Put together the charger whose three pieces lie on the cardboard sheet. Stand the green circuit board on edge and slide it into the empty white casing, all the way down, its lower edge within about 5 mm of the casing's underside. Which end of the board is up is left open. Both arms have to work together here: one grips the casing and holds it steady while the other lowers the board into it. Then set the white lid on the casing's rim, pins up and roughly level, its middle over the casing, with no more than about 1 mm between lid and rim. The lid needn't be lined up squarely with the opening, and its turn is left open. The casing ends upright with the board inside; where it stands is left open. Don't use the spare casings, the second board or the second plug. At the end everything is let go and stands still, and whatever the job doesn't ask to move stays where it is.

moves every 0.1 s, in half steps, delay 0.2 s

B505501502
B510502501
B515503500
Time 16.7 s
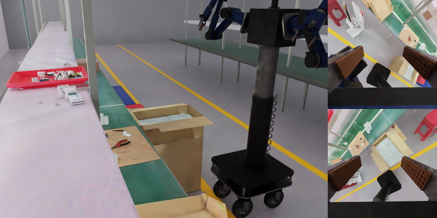C520 R569550865453584474521540589076 L672552625449583479423466554076 E500543

B518503500
B519504500
B519504500
B519504500
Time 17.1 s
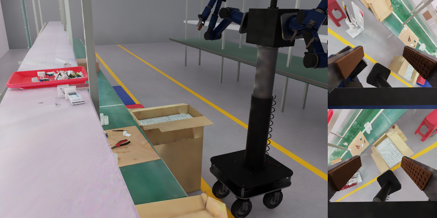C520 R566550863453584474521540589076 L669552623449583479423466554076 E500543

B519504500
B519504500
B518504499
B518504499
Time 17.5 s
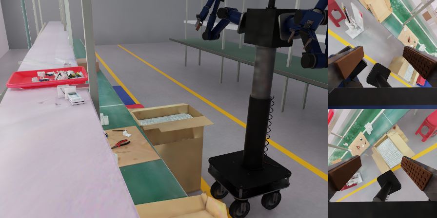C520 R562550861453584474521540589076 L665552620449583479423466554076 E500543

B518504500
B519504500
B519505500
B519505500
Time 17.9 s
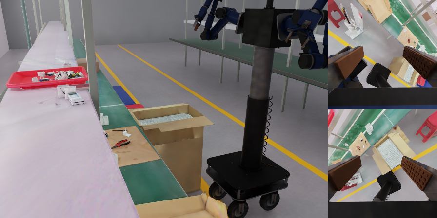C520 R557550858453584474521540589076 L660552617449583479423466554076 E500543

B519505500
B519504499
B519504499
B519504499
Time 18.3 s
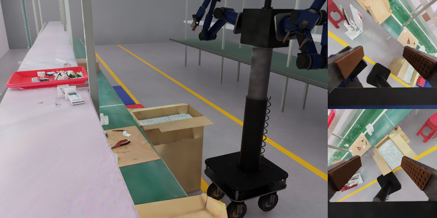C520 R554550855453584474521540589076 L657552615449583479423466554076 E500543

B519504500
B519504500
B519504500
B519504500
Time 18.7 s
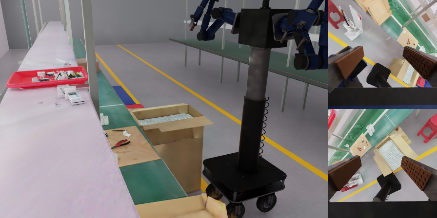C520 R549550852453584474521540589076 L652552611449583479423466554076 E500543

B519504500
B519504500
B519504500
B519504499
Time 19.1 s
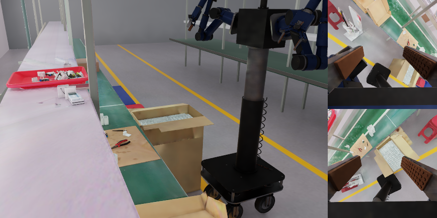C520 R544550849453584474521540589076 L647552609449583479423466554076 E500543

B518505499
B518505500
B518505500
B519504499
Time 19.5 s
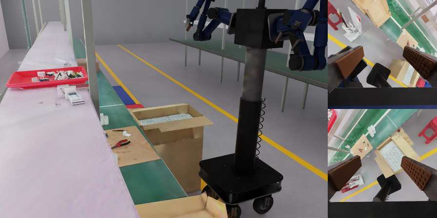C520 R541550847453584474521540589076 L644552606449583479423466554076 E500543

B519504499
B519504500
B519504500
B519504500
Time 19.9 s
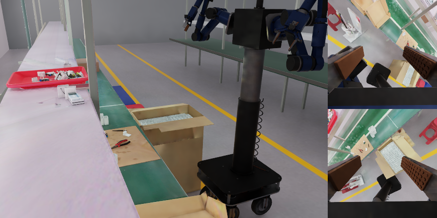C520 R536550844453584474521540589076 L639552603449583479423466554076 E500543

B519504500
B519504499
B519504499
B519504500
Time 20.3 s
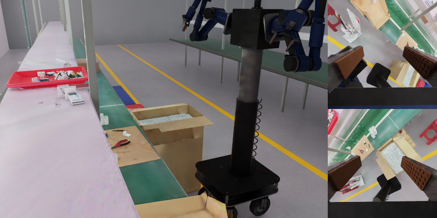C520 R532550842453584474521540589076 L635552601449583479423466554076 E500543

B519504500
B519504499
B519504499
B518505500
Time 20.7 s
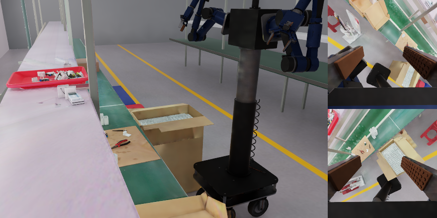C520 R528550839452584474522540589076 L630552598449583479423466554076 E500543

B518505500
B518505500
B519504499
B519504499
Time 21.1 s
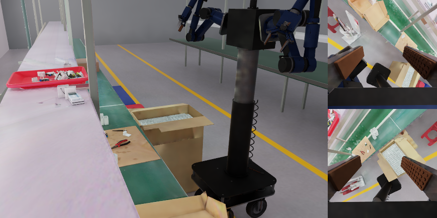C520 R524550836452584474522540589076 L626552595449583479423466554076 E500543

B519504500
B519504500
B519504499
B519504499
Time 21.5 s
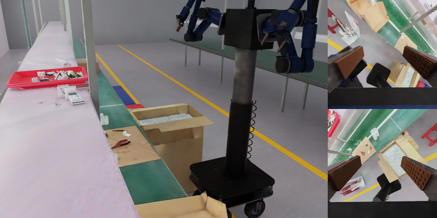C520 R519550833452584474522540589076 L622552592449583479423466554076 E500543

B519504500
B519504500
B519504500
B519504499
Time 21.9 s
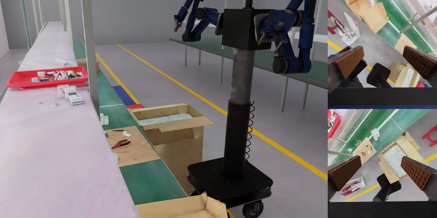C520 R516550831452584474522540589076 L618552590449583479423466555076 E500543

B519504499
B519505500
B519505500
B519505499
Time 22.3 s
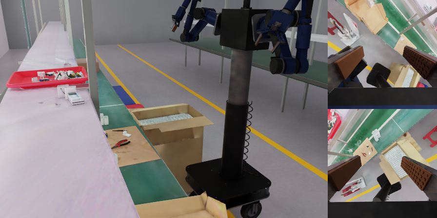C520 R511550828452584474522540589076 L613552587449583479423466555076 E500543

B519504500
B519504500
B519504499
B519504499
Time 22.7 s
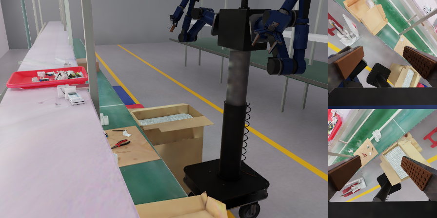C520 R507550825452584474522540589076 L609552584449583479423466555076 E500543

B519504500
B518504500
B518504499
B518504499
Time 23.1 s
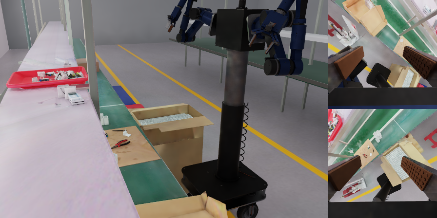C520 R503550823452584474522540589076 L605552582449583479423466555076 E500543

B519504500
B519504500
B519505500
B519505500
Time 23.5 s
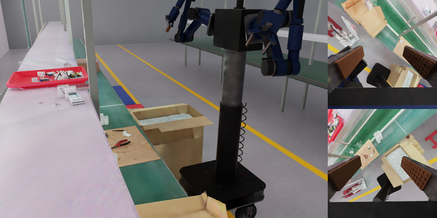C520 R499550820452584474522540589076 L600552579449583479423466555076 E500543

B519505499
B519504499
B519504499
B519504500
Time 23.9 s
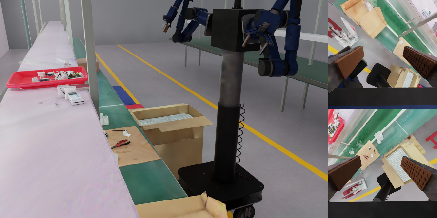C520 R494550817452584474522540589076 L595552576449583479423466555076 E500543

B519504500
B519504500
B519504500
B519504499
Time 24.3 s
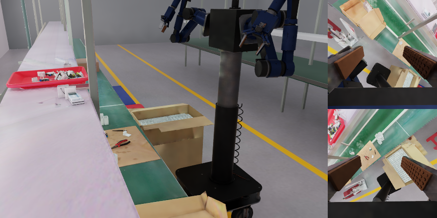C520 R490550815452584474522540589076 L591552573449583479423466555076 E500543

B519504499
B518504500
B518504500
B518504499
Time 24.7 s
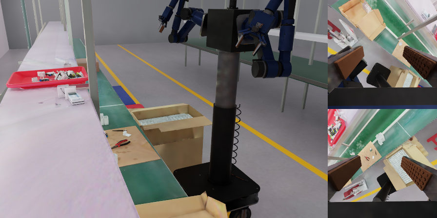C520 R486550812452584474522540589076 L587552570449583479423466555076 E500543

B519505500
B519505500
B519505499
B519504499
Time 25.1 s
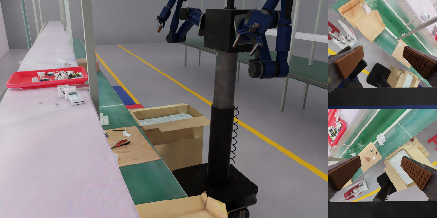C520 R482550810452584474522540589076 L583552568449583479423466555076 E500543

B519504500
B519504500
B519504500
B519504499
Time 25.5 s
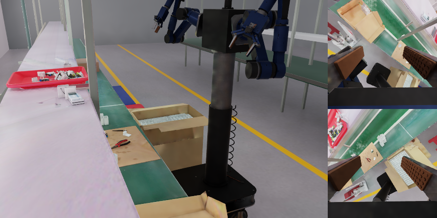C520 R478550807452584474522540589076 L578552565449583480423466555076 E500543

B519504499
B519504500
B519504500
B519504500
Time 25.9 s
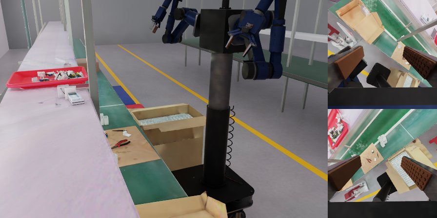C520 R473550804452584474522540589076 L573552562449583480424466555076 E500543

B518504499
B518505499
B518505500
B519505500
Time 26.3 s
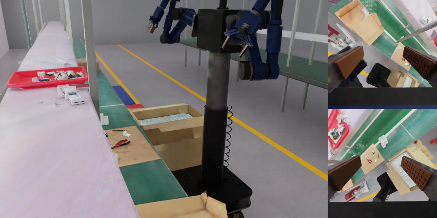C520 R469550801452584474522540589076 L569552559449583480424466555076 E500543

B519504500
B519504499
B519504499
B519504499
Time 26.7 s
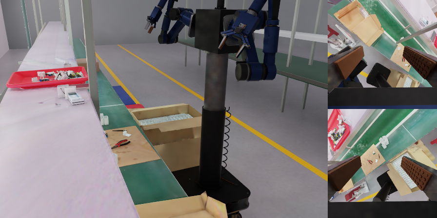C520 R465550799452584474522540589076 L565552557449583480424466555076 E500543

B519504500
B519504500
B519504500
B519504499
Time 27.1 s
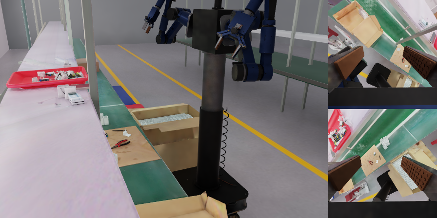C520 R461550796452584474523540589076 L561552554449583480424466555076 E500543

B519504499
B519504500
B519505500
B518505500
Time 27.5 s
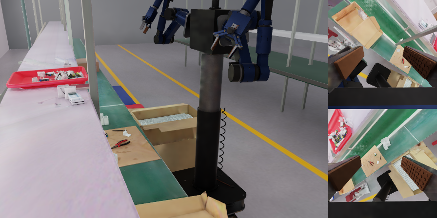C520 R457550794452584474523540589076 L556552552449583480424466555076 E500543

B518505500
B518504499
B519504499
B519504499
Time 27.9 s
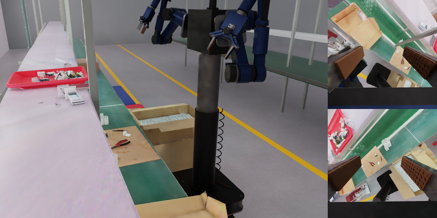C520 R452550791452584474523540589076 L552552548449583480424466555076 E500543

B519504500
B519504500
B519504500
B519504500
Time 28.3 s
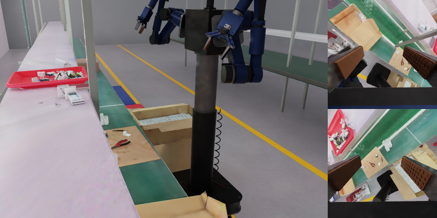C520 R448550788452584474523540589076 L547552546449583480424466555076 E500543

B519504499
B519504499
B519504500
B519505500
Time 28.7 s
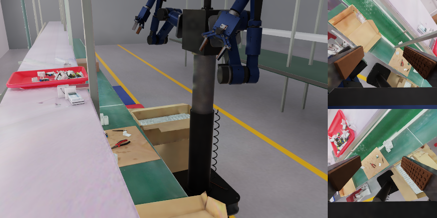C520 R444550786452584474523540589076 L543552543449583480424466555076 E500543

B519505499
B519505499
B518504500
B518504500
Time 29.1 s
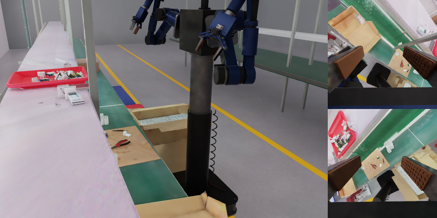C520 R440550783452584474523540589076 L539552541449583480424466555076 E500543

B518504500
B519504500
B519504499
B519504499
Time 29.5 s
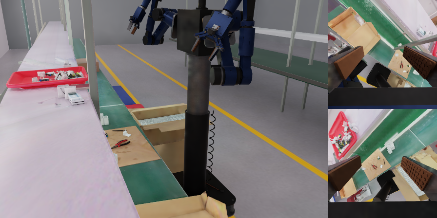C520 R435550780452584474523540589076 L534552538449583480424466555076 E500543

B519504499
B519504500
B519504500
B519504500
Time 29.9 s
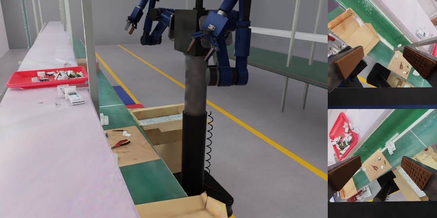C520 R431550778452584474523540589076 L530552535449583480424466556076 E500543

B519505499
B519505499
B519505499
B519504500
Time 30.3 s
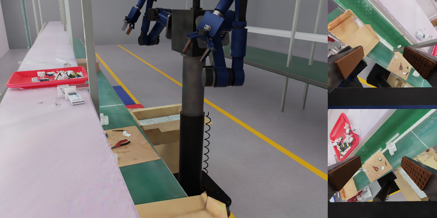C520 R427550775452584474523540589076 L526552533449583480424466556076 E500543

B514503500
B509502500
hold
hold
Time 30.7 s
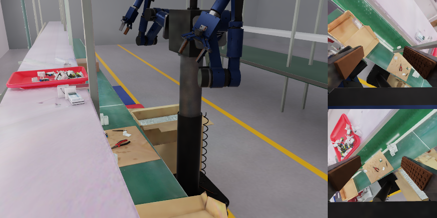C520 R423550773452584474523540589076 L522552530449583480424466556076 E500543

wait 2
R497510497498502499500 L494510504508498497500
R497520492497502497500 L489520511516496491500
R497524490496502494500 L493526512518496488500
R498520495 L497524507515496489500
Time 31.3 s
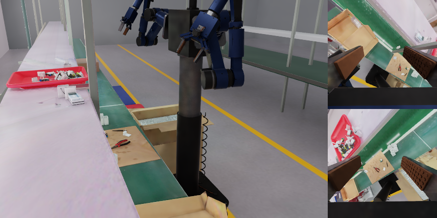C520 R422552772453584473524541588076 L519554531450585484423464553076 E500543

R500520496497504497500 L496522509514496491500
R497522492497504497500 L494524510517496490500
R497524492498502495500 L494526510519494490500
R498522495498502495500 L497522507514494491500
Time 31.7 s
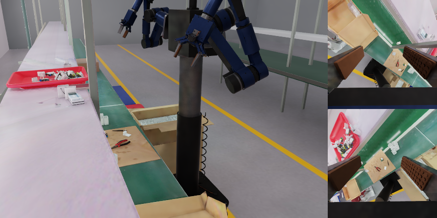C520 R421557770454584472527543586076 L517558533456590494419463546076 E500543

R498522495498504495500 L494520509514496491500
R499524493498504495500 L491522512517494490500
R500524494498502495500 L496526511518492488500
R500520496 L497522507514496491500
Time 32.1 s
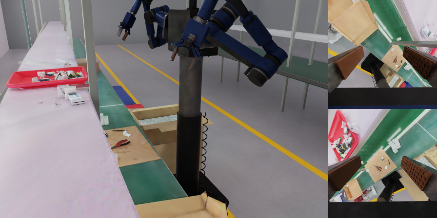C520 R420560768456585471529544585076 L515562535461592502416463539076 E500543

R498520495497504497500 L495522507513494490500
R497524492496504494500 L491524512515492489500
R498526495498502495500 L493524512518494488500
R501522498500504496500 L494520509514494491500
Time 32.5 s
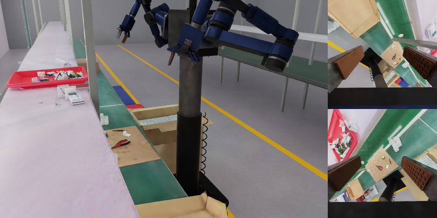C520 R419565766458585469532546583076 L512567538467594513411465530076 E500543

R500522496498504495500 L495522507513494490500
R499522493498502495500 L492522510515492489500
R500526496498504495500 L491524512516492487500
R500522496 L494520510513494490500
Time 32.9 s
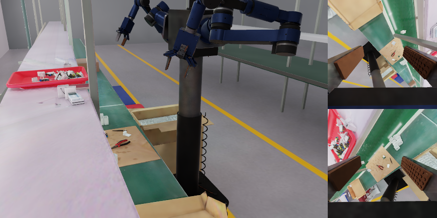C520 R418569764459586468535547581076 L511571540472594521408468522076 E500543

R501522496498502495500 L494520510513494490500
R497522492498502495500 L491522512515492489500
R500526496499504493500 L491524512515490489500
R501522498498502495500 L492520510513492490500
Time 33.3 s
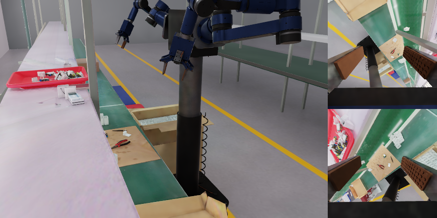C520 R418574762461586467537548580076 L508575542478593530405473514076 E500543

R499522497500502496500 L492520510513492490500
R499524493498504495500 L489522511513492488500
R500526494498504495500 L491524512513492488500
R501522498 L492518510512492492500
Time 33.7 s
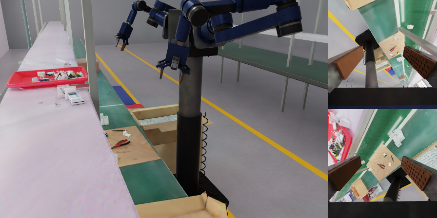C520 R417579760463586465541549577076 L506580545483590539402480503076 E500543

R500522496500502494500 L492518510513492490500
R499524493499502493500 L489522511513490488500
R500526494498502495500 L489524511513490488500
R500522496 L492520510511492489500
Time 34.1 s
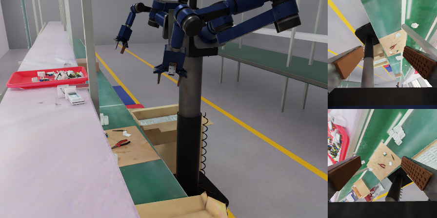C520 R416583759465587465544548576076 L504583547486588546401487496076 E500543

R500522496500502496500 L491520512511492489500
R499524493498502495500 L488520513513490488500
R499524493498502495500 L489522511513490488500
R500522494498502495500 L490520509510492491500
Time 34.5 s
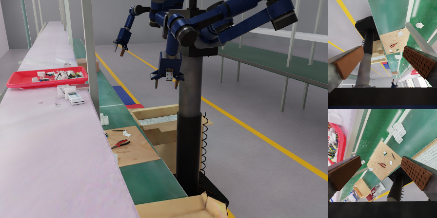C520 R416587757466587464546549574076 L501587549490584553401496488076 E500543

R500522494498502495500 L492518510511492489500
R499524493498502495500 L489520511512490487500
R499524491498502495500 L488524513512490487500
R500520494 L491520512511492489500
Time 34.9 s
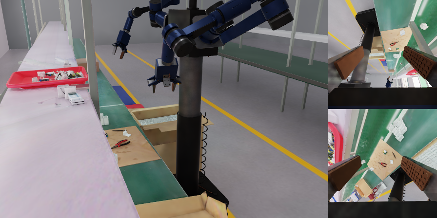C520 R415591755468587463549549572076 L499592551492580560402505481076 E500543

R500520494498502495500 L491518512511490489500
R499524493498504495500 L489520511512490487500
R497524490498502495500 L489522511512490487500
R499520493 L489520511511490489500
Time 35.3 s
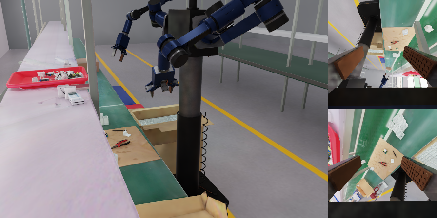C520 R414596753470587462552549570076 L496596553494575566405515474076 E500543

R499520493498502495500 L490520509509492488500
R499524491498504495500 L489522511510490487500
R499524491498502495500 L487522512512488487500
R500520494 L489518511511492489500
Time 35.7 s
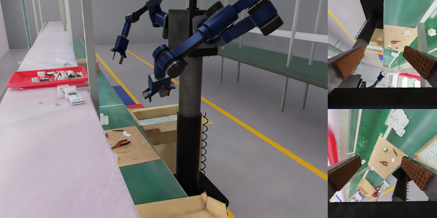C520 R413600752472587460555548568076 L493600555495570571409526468076 E500543

R499520493498502495500 L492518510509492488500
R497522490498504495500 L489522511510488487500
R497524490498502495500 L487522512512488487500
R500520494 L490518509508492490500
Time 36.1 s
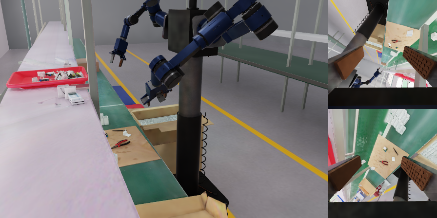C520 R412605750474588459558548566076 L491605558496564577415539463076 E500543

R499520493499502497500 L491518512509492488500
R497522490498504495500 L488520513510490487500
R499524491498502495500 L487524512510488487500
R499520491497502497500 L490520509509490488500
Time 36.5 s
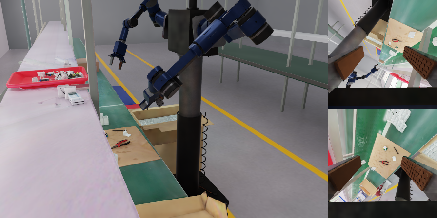C520 R412609748476588459560547564076 L488608559495559580421547461076 E500543

R499520491498502495500 L492518510509492488500
R497522492498502495500 L489520511510490487500
R497524490498502495500 L487522512510488487500
R499520493 L489520511507490488500
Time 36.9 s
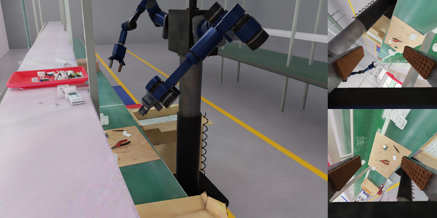C520 R411613746478588457563546562076 L486612561494554584430558458076 E500543

R499518491499502497500 L492520510507492488500
R497522490498504495500 L487520510510490487500
R497524490498502495500 L487522512510488487500
R499520493497502497500 L489518511509490488500
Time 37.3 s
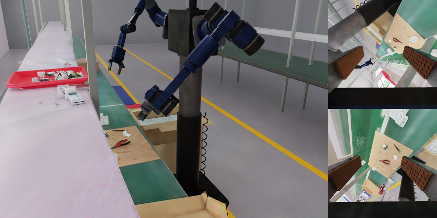C520 R410618745479588457566545560076 L483617564493549587439567457076 E500543

R499520493498502495500 L492518510507492488500
R497522490498502495500 L489522511508490486500
R496522488498502495500 L487522512510488487500
R499520493 L489518511509490488500
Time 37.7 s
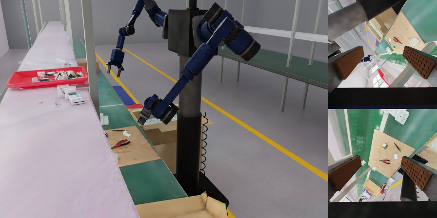C520 R409622743481588455568544558076 L480621566490544589450575457076 E500543

R499518491497502497500 L489518511507492488500
R497522490498502495500 L487520510508490486500
R497524492498502495500 L487522512510488487500
R497518492 L491520512507492488500
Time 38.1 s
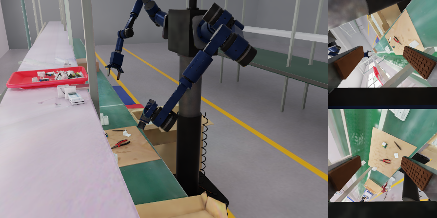C520 R408627741484587454571543556076 L477625568487539591463583459076 E500543

R499518491500502496500 L492518510507492488500
R497522490498504495500 L487520510508488486500
R496522490498502495500 L487522512509488484500
R499520493 L489518511507492488500
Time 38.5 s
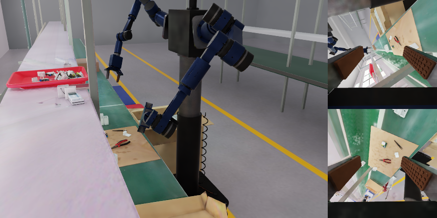C520 R408631739485587453573541554076 L475629570484535592473588461076 E500543

R497518490497502497500 L489518511506492490500
R497520490498504495500 L487520510508488486500
R497522490498504495500 L489522511509488484500
R497520490 L492518510507492488500
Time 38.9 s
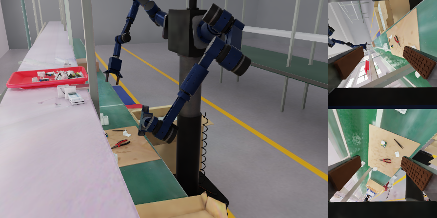C520 R407636737488587453576539552076 L472633572479531593488593466076 E500543

R499520493500502496500 L489518511507492488500
R497520490498502495500 L487520512508490486500
R496522490498502495500 L487522512508488486500
R497520492 L490520509507490488500
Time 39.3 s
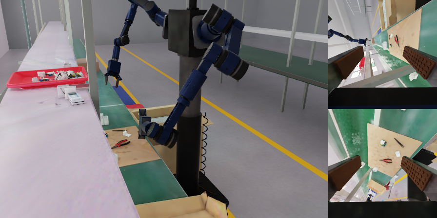C520 R406640736489587452578537550076 L469638574476529593500596470076 E500543

R497518490497502497500 L492518510507492488500
R497520490498504495500 L489520511508490486500
R497522490498504495500 L487522512508488486500
R499518491500502496500 L490518509507490488500
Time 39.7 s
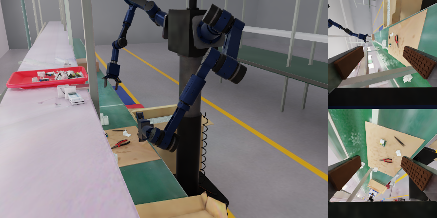C520 R405644734491587451580535548076 L467642576471526592512596477076 E500543

R497518492500502496500 L490518509507492488500
R496522490498502495500 L487522510506490485500
R496524490498502495500 L487522512508488486500
R497518490499502497500 L490518509507492488500
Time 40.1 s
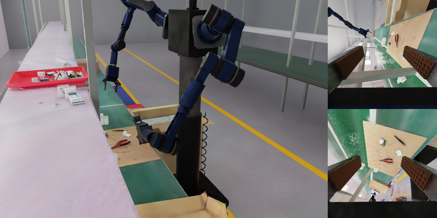C520 R404649732493586450583533546076 L464646578466525591524596483076 E500543

R499518491498502495500 L491518512505492487500
R497522492498502495500 L487520512508488486500
R494522489498504495500 L487520512509488484500
R497518490 L491518512507492488500
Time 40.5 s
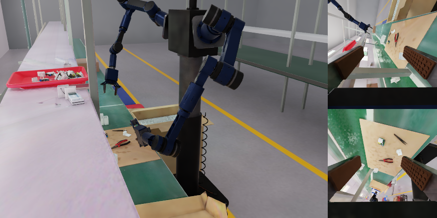C520 R404654731496586449584531544076 L461651580461524589535593491076 E500543

R497518490500502496500 L490518509506492490500
R497520490498504495500 L487522510506490485500
R496522490498504495500 L489522511507488483500
R497520492 L490518509507490488500
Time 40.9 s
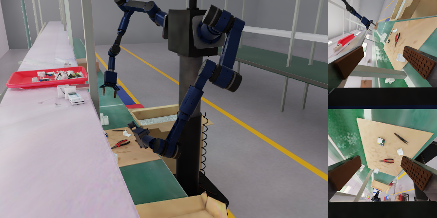C520 R403657729497586448586529543076 L459654582458523588544590498076 E500543

R497518490500502496500 L489516511507492488500
R497520490 L489520513506490485500
R496522490498502495500 L489522513506490485500
R497518492 L490518509507490488500
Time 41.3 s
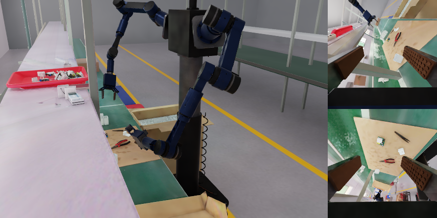C520 R401662727499585448588526540076 L456659584453524585555583507076 E500543

R497518492500502496500 L489518511507490488500
R497522490498504495500 L487520510506490485500
R496522488498504495500 L487520512508490486500
R499518491 L490518509507490488500
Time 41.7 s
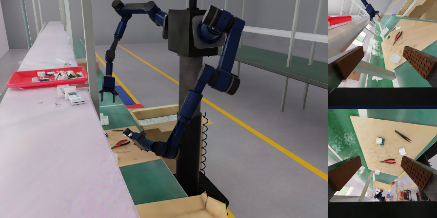C520 R400666725501584446589523538076 L453663586449525582563576516076 E500543

R497518492499502497500 L492518510505490487500
R497522492498502495500 L489520511506490485500
R497522490499502493500 L487522512508490486500
R497518490 L489516511507492488500
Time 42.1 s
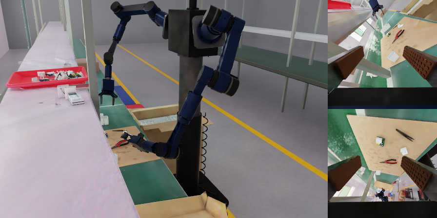C520 R400670723502584446591521537076 L451667587446527580568569523076 E500543

R497518490499502497500 L489518511505490487500
R497522490500504496500 L487520510506488485500
R496522490500502496500 L489520511508490486500
R497518490498502495500 L490518509504492489500
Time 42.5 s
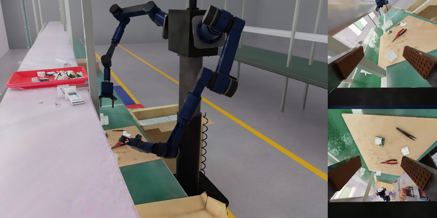C520 R399675721504584445592518535076 L448673589442530576574559533076 E500543

R497518492498502495500 L489518511505490487500
R497522492500502496500 L487518510508488486500
R496522490500504496500 L487520510506488485500
R497518490500502496500 L489518511505492487500
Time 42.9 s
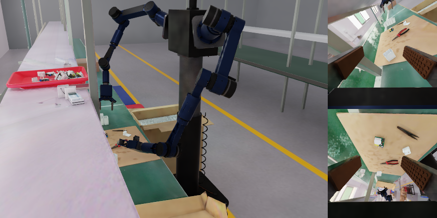C520 R398679720506583444593515533076 L445676591439532573576551541076 E500543

R499518491500502496500 L490516509507492488500
R497522490498502495500 L487520510506488485500
R497522490498502495500 L487522512506488485500
R497518490 L489516511506492490500
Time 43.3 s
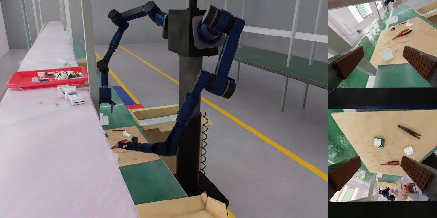C520 R397683718508582444594512531076 L443681593437535570577540549076 E500543

R497518490500502496500 L489516513504492489500
R497522490500502494500 L487520510506488485500
R496522490500502496500 L488520508506488485500
R497518490500502496500 L489518511505490487500
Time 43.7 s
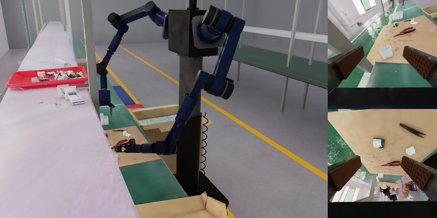C520 R396687716510582443595509530076 L441685595436539566576529557076 E500543

R499516493 L490514509504492489500
R497516492499502497500 L492514510506492491500
R499514493500502496500 L491512507506494491500
R500512494 L493512506504494491500
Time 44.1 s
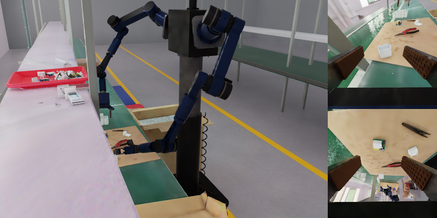C520 R395692714512581443596506528076 L438689598435542563574518565076 E500543

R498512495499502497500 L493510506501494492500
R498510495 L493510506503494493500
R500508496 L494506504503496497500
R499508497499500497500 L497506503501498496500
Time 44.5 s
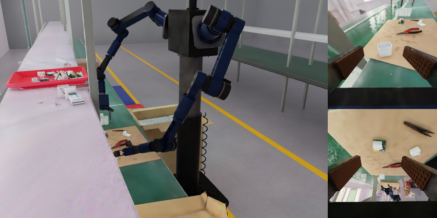C520 R395694713513581442596504527076 L437692599435545561572512569076 E500543

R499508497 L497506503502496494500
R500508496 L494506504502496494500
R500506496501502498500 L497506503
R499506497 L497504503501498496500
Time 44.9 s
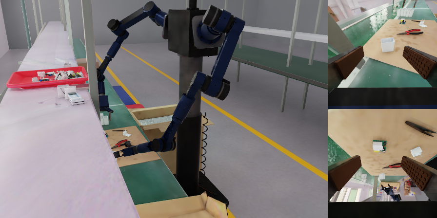C520 R395696713514580442596503527076 L436693600435546560570508571076 E500543

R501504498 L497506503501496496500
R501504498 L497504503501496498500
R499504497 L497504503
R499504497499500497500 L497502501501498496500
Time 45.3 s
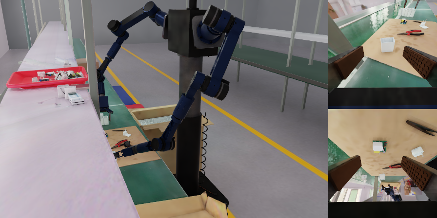C520 R395697712514580442597502526076 L435695600434547559569506572076 E500543

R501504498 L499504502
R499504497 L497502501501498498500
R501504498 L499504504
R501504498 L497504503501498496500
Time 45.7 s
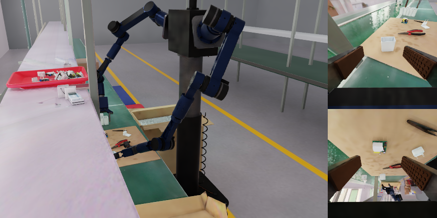C520 R394698712515580442597501526076 L435696600434549558568504574076 E500543

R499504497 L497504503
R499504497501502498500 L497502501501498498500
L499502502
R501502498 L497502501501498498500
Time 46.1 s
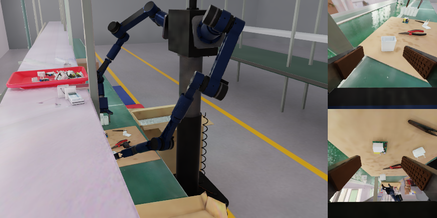C520 R394699712515580442597500525076 L434696600435549557567502575076 E500543

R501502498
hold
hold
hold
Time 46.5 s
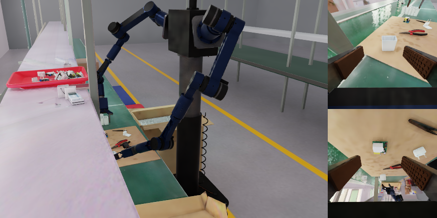C520 R394699711515580442597500525076 L434697600434550557566501575076 E500543

hold
R499502502 L499504508504500501500
R497504503 L496506516507500505500
R497504503 L499508519506500507500
R497504503 L499508514504500506500
R497504501498498499500 L500506522504500506500
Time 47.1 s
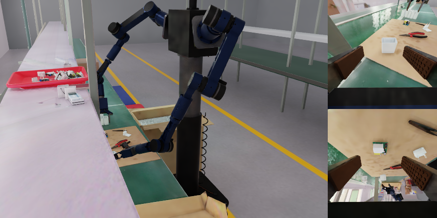C520 R394699712515580442597500525076 L433697602433546558565500576076 E500543

R497506503 L497508512504500506500
R497504501 L499508508
R497504503 L499508508503500503500
R499504504 L498504510
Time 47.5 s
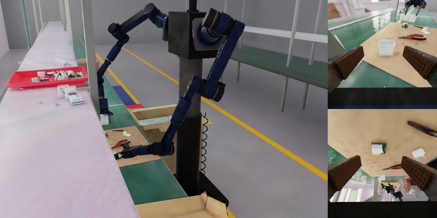C520 R395700712516579441597499526076 L433698606431542559566500575076 E500543

R497504503 L499508508504498501500
L500504506503498503500
R497504503 L500506506503500503500
R499504502 L500504506
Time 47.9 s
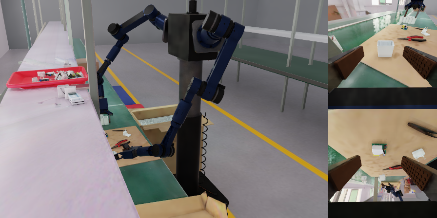C520 R394701713516579441597499526076 L432699607430539560565500576076 E500543

R497504501 L499506504501500503500
R499500502 L499504504
L499506504502500501500
R498498499 L500504504
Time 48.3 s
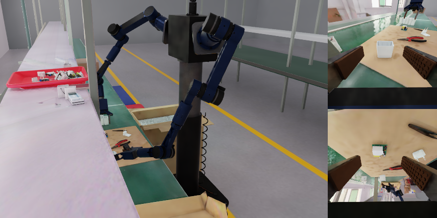C520 R394701713516579441597499526076 L432699608429536561565500576076 E500543

R497500501 L500504504501500503500
L499502504
L500504504502500501500
R499500502 L500504504503500503500
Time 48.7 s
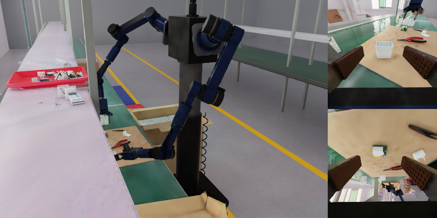C520 R394702713516579441597499526076 L432700609429535561565500576076 E500543

L499504504
L499506504
R500498500 L499504504502500501500
R500498500
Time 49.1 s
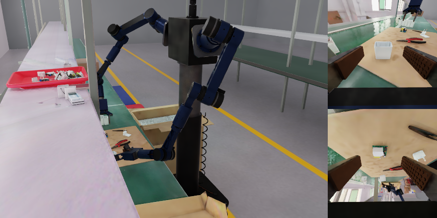C520 R394702713516579441597499526076 L432700610428533561565500576076 E500543

hold
hold
hold
hold
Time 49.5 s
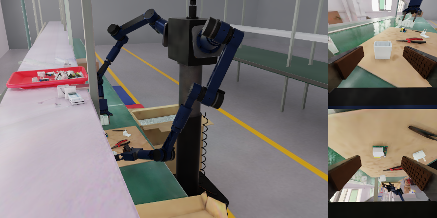C520 R394702713516579441597499526076 L432700611428532562565500576076 E500543

hold
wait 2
R500510496 L496510505
R499520491 L490522509
R498526488 L490526509
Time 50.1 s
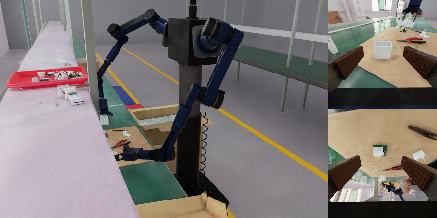C520 R393702713516579441597499526076 L432701611428532562565500576076 E500543

R498524488 L490524509
R500524489500500500495 L487522510
R502526490500500500495 L486522514499500502500
R502526490500498500495 L484522513
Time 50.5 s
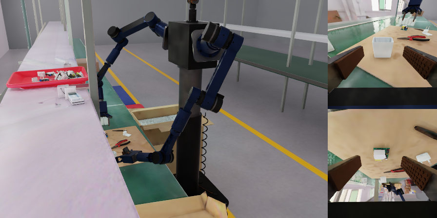C520 R393707711516580442597499525075 L429706613428532562565500576076 E500543

R500524489 L484520513
R500524489 L483516515
R503524488 L483514517
R502524490 L483514517
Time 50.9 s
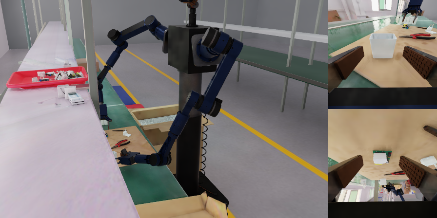C520 R393711709517579442596499526071 L426709615428532562565500576076 E500543

R504522491 L483514515
R502514494 L490508509
R501506498500500500495 L497504503502500501495
R500502500500500500495 L499502502502500501495
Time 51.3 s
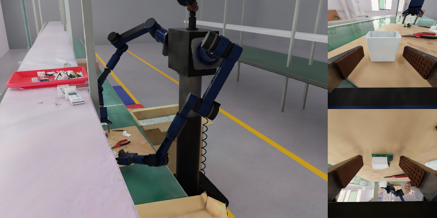C520 R394715707517579442596499526071 L423712618428532562565501576076 E500543

R500502500500500500489 L500502500500500500489
R499502502500500500489 L500500500500500500489
R500502500500500500489 L500502500500500500489
R501500498500500500489 L500502500500500500489
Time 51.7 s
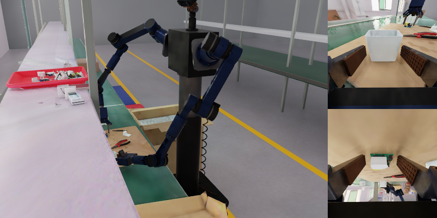C520 R394716707517579442596499526057 L423712618428532561565500576063 E500543

R500500500500500500489 L500500500500500500489
R500502500500500500489 L500502500500500500489
R500502500500500500489 L500502500500500500489
R500502500500500500495 L500500500500500500495
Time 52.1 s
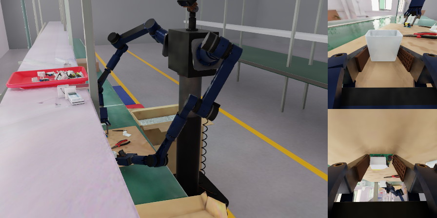C520 R394716706517579442596499526047 L423712618428532561565500576053 E500543

R500502500500500500495 L500502500500500500495
R500492500500500500495 L500498500500500500495
R500484500500500500505 L500492500500500500505
R497484501 L501492503
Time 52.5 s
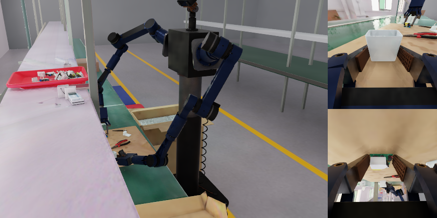C520 R394715706517579442596499526047 L423712618428532562565500576053 E500543

R500482500 L500490500
R497484501 L501490498
R497484501 L501490498
R500486500 L500490496
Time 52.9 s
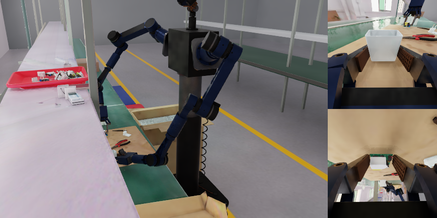C520 R394712706517579442596499527047 L423711619428531562565500576053 E500543

R500488500 L497496492
R499490502 L501494498
R498490499 L501494498
R498490499 L500494500
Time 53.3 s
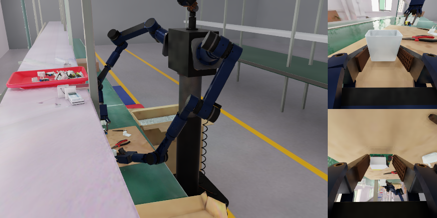C520 R394710707517579442596499527047 L423709619428531562565500576053 E500543

R500492500 L500496500
R500492500 L500496500
R500492500 L501496498
R499494502 L499496497
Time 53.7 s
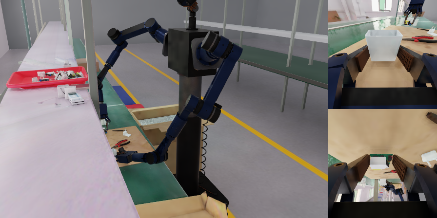C520 R394708706517579442596499527047 L423708619428531562565500576053 E500543

R499494502 L498496499
R500494500 L500496500
R498494499 L500496500
R498494499
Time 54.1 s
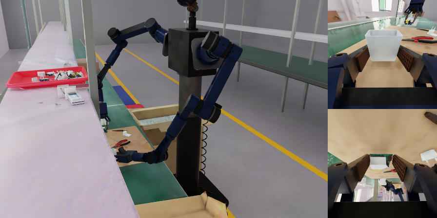C520 R394707707517579442596499527047 L423708619428531562565500576053 E500543

R500494500 L500496500
R500494500 L500496500
R500494500 L500496500
R500494500 L500496500
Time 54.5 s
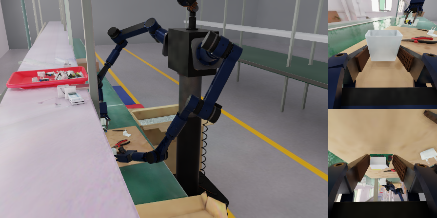C520 R394706706517579442596499527047 L423707619428531562565500576053 E500543

R500494500 L501496498
hold
hold
hold
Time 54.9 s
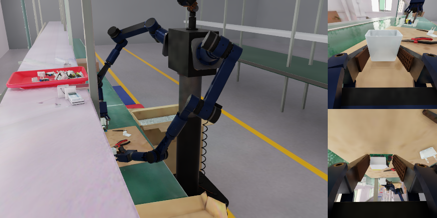C520 R394705706517579442596499527047 L423707619428531562565500576053 E500543

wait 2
R508492497503508493500 L506498511
R516484493504518484500 L511498522
R516482493504516484500 L511498522500502500500
R515482495504516484500 L513498522
R516480493504518484500 L513498522
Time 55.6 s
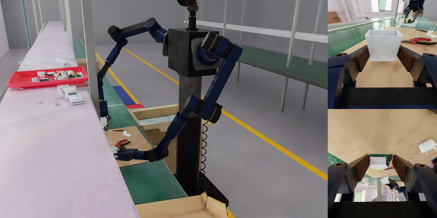C520 R396702705518580442598489516047 L424706622428531562565500576053 E500543

R516482493505516487500 L513498522
R516482493506516485500 L513498522500502500500
R517480494505518483500 L514500525
R516482493503518486500 L513500522
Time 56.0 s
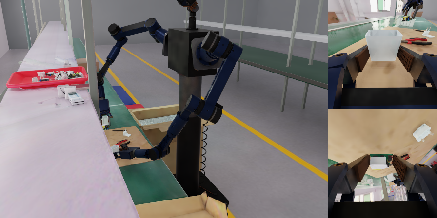C520 R400699704520580443598478504047 L426706627428531562566501575053 E500543

R516482493503518486500 L513498522
R520482493504518484500 L512498524500502500500
R518484492506516485500 L513498522
R518486492506516485500 L512498524
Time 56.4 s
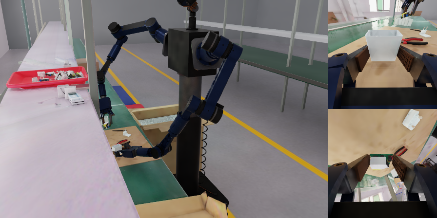C520 R404695702521579443593466489047 L429707631429531563566501575053 E500543

R520486493506518485500 L514498525501502498500
R518486492506516485500 L513498522
R519486490504516484500 L513498522
R521486491504518484500 L514500525500502500500
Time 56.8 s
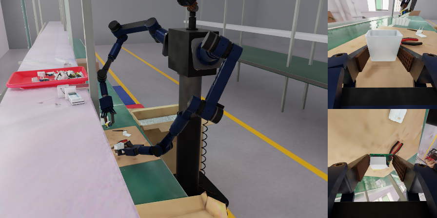C520 R408692700523579444585455472047 L432707636430532564568501574053 E500543

R520488493505516487500 L512498524
R520490493506516485500 L513498522
R523490490507518483500 L514498525502502501500
R523492492506516485500 L513498522
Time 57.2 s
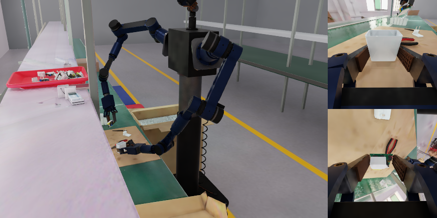C520 R413690699525579444574447459047 L435707641430532564568501573053 E500543

R523492492505514487500 L512498524
R523492490506518485500 L512500524
R521494491506516485500 L513500522500502500500
R521494491506516485500 L515498523
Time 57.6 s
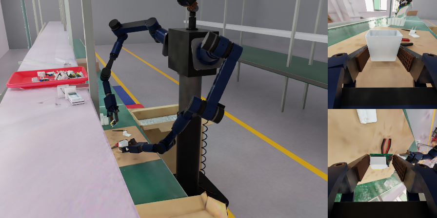C520 R417688697527578444563442448047 L437707645431532565569501573053 E500543

R523494490506518485500 L514498525
R523496492506516485500 L512498524501502498500
R525498491508516486500 L512498524
R525498491508518486500 L512498524
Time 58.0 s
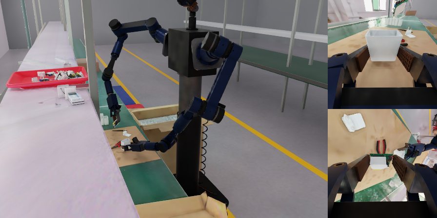C520 R422687695528578444548438437047 L440707650432532566570501572053 E500543

R523498490506516485500 L513498522
R523498490506516485500 L513498522500502500500
R525498491506518485500 L514498525
R523498492508516486500 L512498524
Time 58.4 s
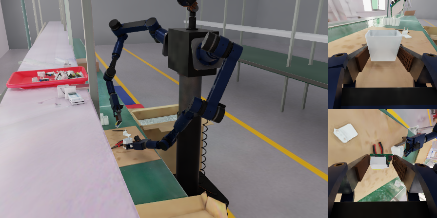C520 R427687692530578445529438427047 L443707656433532566570501571053 E500543

R523498492508516486500 L513500522500502500500
R526498489507516483500 L514498525
R525498491506516485500 L513498522
R523498492508516486500 L513500522
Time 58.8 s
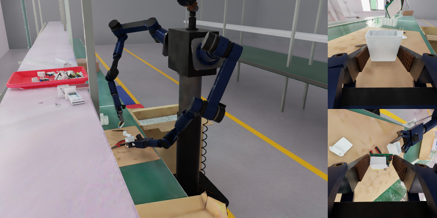C520 R432687690531577445511440421047 L445707661433532567571502570053 E500543

R525498491509516484500 L514498525500502500500
R522498489508516486500 L512498524
R523498492508516486500 L511500522
R525498491508518486500 L514498525503502499500
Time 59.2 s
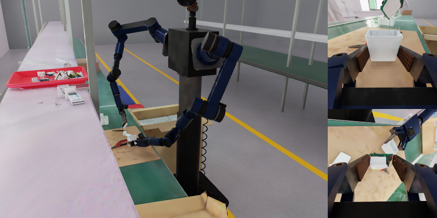C520 R436687688533577446495444417047 L448707665434532568572502569053 E500543

R523498490508516486500 L515498523
R525500491508514486500 L513500522
R525500491508518486500 L514498525500502500500
R525498493508516486500 L513498522
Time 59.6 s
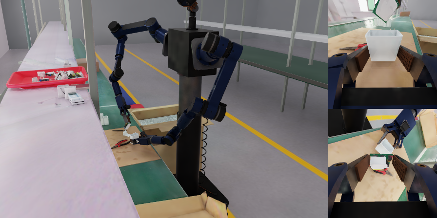C520 R442687686535577446476452416047 L451707672435531569573500568053 E500543

R523498492508516486500 L513500522
R524500488509518484500 L514502525
R525500491508514486500 L512502524500502500500
R523500492507514488500 L510506519
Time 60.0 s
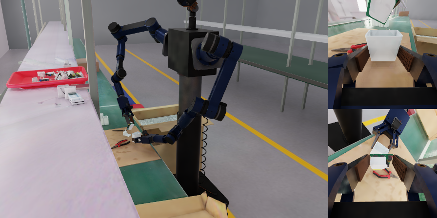C520 R446687684536577446461460417047 L454707676435531570573501568053 E500543

R520500493507514488500 L509510514
R520500493506512490500 L509512514
R516500493506510491500 L507510514500502500500
R515500495506510491500 L503506508
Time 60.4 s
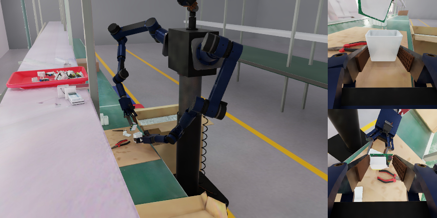C520 R451687683537576447448470420047 L456709679436532570574501567053 E500543

R513500494506510491500
R513500494506508491500 L499502502
R512500496505508493500
R510500496504506495500 L502502501
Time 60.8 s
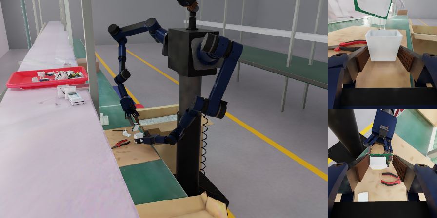C520 R454687681538576447440477424047 L456711681437532570575501567054 E500543

R510500496502504494500
R508500497501504496500 L500500500
R507500499503504497500 L499500502
R507500499504504495500
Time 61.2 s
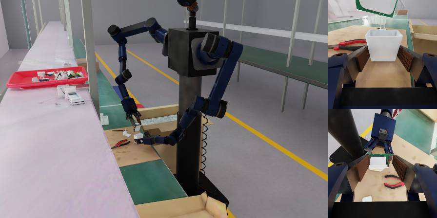C520 R456688680539576448435482426047 L456711681437532570575501567054 E500543

R507500499501504496500 L500500500
R505500498501504496500
R505500498501504496500 L502500501
R506498496501504498500 L502500501
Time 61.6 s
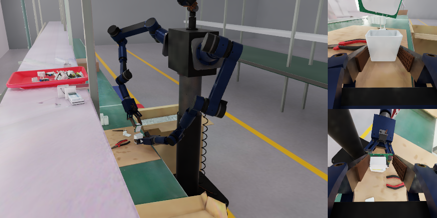C520 R457688680539576448432485428047 L456712681437532571575501567054 E500543

R504498500503504497500 L500500500
R506500500 L500502500
R505500498501502498500
R505500498501504496500
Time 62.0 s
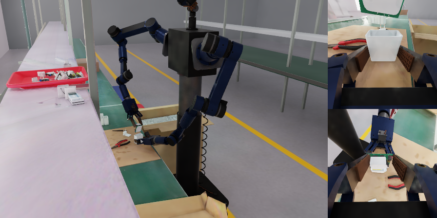C520 R458688679539576448430488430047 L456712681437532571575501567054 E500543

R504500500
R504498500501502498500 L498502499
R505498498503504497500
R505500498
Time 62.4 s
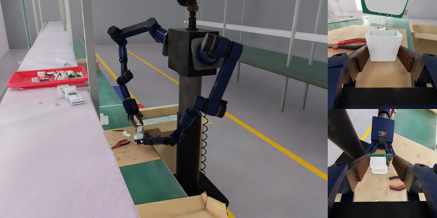C520 R459688679540576448428490431047 L456712681437532571575501567054 E500543

R505500498501502498500
hold
hold
hold
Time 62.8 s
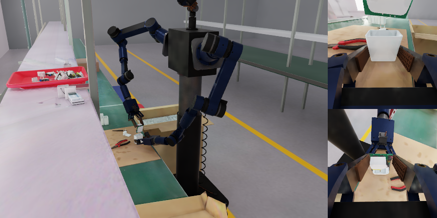C520 R460688679540576448427492432047 L456712681437532571575501567054 E500543

hold
R496510499
R494520498
R496512499
R500508500
R500510500
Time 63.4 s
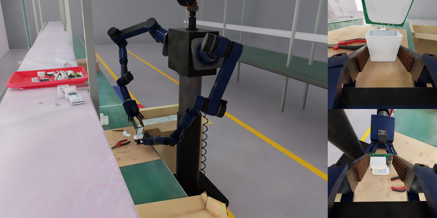C520 R459691679540576448426493433047 L456712681437532571575501567054 E500543

R502508501
R502506501
R506504500
R512500498
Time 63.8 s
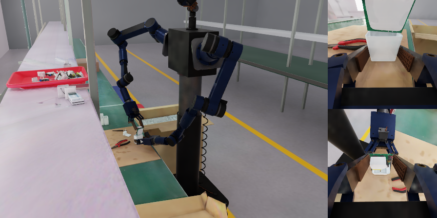C520 R460693679540576448427493433047 L456712681437532571575501567054 E500543

R504502500500502496500
R497504501497502490500
R496506500496502488500
R494508500497502486500
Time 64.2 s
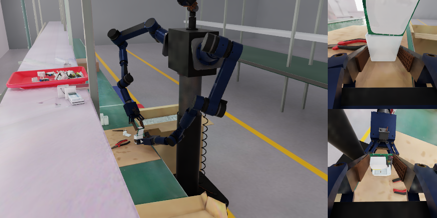C520 R460694678542573447426494433047 L456712681437532571575501566054 E500543

R496508500497502486500
R496506500496502488500
R494506500498500488500
R496504500499500493500
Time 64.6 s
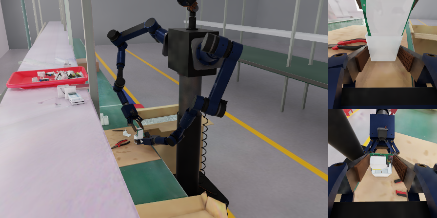C520 R459695679548568445425499434047 L456712681437532571575501566054 E500543

R498506499
R498508499
R500506500
R500504500
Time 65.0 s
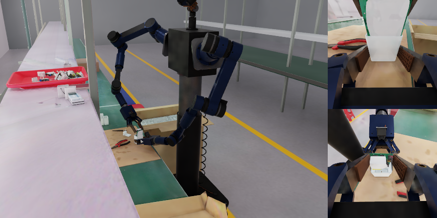C520 R459697679551565444425501434047 L456712681437532571575500567054 E500543

R500504500
R500504500
R500504500
hold
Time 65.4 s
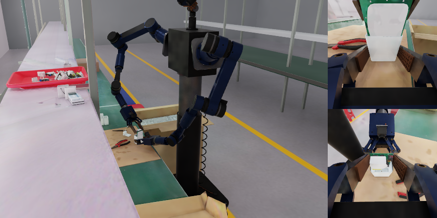C520 R459698679551565444425501434047 L456712681437532571575501567054 E500543

R500502500
R500504500
R500504500
R500504500
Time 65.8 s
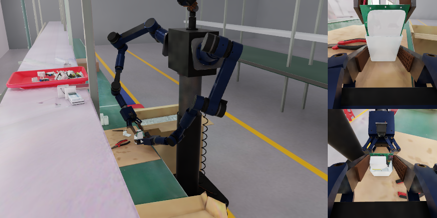C520 R458699679551565444425501434047 L456712681437532571575501567054 E500543

R500504500
hold
R500502500
R500504500
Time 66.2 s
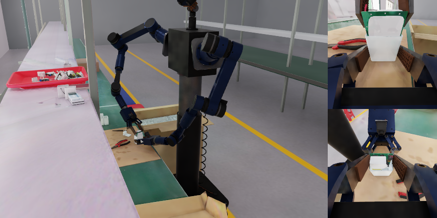C520 R458700679551565444425501434047 L456712681437532571575501567054 E500543

R500504500
hold
hold
hold
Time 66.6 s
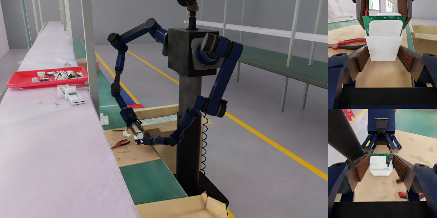C520 R458701679551565444425501434047 L456712681437532571575501567054 E500543

hold
R500498500500500500514
R500498500500500500508
R500500500500500500505
hold
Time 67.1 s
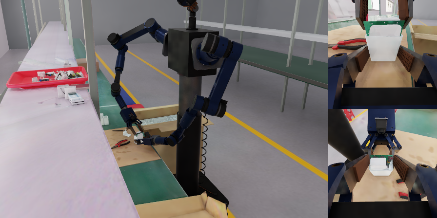C520 R458701679551565444425501434053 L456712681437532571575501567054 E500543

hold
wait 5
R499488502
R496478505
R493476508
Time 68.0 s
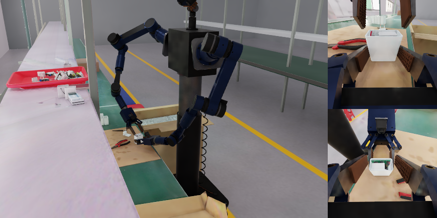C520 R459700679551565444425501434055 L456712681437532571575501567054 E500543

R490476509
R489478511498494510500
R487480512494488519500
R485484516492484525500
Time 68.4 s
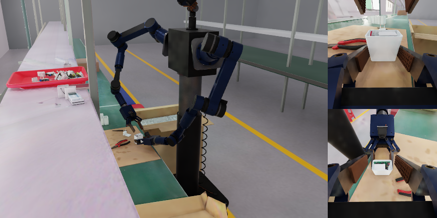C520 R458696681551566444426500433055 L456712681437532571575501567054 E500543

R484488517493480529500
R484494519493478529495
R483498521493478527495
R485502522495478528500
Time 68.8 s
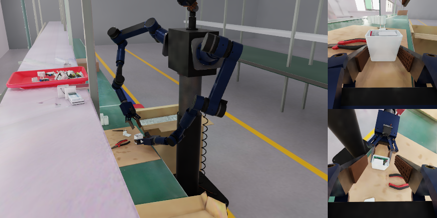C520 R455693684545572447438483424055 L456712681437532571575501567054 E500543

R486504520495478528500
R486504520495478528500
R486504520495476528500
R485506522498476527500
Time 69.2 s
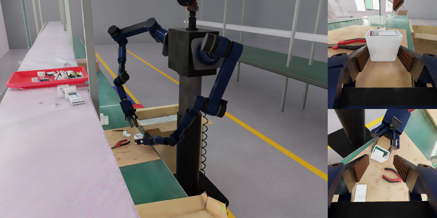C520 R450694689535580451461465415051 L456712681437532571575501567054 E500543

R485506522499476525500
R486504520498474527500
R486504520498474527500
R486504520500474526500
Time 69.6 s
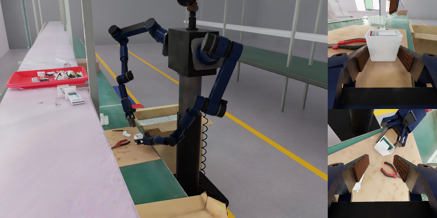C520 R447695693526585455487457411051 L456712681437532571575501567054 E500543

R486506520501474524500
R486506520501474524495
R486504520503474525495
R486504520504472523500
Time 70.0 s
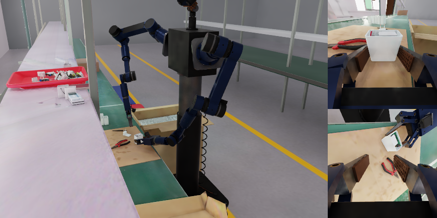C520 R443697697518590460514458411049 L456712681437532571575501567054 E500543

R486504520504472523500
R486504520504472523500
R486506520504472521500
R491502512502486512500
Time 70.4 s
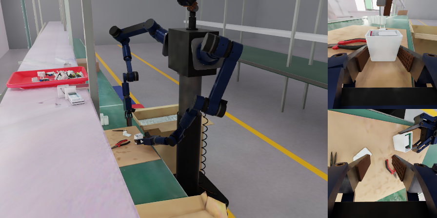C520 R440698701510593465537464415046 L456712681437532571575501567054 E500543

R494502510503486510500
R490504513505480515500
R491502512503484514500
R494502510504484512500
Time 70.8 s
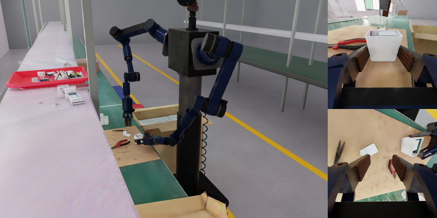C520 R437699705504595469554472421046 L456712681437532571575501567054 E500543

R493502512506482511500
R492502510504484510500
R493502508503488510500
R495502507503490508500
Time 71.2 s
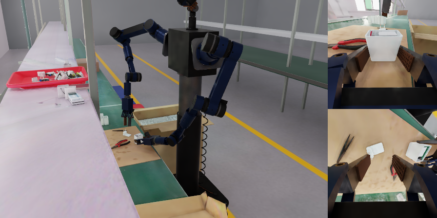C520 R435699707498596472566480428046 L456712681437532571575501567054 E500543

R495500507504490506500
R495500507504490506500
R495500507503490508500
R499500504502490505500
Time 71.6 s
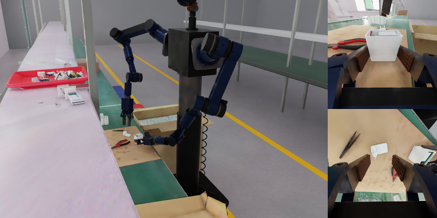C520 R434700709495597475574487434046 L456712681437532571575501567054 E500543

R499502504503492503500
R496500505500496504500
R497500503500496504495
R499500504503494503495
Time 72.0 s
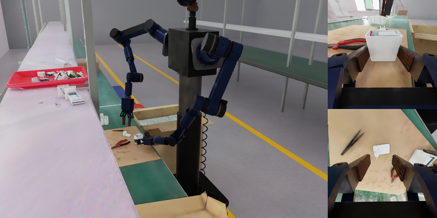C520 R433700710493597476578491438046 L456712681437532571575501567054 E500543

R499500504503494503500
R497500503501496503500
R497500503501494503500
R497500503503494503500
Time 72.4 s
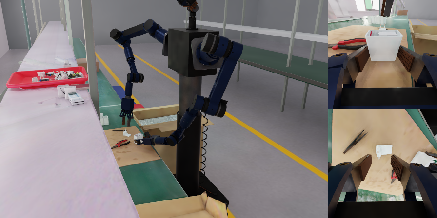C520 R433701711491597477581494441041 L456712681437532571575501567054 E500543

R499500504503496503500
R499500504501494503500
R499500504501494503500
R496500505502496505500
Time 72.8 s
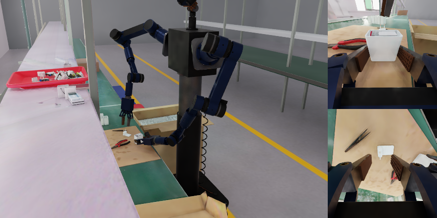C520 R432701712489597479584497445041 L456712681437532571575501567054 E500543

R497500503503496503500
hold
hold
hold
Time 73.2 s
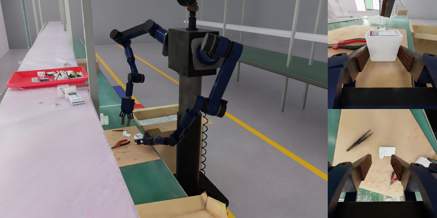C520 R432701713488597480585500448041 L456712681437532571575501567054 E500543

hold
R499510497
R498522495
R498526495
R498526495497498501500
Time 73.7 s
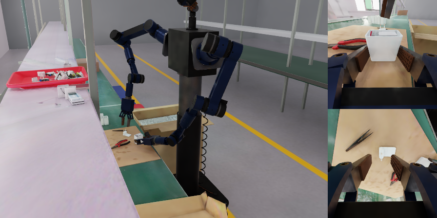C520 R431703712488597480585500448041 L456712681437532571575501567054 E500543

R500518496
R501520498
R498524495
R498526495
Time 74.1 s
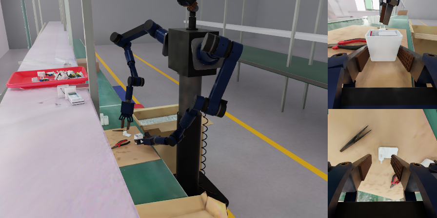C520 R431708711487597479586500449041 L456712681437532571575501567054 E500543

R498526495
R500518496
R501506498500500500495
R500500500500500500495
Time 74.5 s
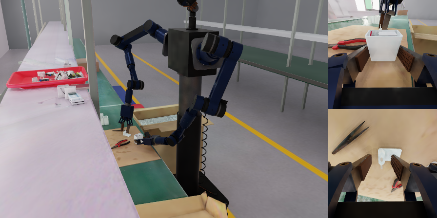C520 R430713710487597479586500448041 L456712681437532571575501567054 E500543

R500500500500500500489
R498500499500500500489
R500498500500500500489
R500498500500500500489
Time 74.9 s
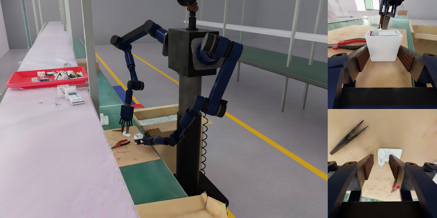C520 R430714710487597479586500448026 L456712681437532571575501567054 E500543

R500500500500500500489
R500498500500500500490
R500498500500500500493
R500500500500500500494
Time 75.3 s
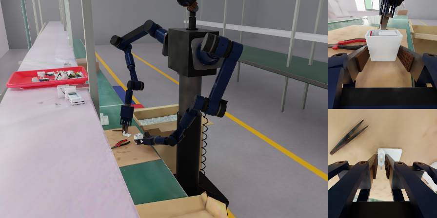C520 R430714710487597479586500448013 L456712681437532571575501567054 E500543

R500500500500500500495
R500498500500500500495
R500486500500500500505
R500476500
R498472499
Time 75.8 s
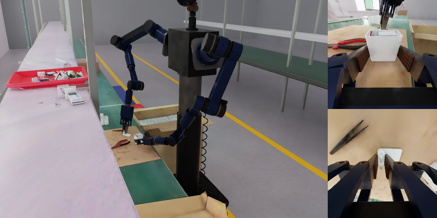C520 R430713710488597479586500448012 L456712681437532571575501567054 E500543

R498472499
R500482500
R500480500
R500474500
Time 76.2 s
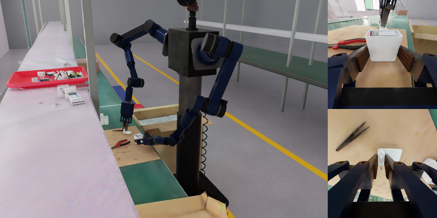C520 R431708710488597479586499448012 L456712681437532571575501567054 E500543

R497472501
R497472501
R498470499
R498470499
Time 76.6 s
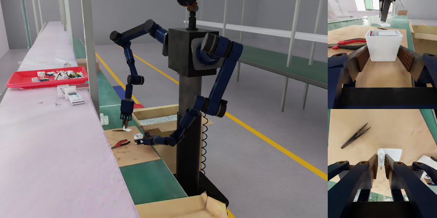C520 R431703710488597479586499448012 L456712681437532571575501567054 E500543

R498482499
R498494499
hold
hold
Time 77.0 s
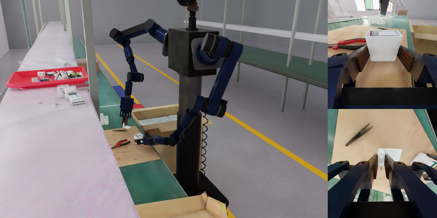C520 R430699710488597479586499448012 L456712681437532571575501567054 E500543

hold
R508498490502490501500
R516496481504480500500
R516494476503478499500
R508494486500488500500
R510496487502488501500
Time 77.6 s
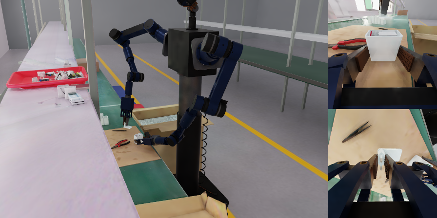C520 R433698707490597479591500460012 L456712681437532571575501567054 E500543

R514496480504478500500
R517496474503476499500
R509496484500488500500
R510496487500488500500
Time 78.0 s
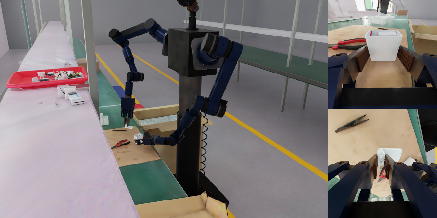C520 R435697704493598480596501471012 L456712681437532571575501567054 E500543

R514496480502478501500
R516496476502476501500
R510498485500488500500
R508498486501488498500
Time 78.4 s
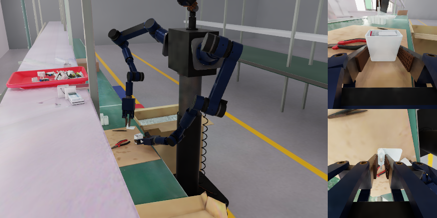C520 R438697701495598480599502485012 L456712681437532571575501567054 E500543

R514498480503480499500
R516496476500478500500
R510496485500486500500
R508498486500488500500
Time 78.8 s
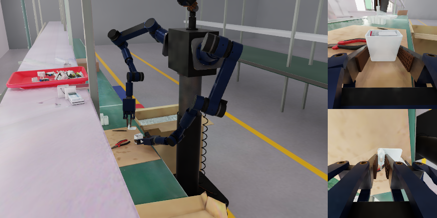C520 R441697697499598481600501501013 L456712681437532571575501567054 E500543

R514498480500478500500
R515498478502476501500
R510498485500488500500
R510498485499488497500
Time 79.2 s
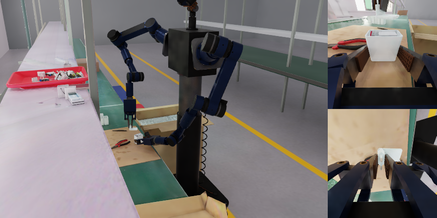C520 R443696693501598481599501513013 L456712681437532571575501567054 E500543

R514500480501480498500
R514498475500478500500
R510498485500486500500
R509498488500488500500
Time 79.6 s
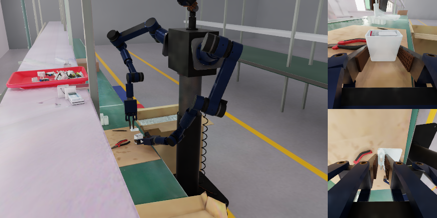C520 R446696690504598482597501526013 L456712681437532571575501567054 E500543

R513500484500482500500
R512500481500482500500
R511498483498484499500
R510498485498486499500
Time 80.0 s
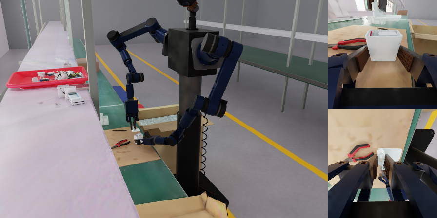C520 R448696686507598482593501538013 L456712681437532571575501567054 E500543

R510500487500488500500
R509500488500488500500
R509498488500488500500
R506498490500490500500
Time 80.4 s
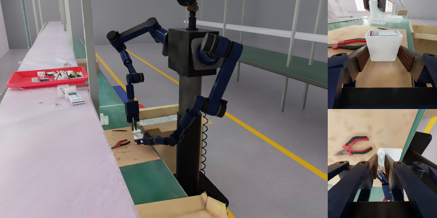C520 R451696683509598483587501549013 L456712681437532571575501567054 E500543

R506500490498492499500
R505500493498494499500
R504500495500494500500
R505498493500494500500
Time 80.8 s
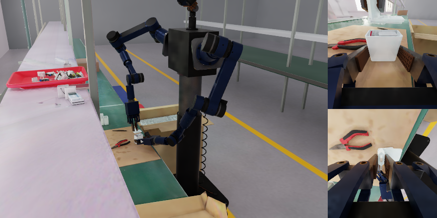C520 R452697682510598483584501555013 L456712681437532571575501567054 E500543

R505498493500494500500
R502500494500494500500
R502500494
R504498495500496500500
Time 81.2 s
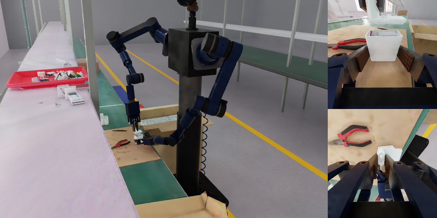C520 R453697680511598483581501558013 L456712681437532571575501567054 E500543

R504498495
R502500494498496499500
R501500496
R503500497500496500500
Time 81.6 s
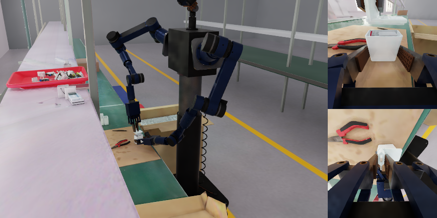C520 R453697679512598483579501561013 L456712681437532571575501567054 E500543

R503498497
R501498496500496500500
R502500494
R504500495500496500500
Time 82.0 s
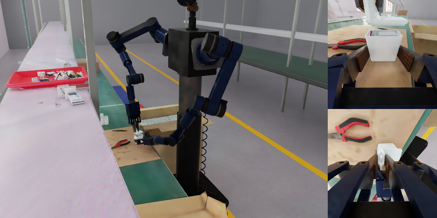C520 R454697679512598483578501563013 L456712681437532571575501567054 E500543

R503498497
R501498496500496500500
hold
hold
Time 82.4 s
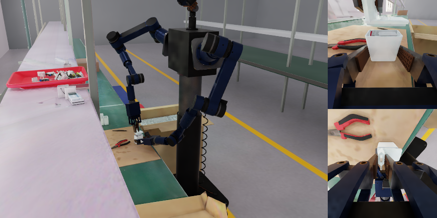C520 R455697678513598483576501565013 L456712681437532571575501567054 E500543

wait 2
R500502500498500499500
R498506499496502499500
R499506497
R498506499497500501500
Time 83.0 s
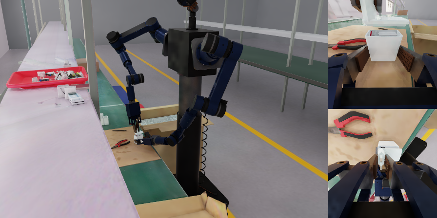C520 R455697677513598483575501566013 L456712681437532571575501567054 E500543

hold
R502502501
R500504500
R500506500
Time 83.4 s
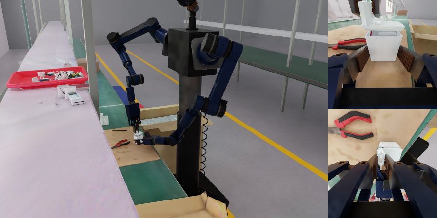C520 R454698677513597481575503566013 L456712681437532571575501567054 E500543

R502504501
hold
R500502500
R500504500
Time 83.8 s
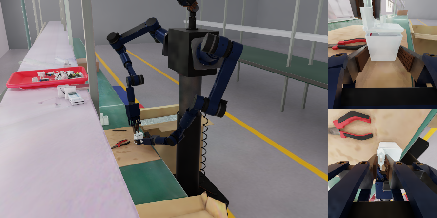C520 R454699677513597481575503566013 L456712681437532571575501567054 E500543

hold
R500504500
R500504500
R500504500
R500504500
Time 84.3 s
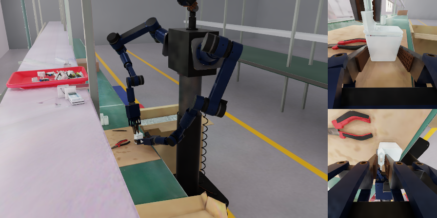C520 R454700677513597481576503565013 L456712681437532571575501567054 E500543

hold
hold
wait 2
R499500502498500499523 L500500500500500500515
R500500500498500499523 L500500500500500500515
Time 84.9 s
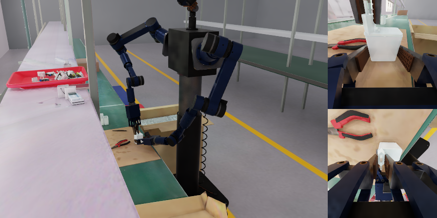C520 R454700677513597481575503566012 L456712681437532571575501567054 E500543

R497500501500500500516 L500500500500500500511
hold
hold
hold
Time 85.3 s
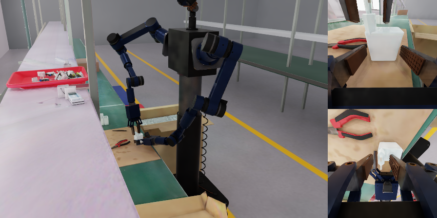C520 R454700677513597481575503566034 L456713681437532571575501567067 E500543

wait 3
R500488500500500500507 L507492492
R500478500500500500507 L515488484
R498474499500500500505 L514490480
R497476501 L511490483
R497480501 L510490485
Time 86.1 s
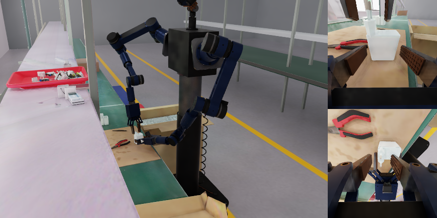C520 R454697677513597481575503566040 L458710679437531571575501567067 E500543

R499482502 L510492487
R499486502 L506494490
R498486499500502500509 L508494490500500500508
R498486499500502500509 L508494490500500500508
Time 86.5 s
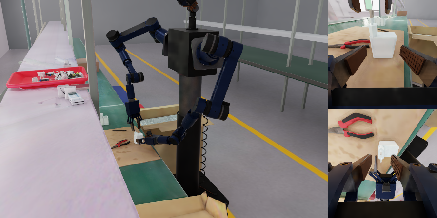C520 R454694677513597480575503566040 L460709677437531571575501567067 E500543

R500488500500500500505 L506494491500500500506
R500488500 L506494491
R499488502 L507494492
R497490501 L505496493
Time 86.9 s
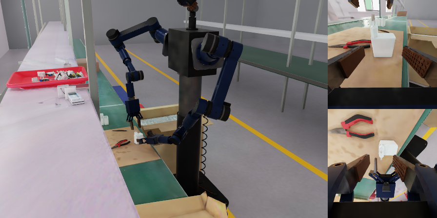C520 R454691677513597480575503566048 L462707675437531571575501567074 E500543

R498492499 L504496495
R500492500 L504496495
R500492500 L504496495
R498494499 L504498495
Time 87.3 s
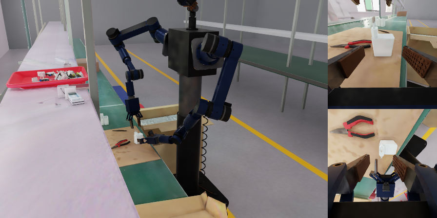C520 R454689677513597480575503566048 L463707674437531571575501567074 E500543

R500494500 L502498494
R500494500 L501498496
R500494500 L503498497
R500494500 L503496497
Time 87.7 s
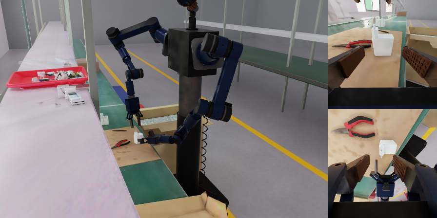C520 R454688677513597480575503566048 L463706673437531571575501567074 E500543

R499494502 L502496494
R499494502 L502498494
R498496499 L503498497
R498496499 L503496497
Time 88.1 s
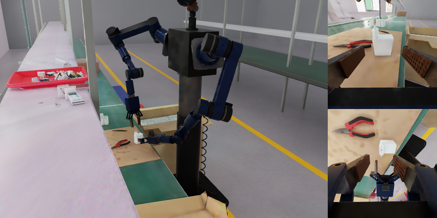C520 R454687678513597480575503566048 L464706672437531571575501567074 E500543

R500494500 L503496497
R500494500 L503498497
R500496500
hold
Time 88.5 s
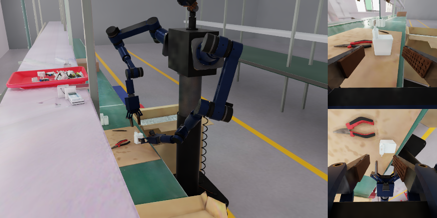C520 R454686678513597480575503566048 L465705672437531571575501567074 E500543

hold
hold
hold
hold
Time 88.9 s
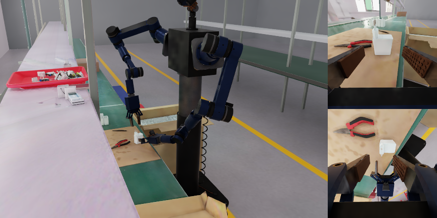C520 R454686678513597480575503566048 L465705672437531571575501567074 E500543

hold
hold
hold
hold
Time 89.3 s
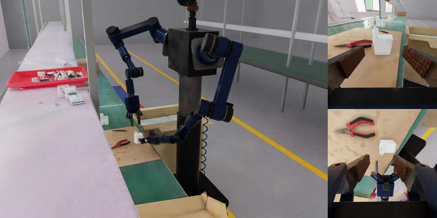C520 R454686678513597480575503566048 L465705672437531571575501567074 E500543

hold
hold
hold
hold
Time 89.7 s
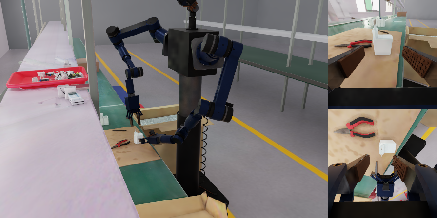C520 R454686678513597480575503566048 L465705672437531571575501567074 E500543

done
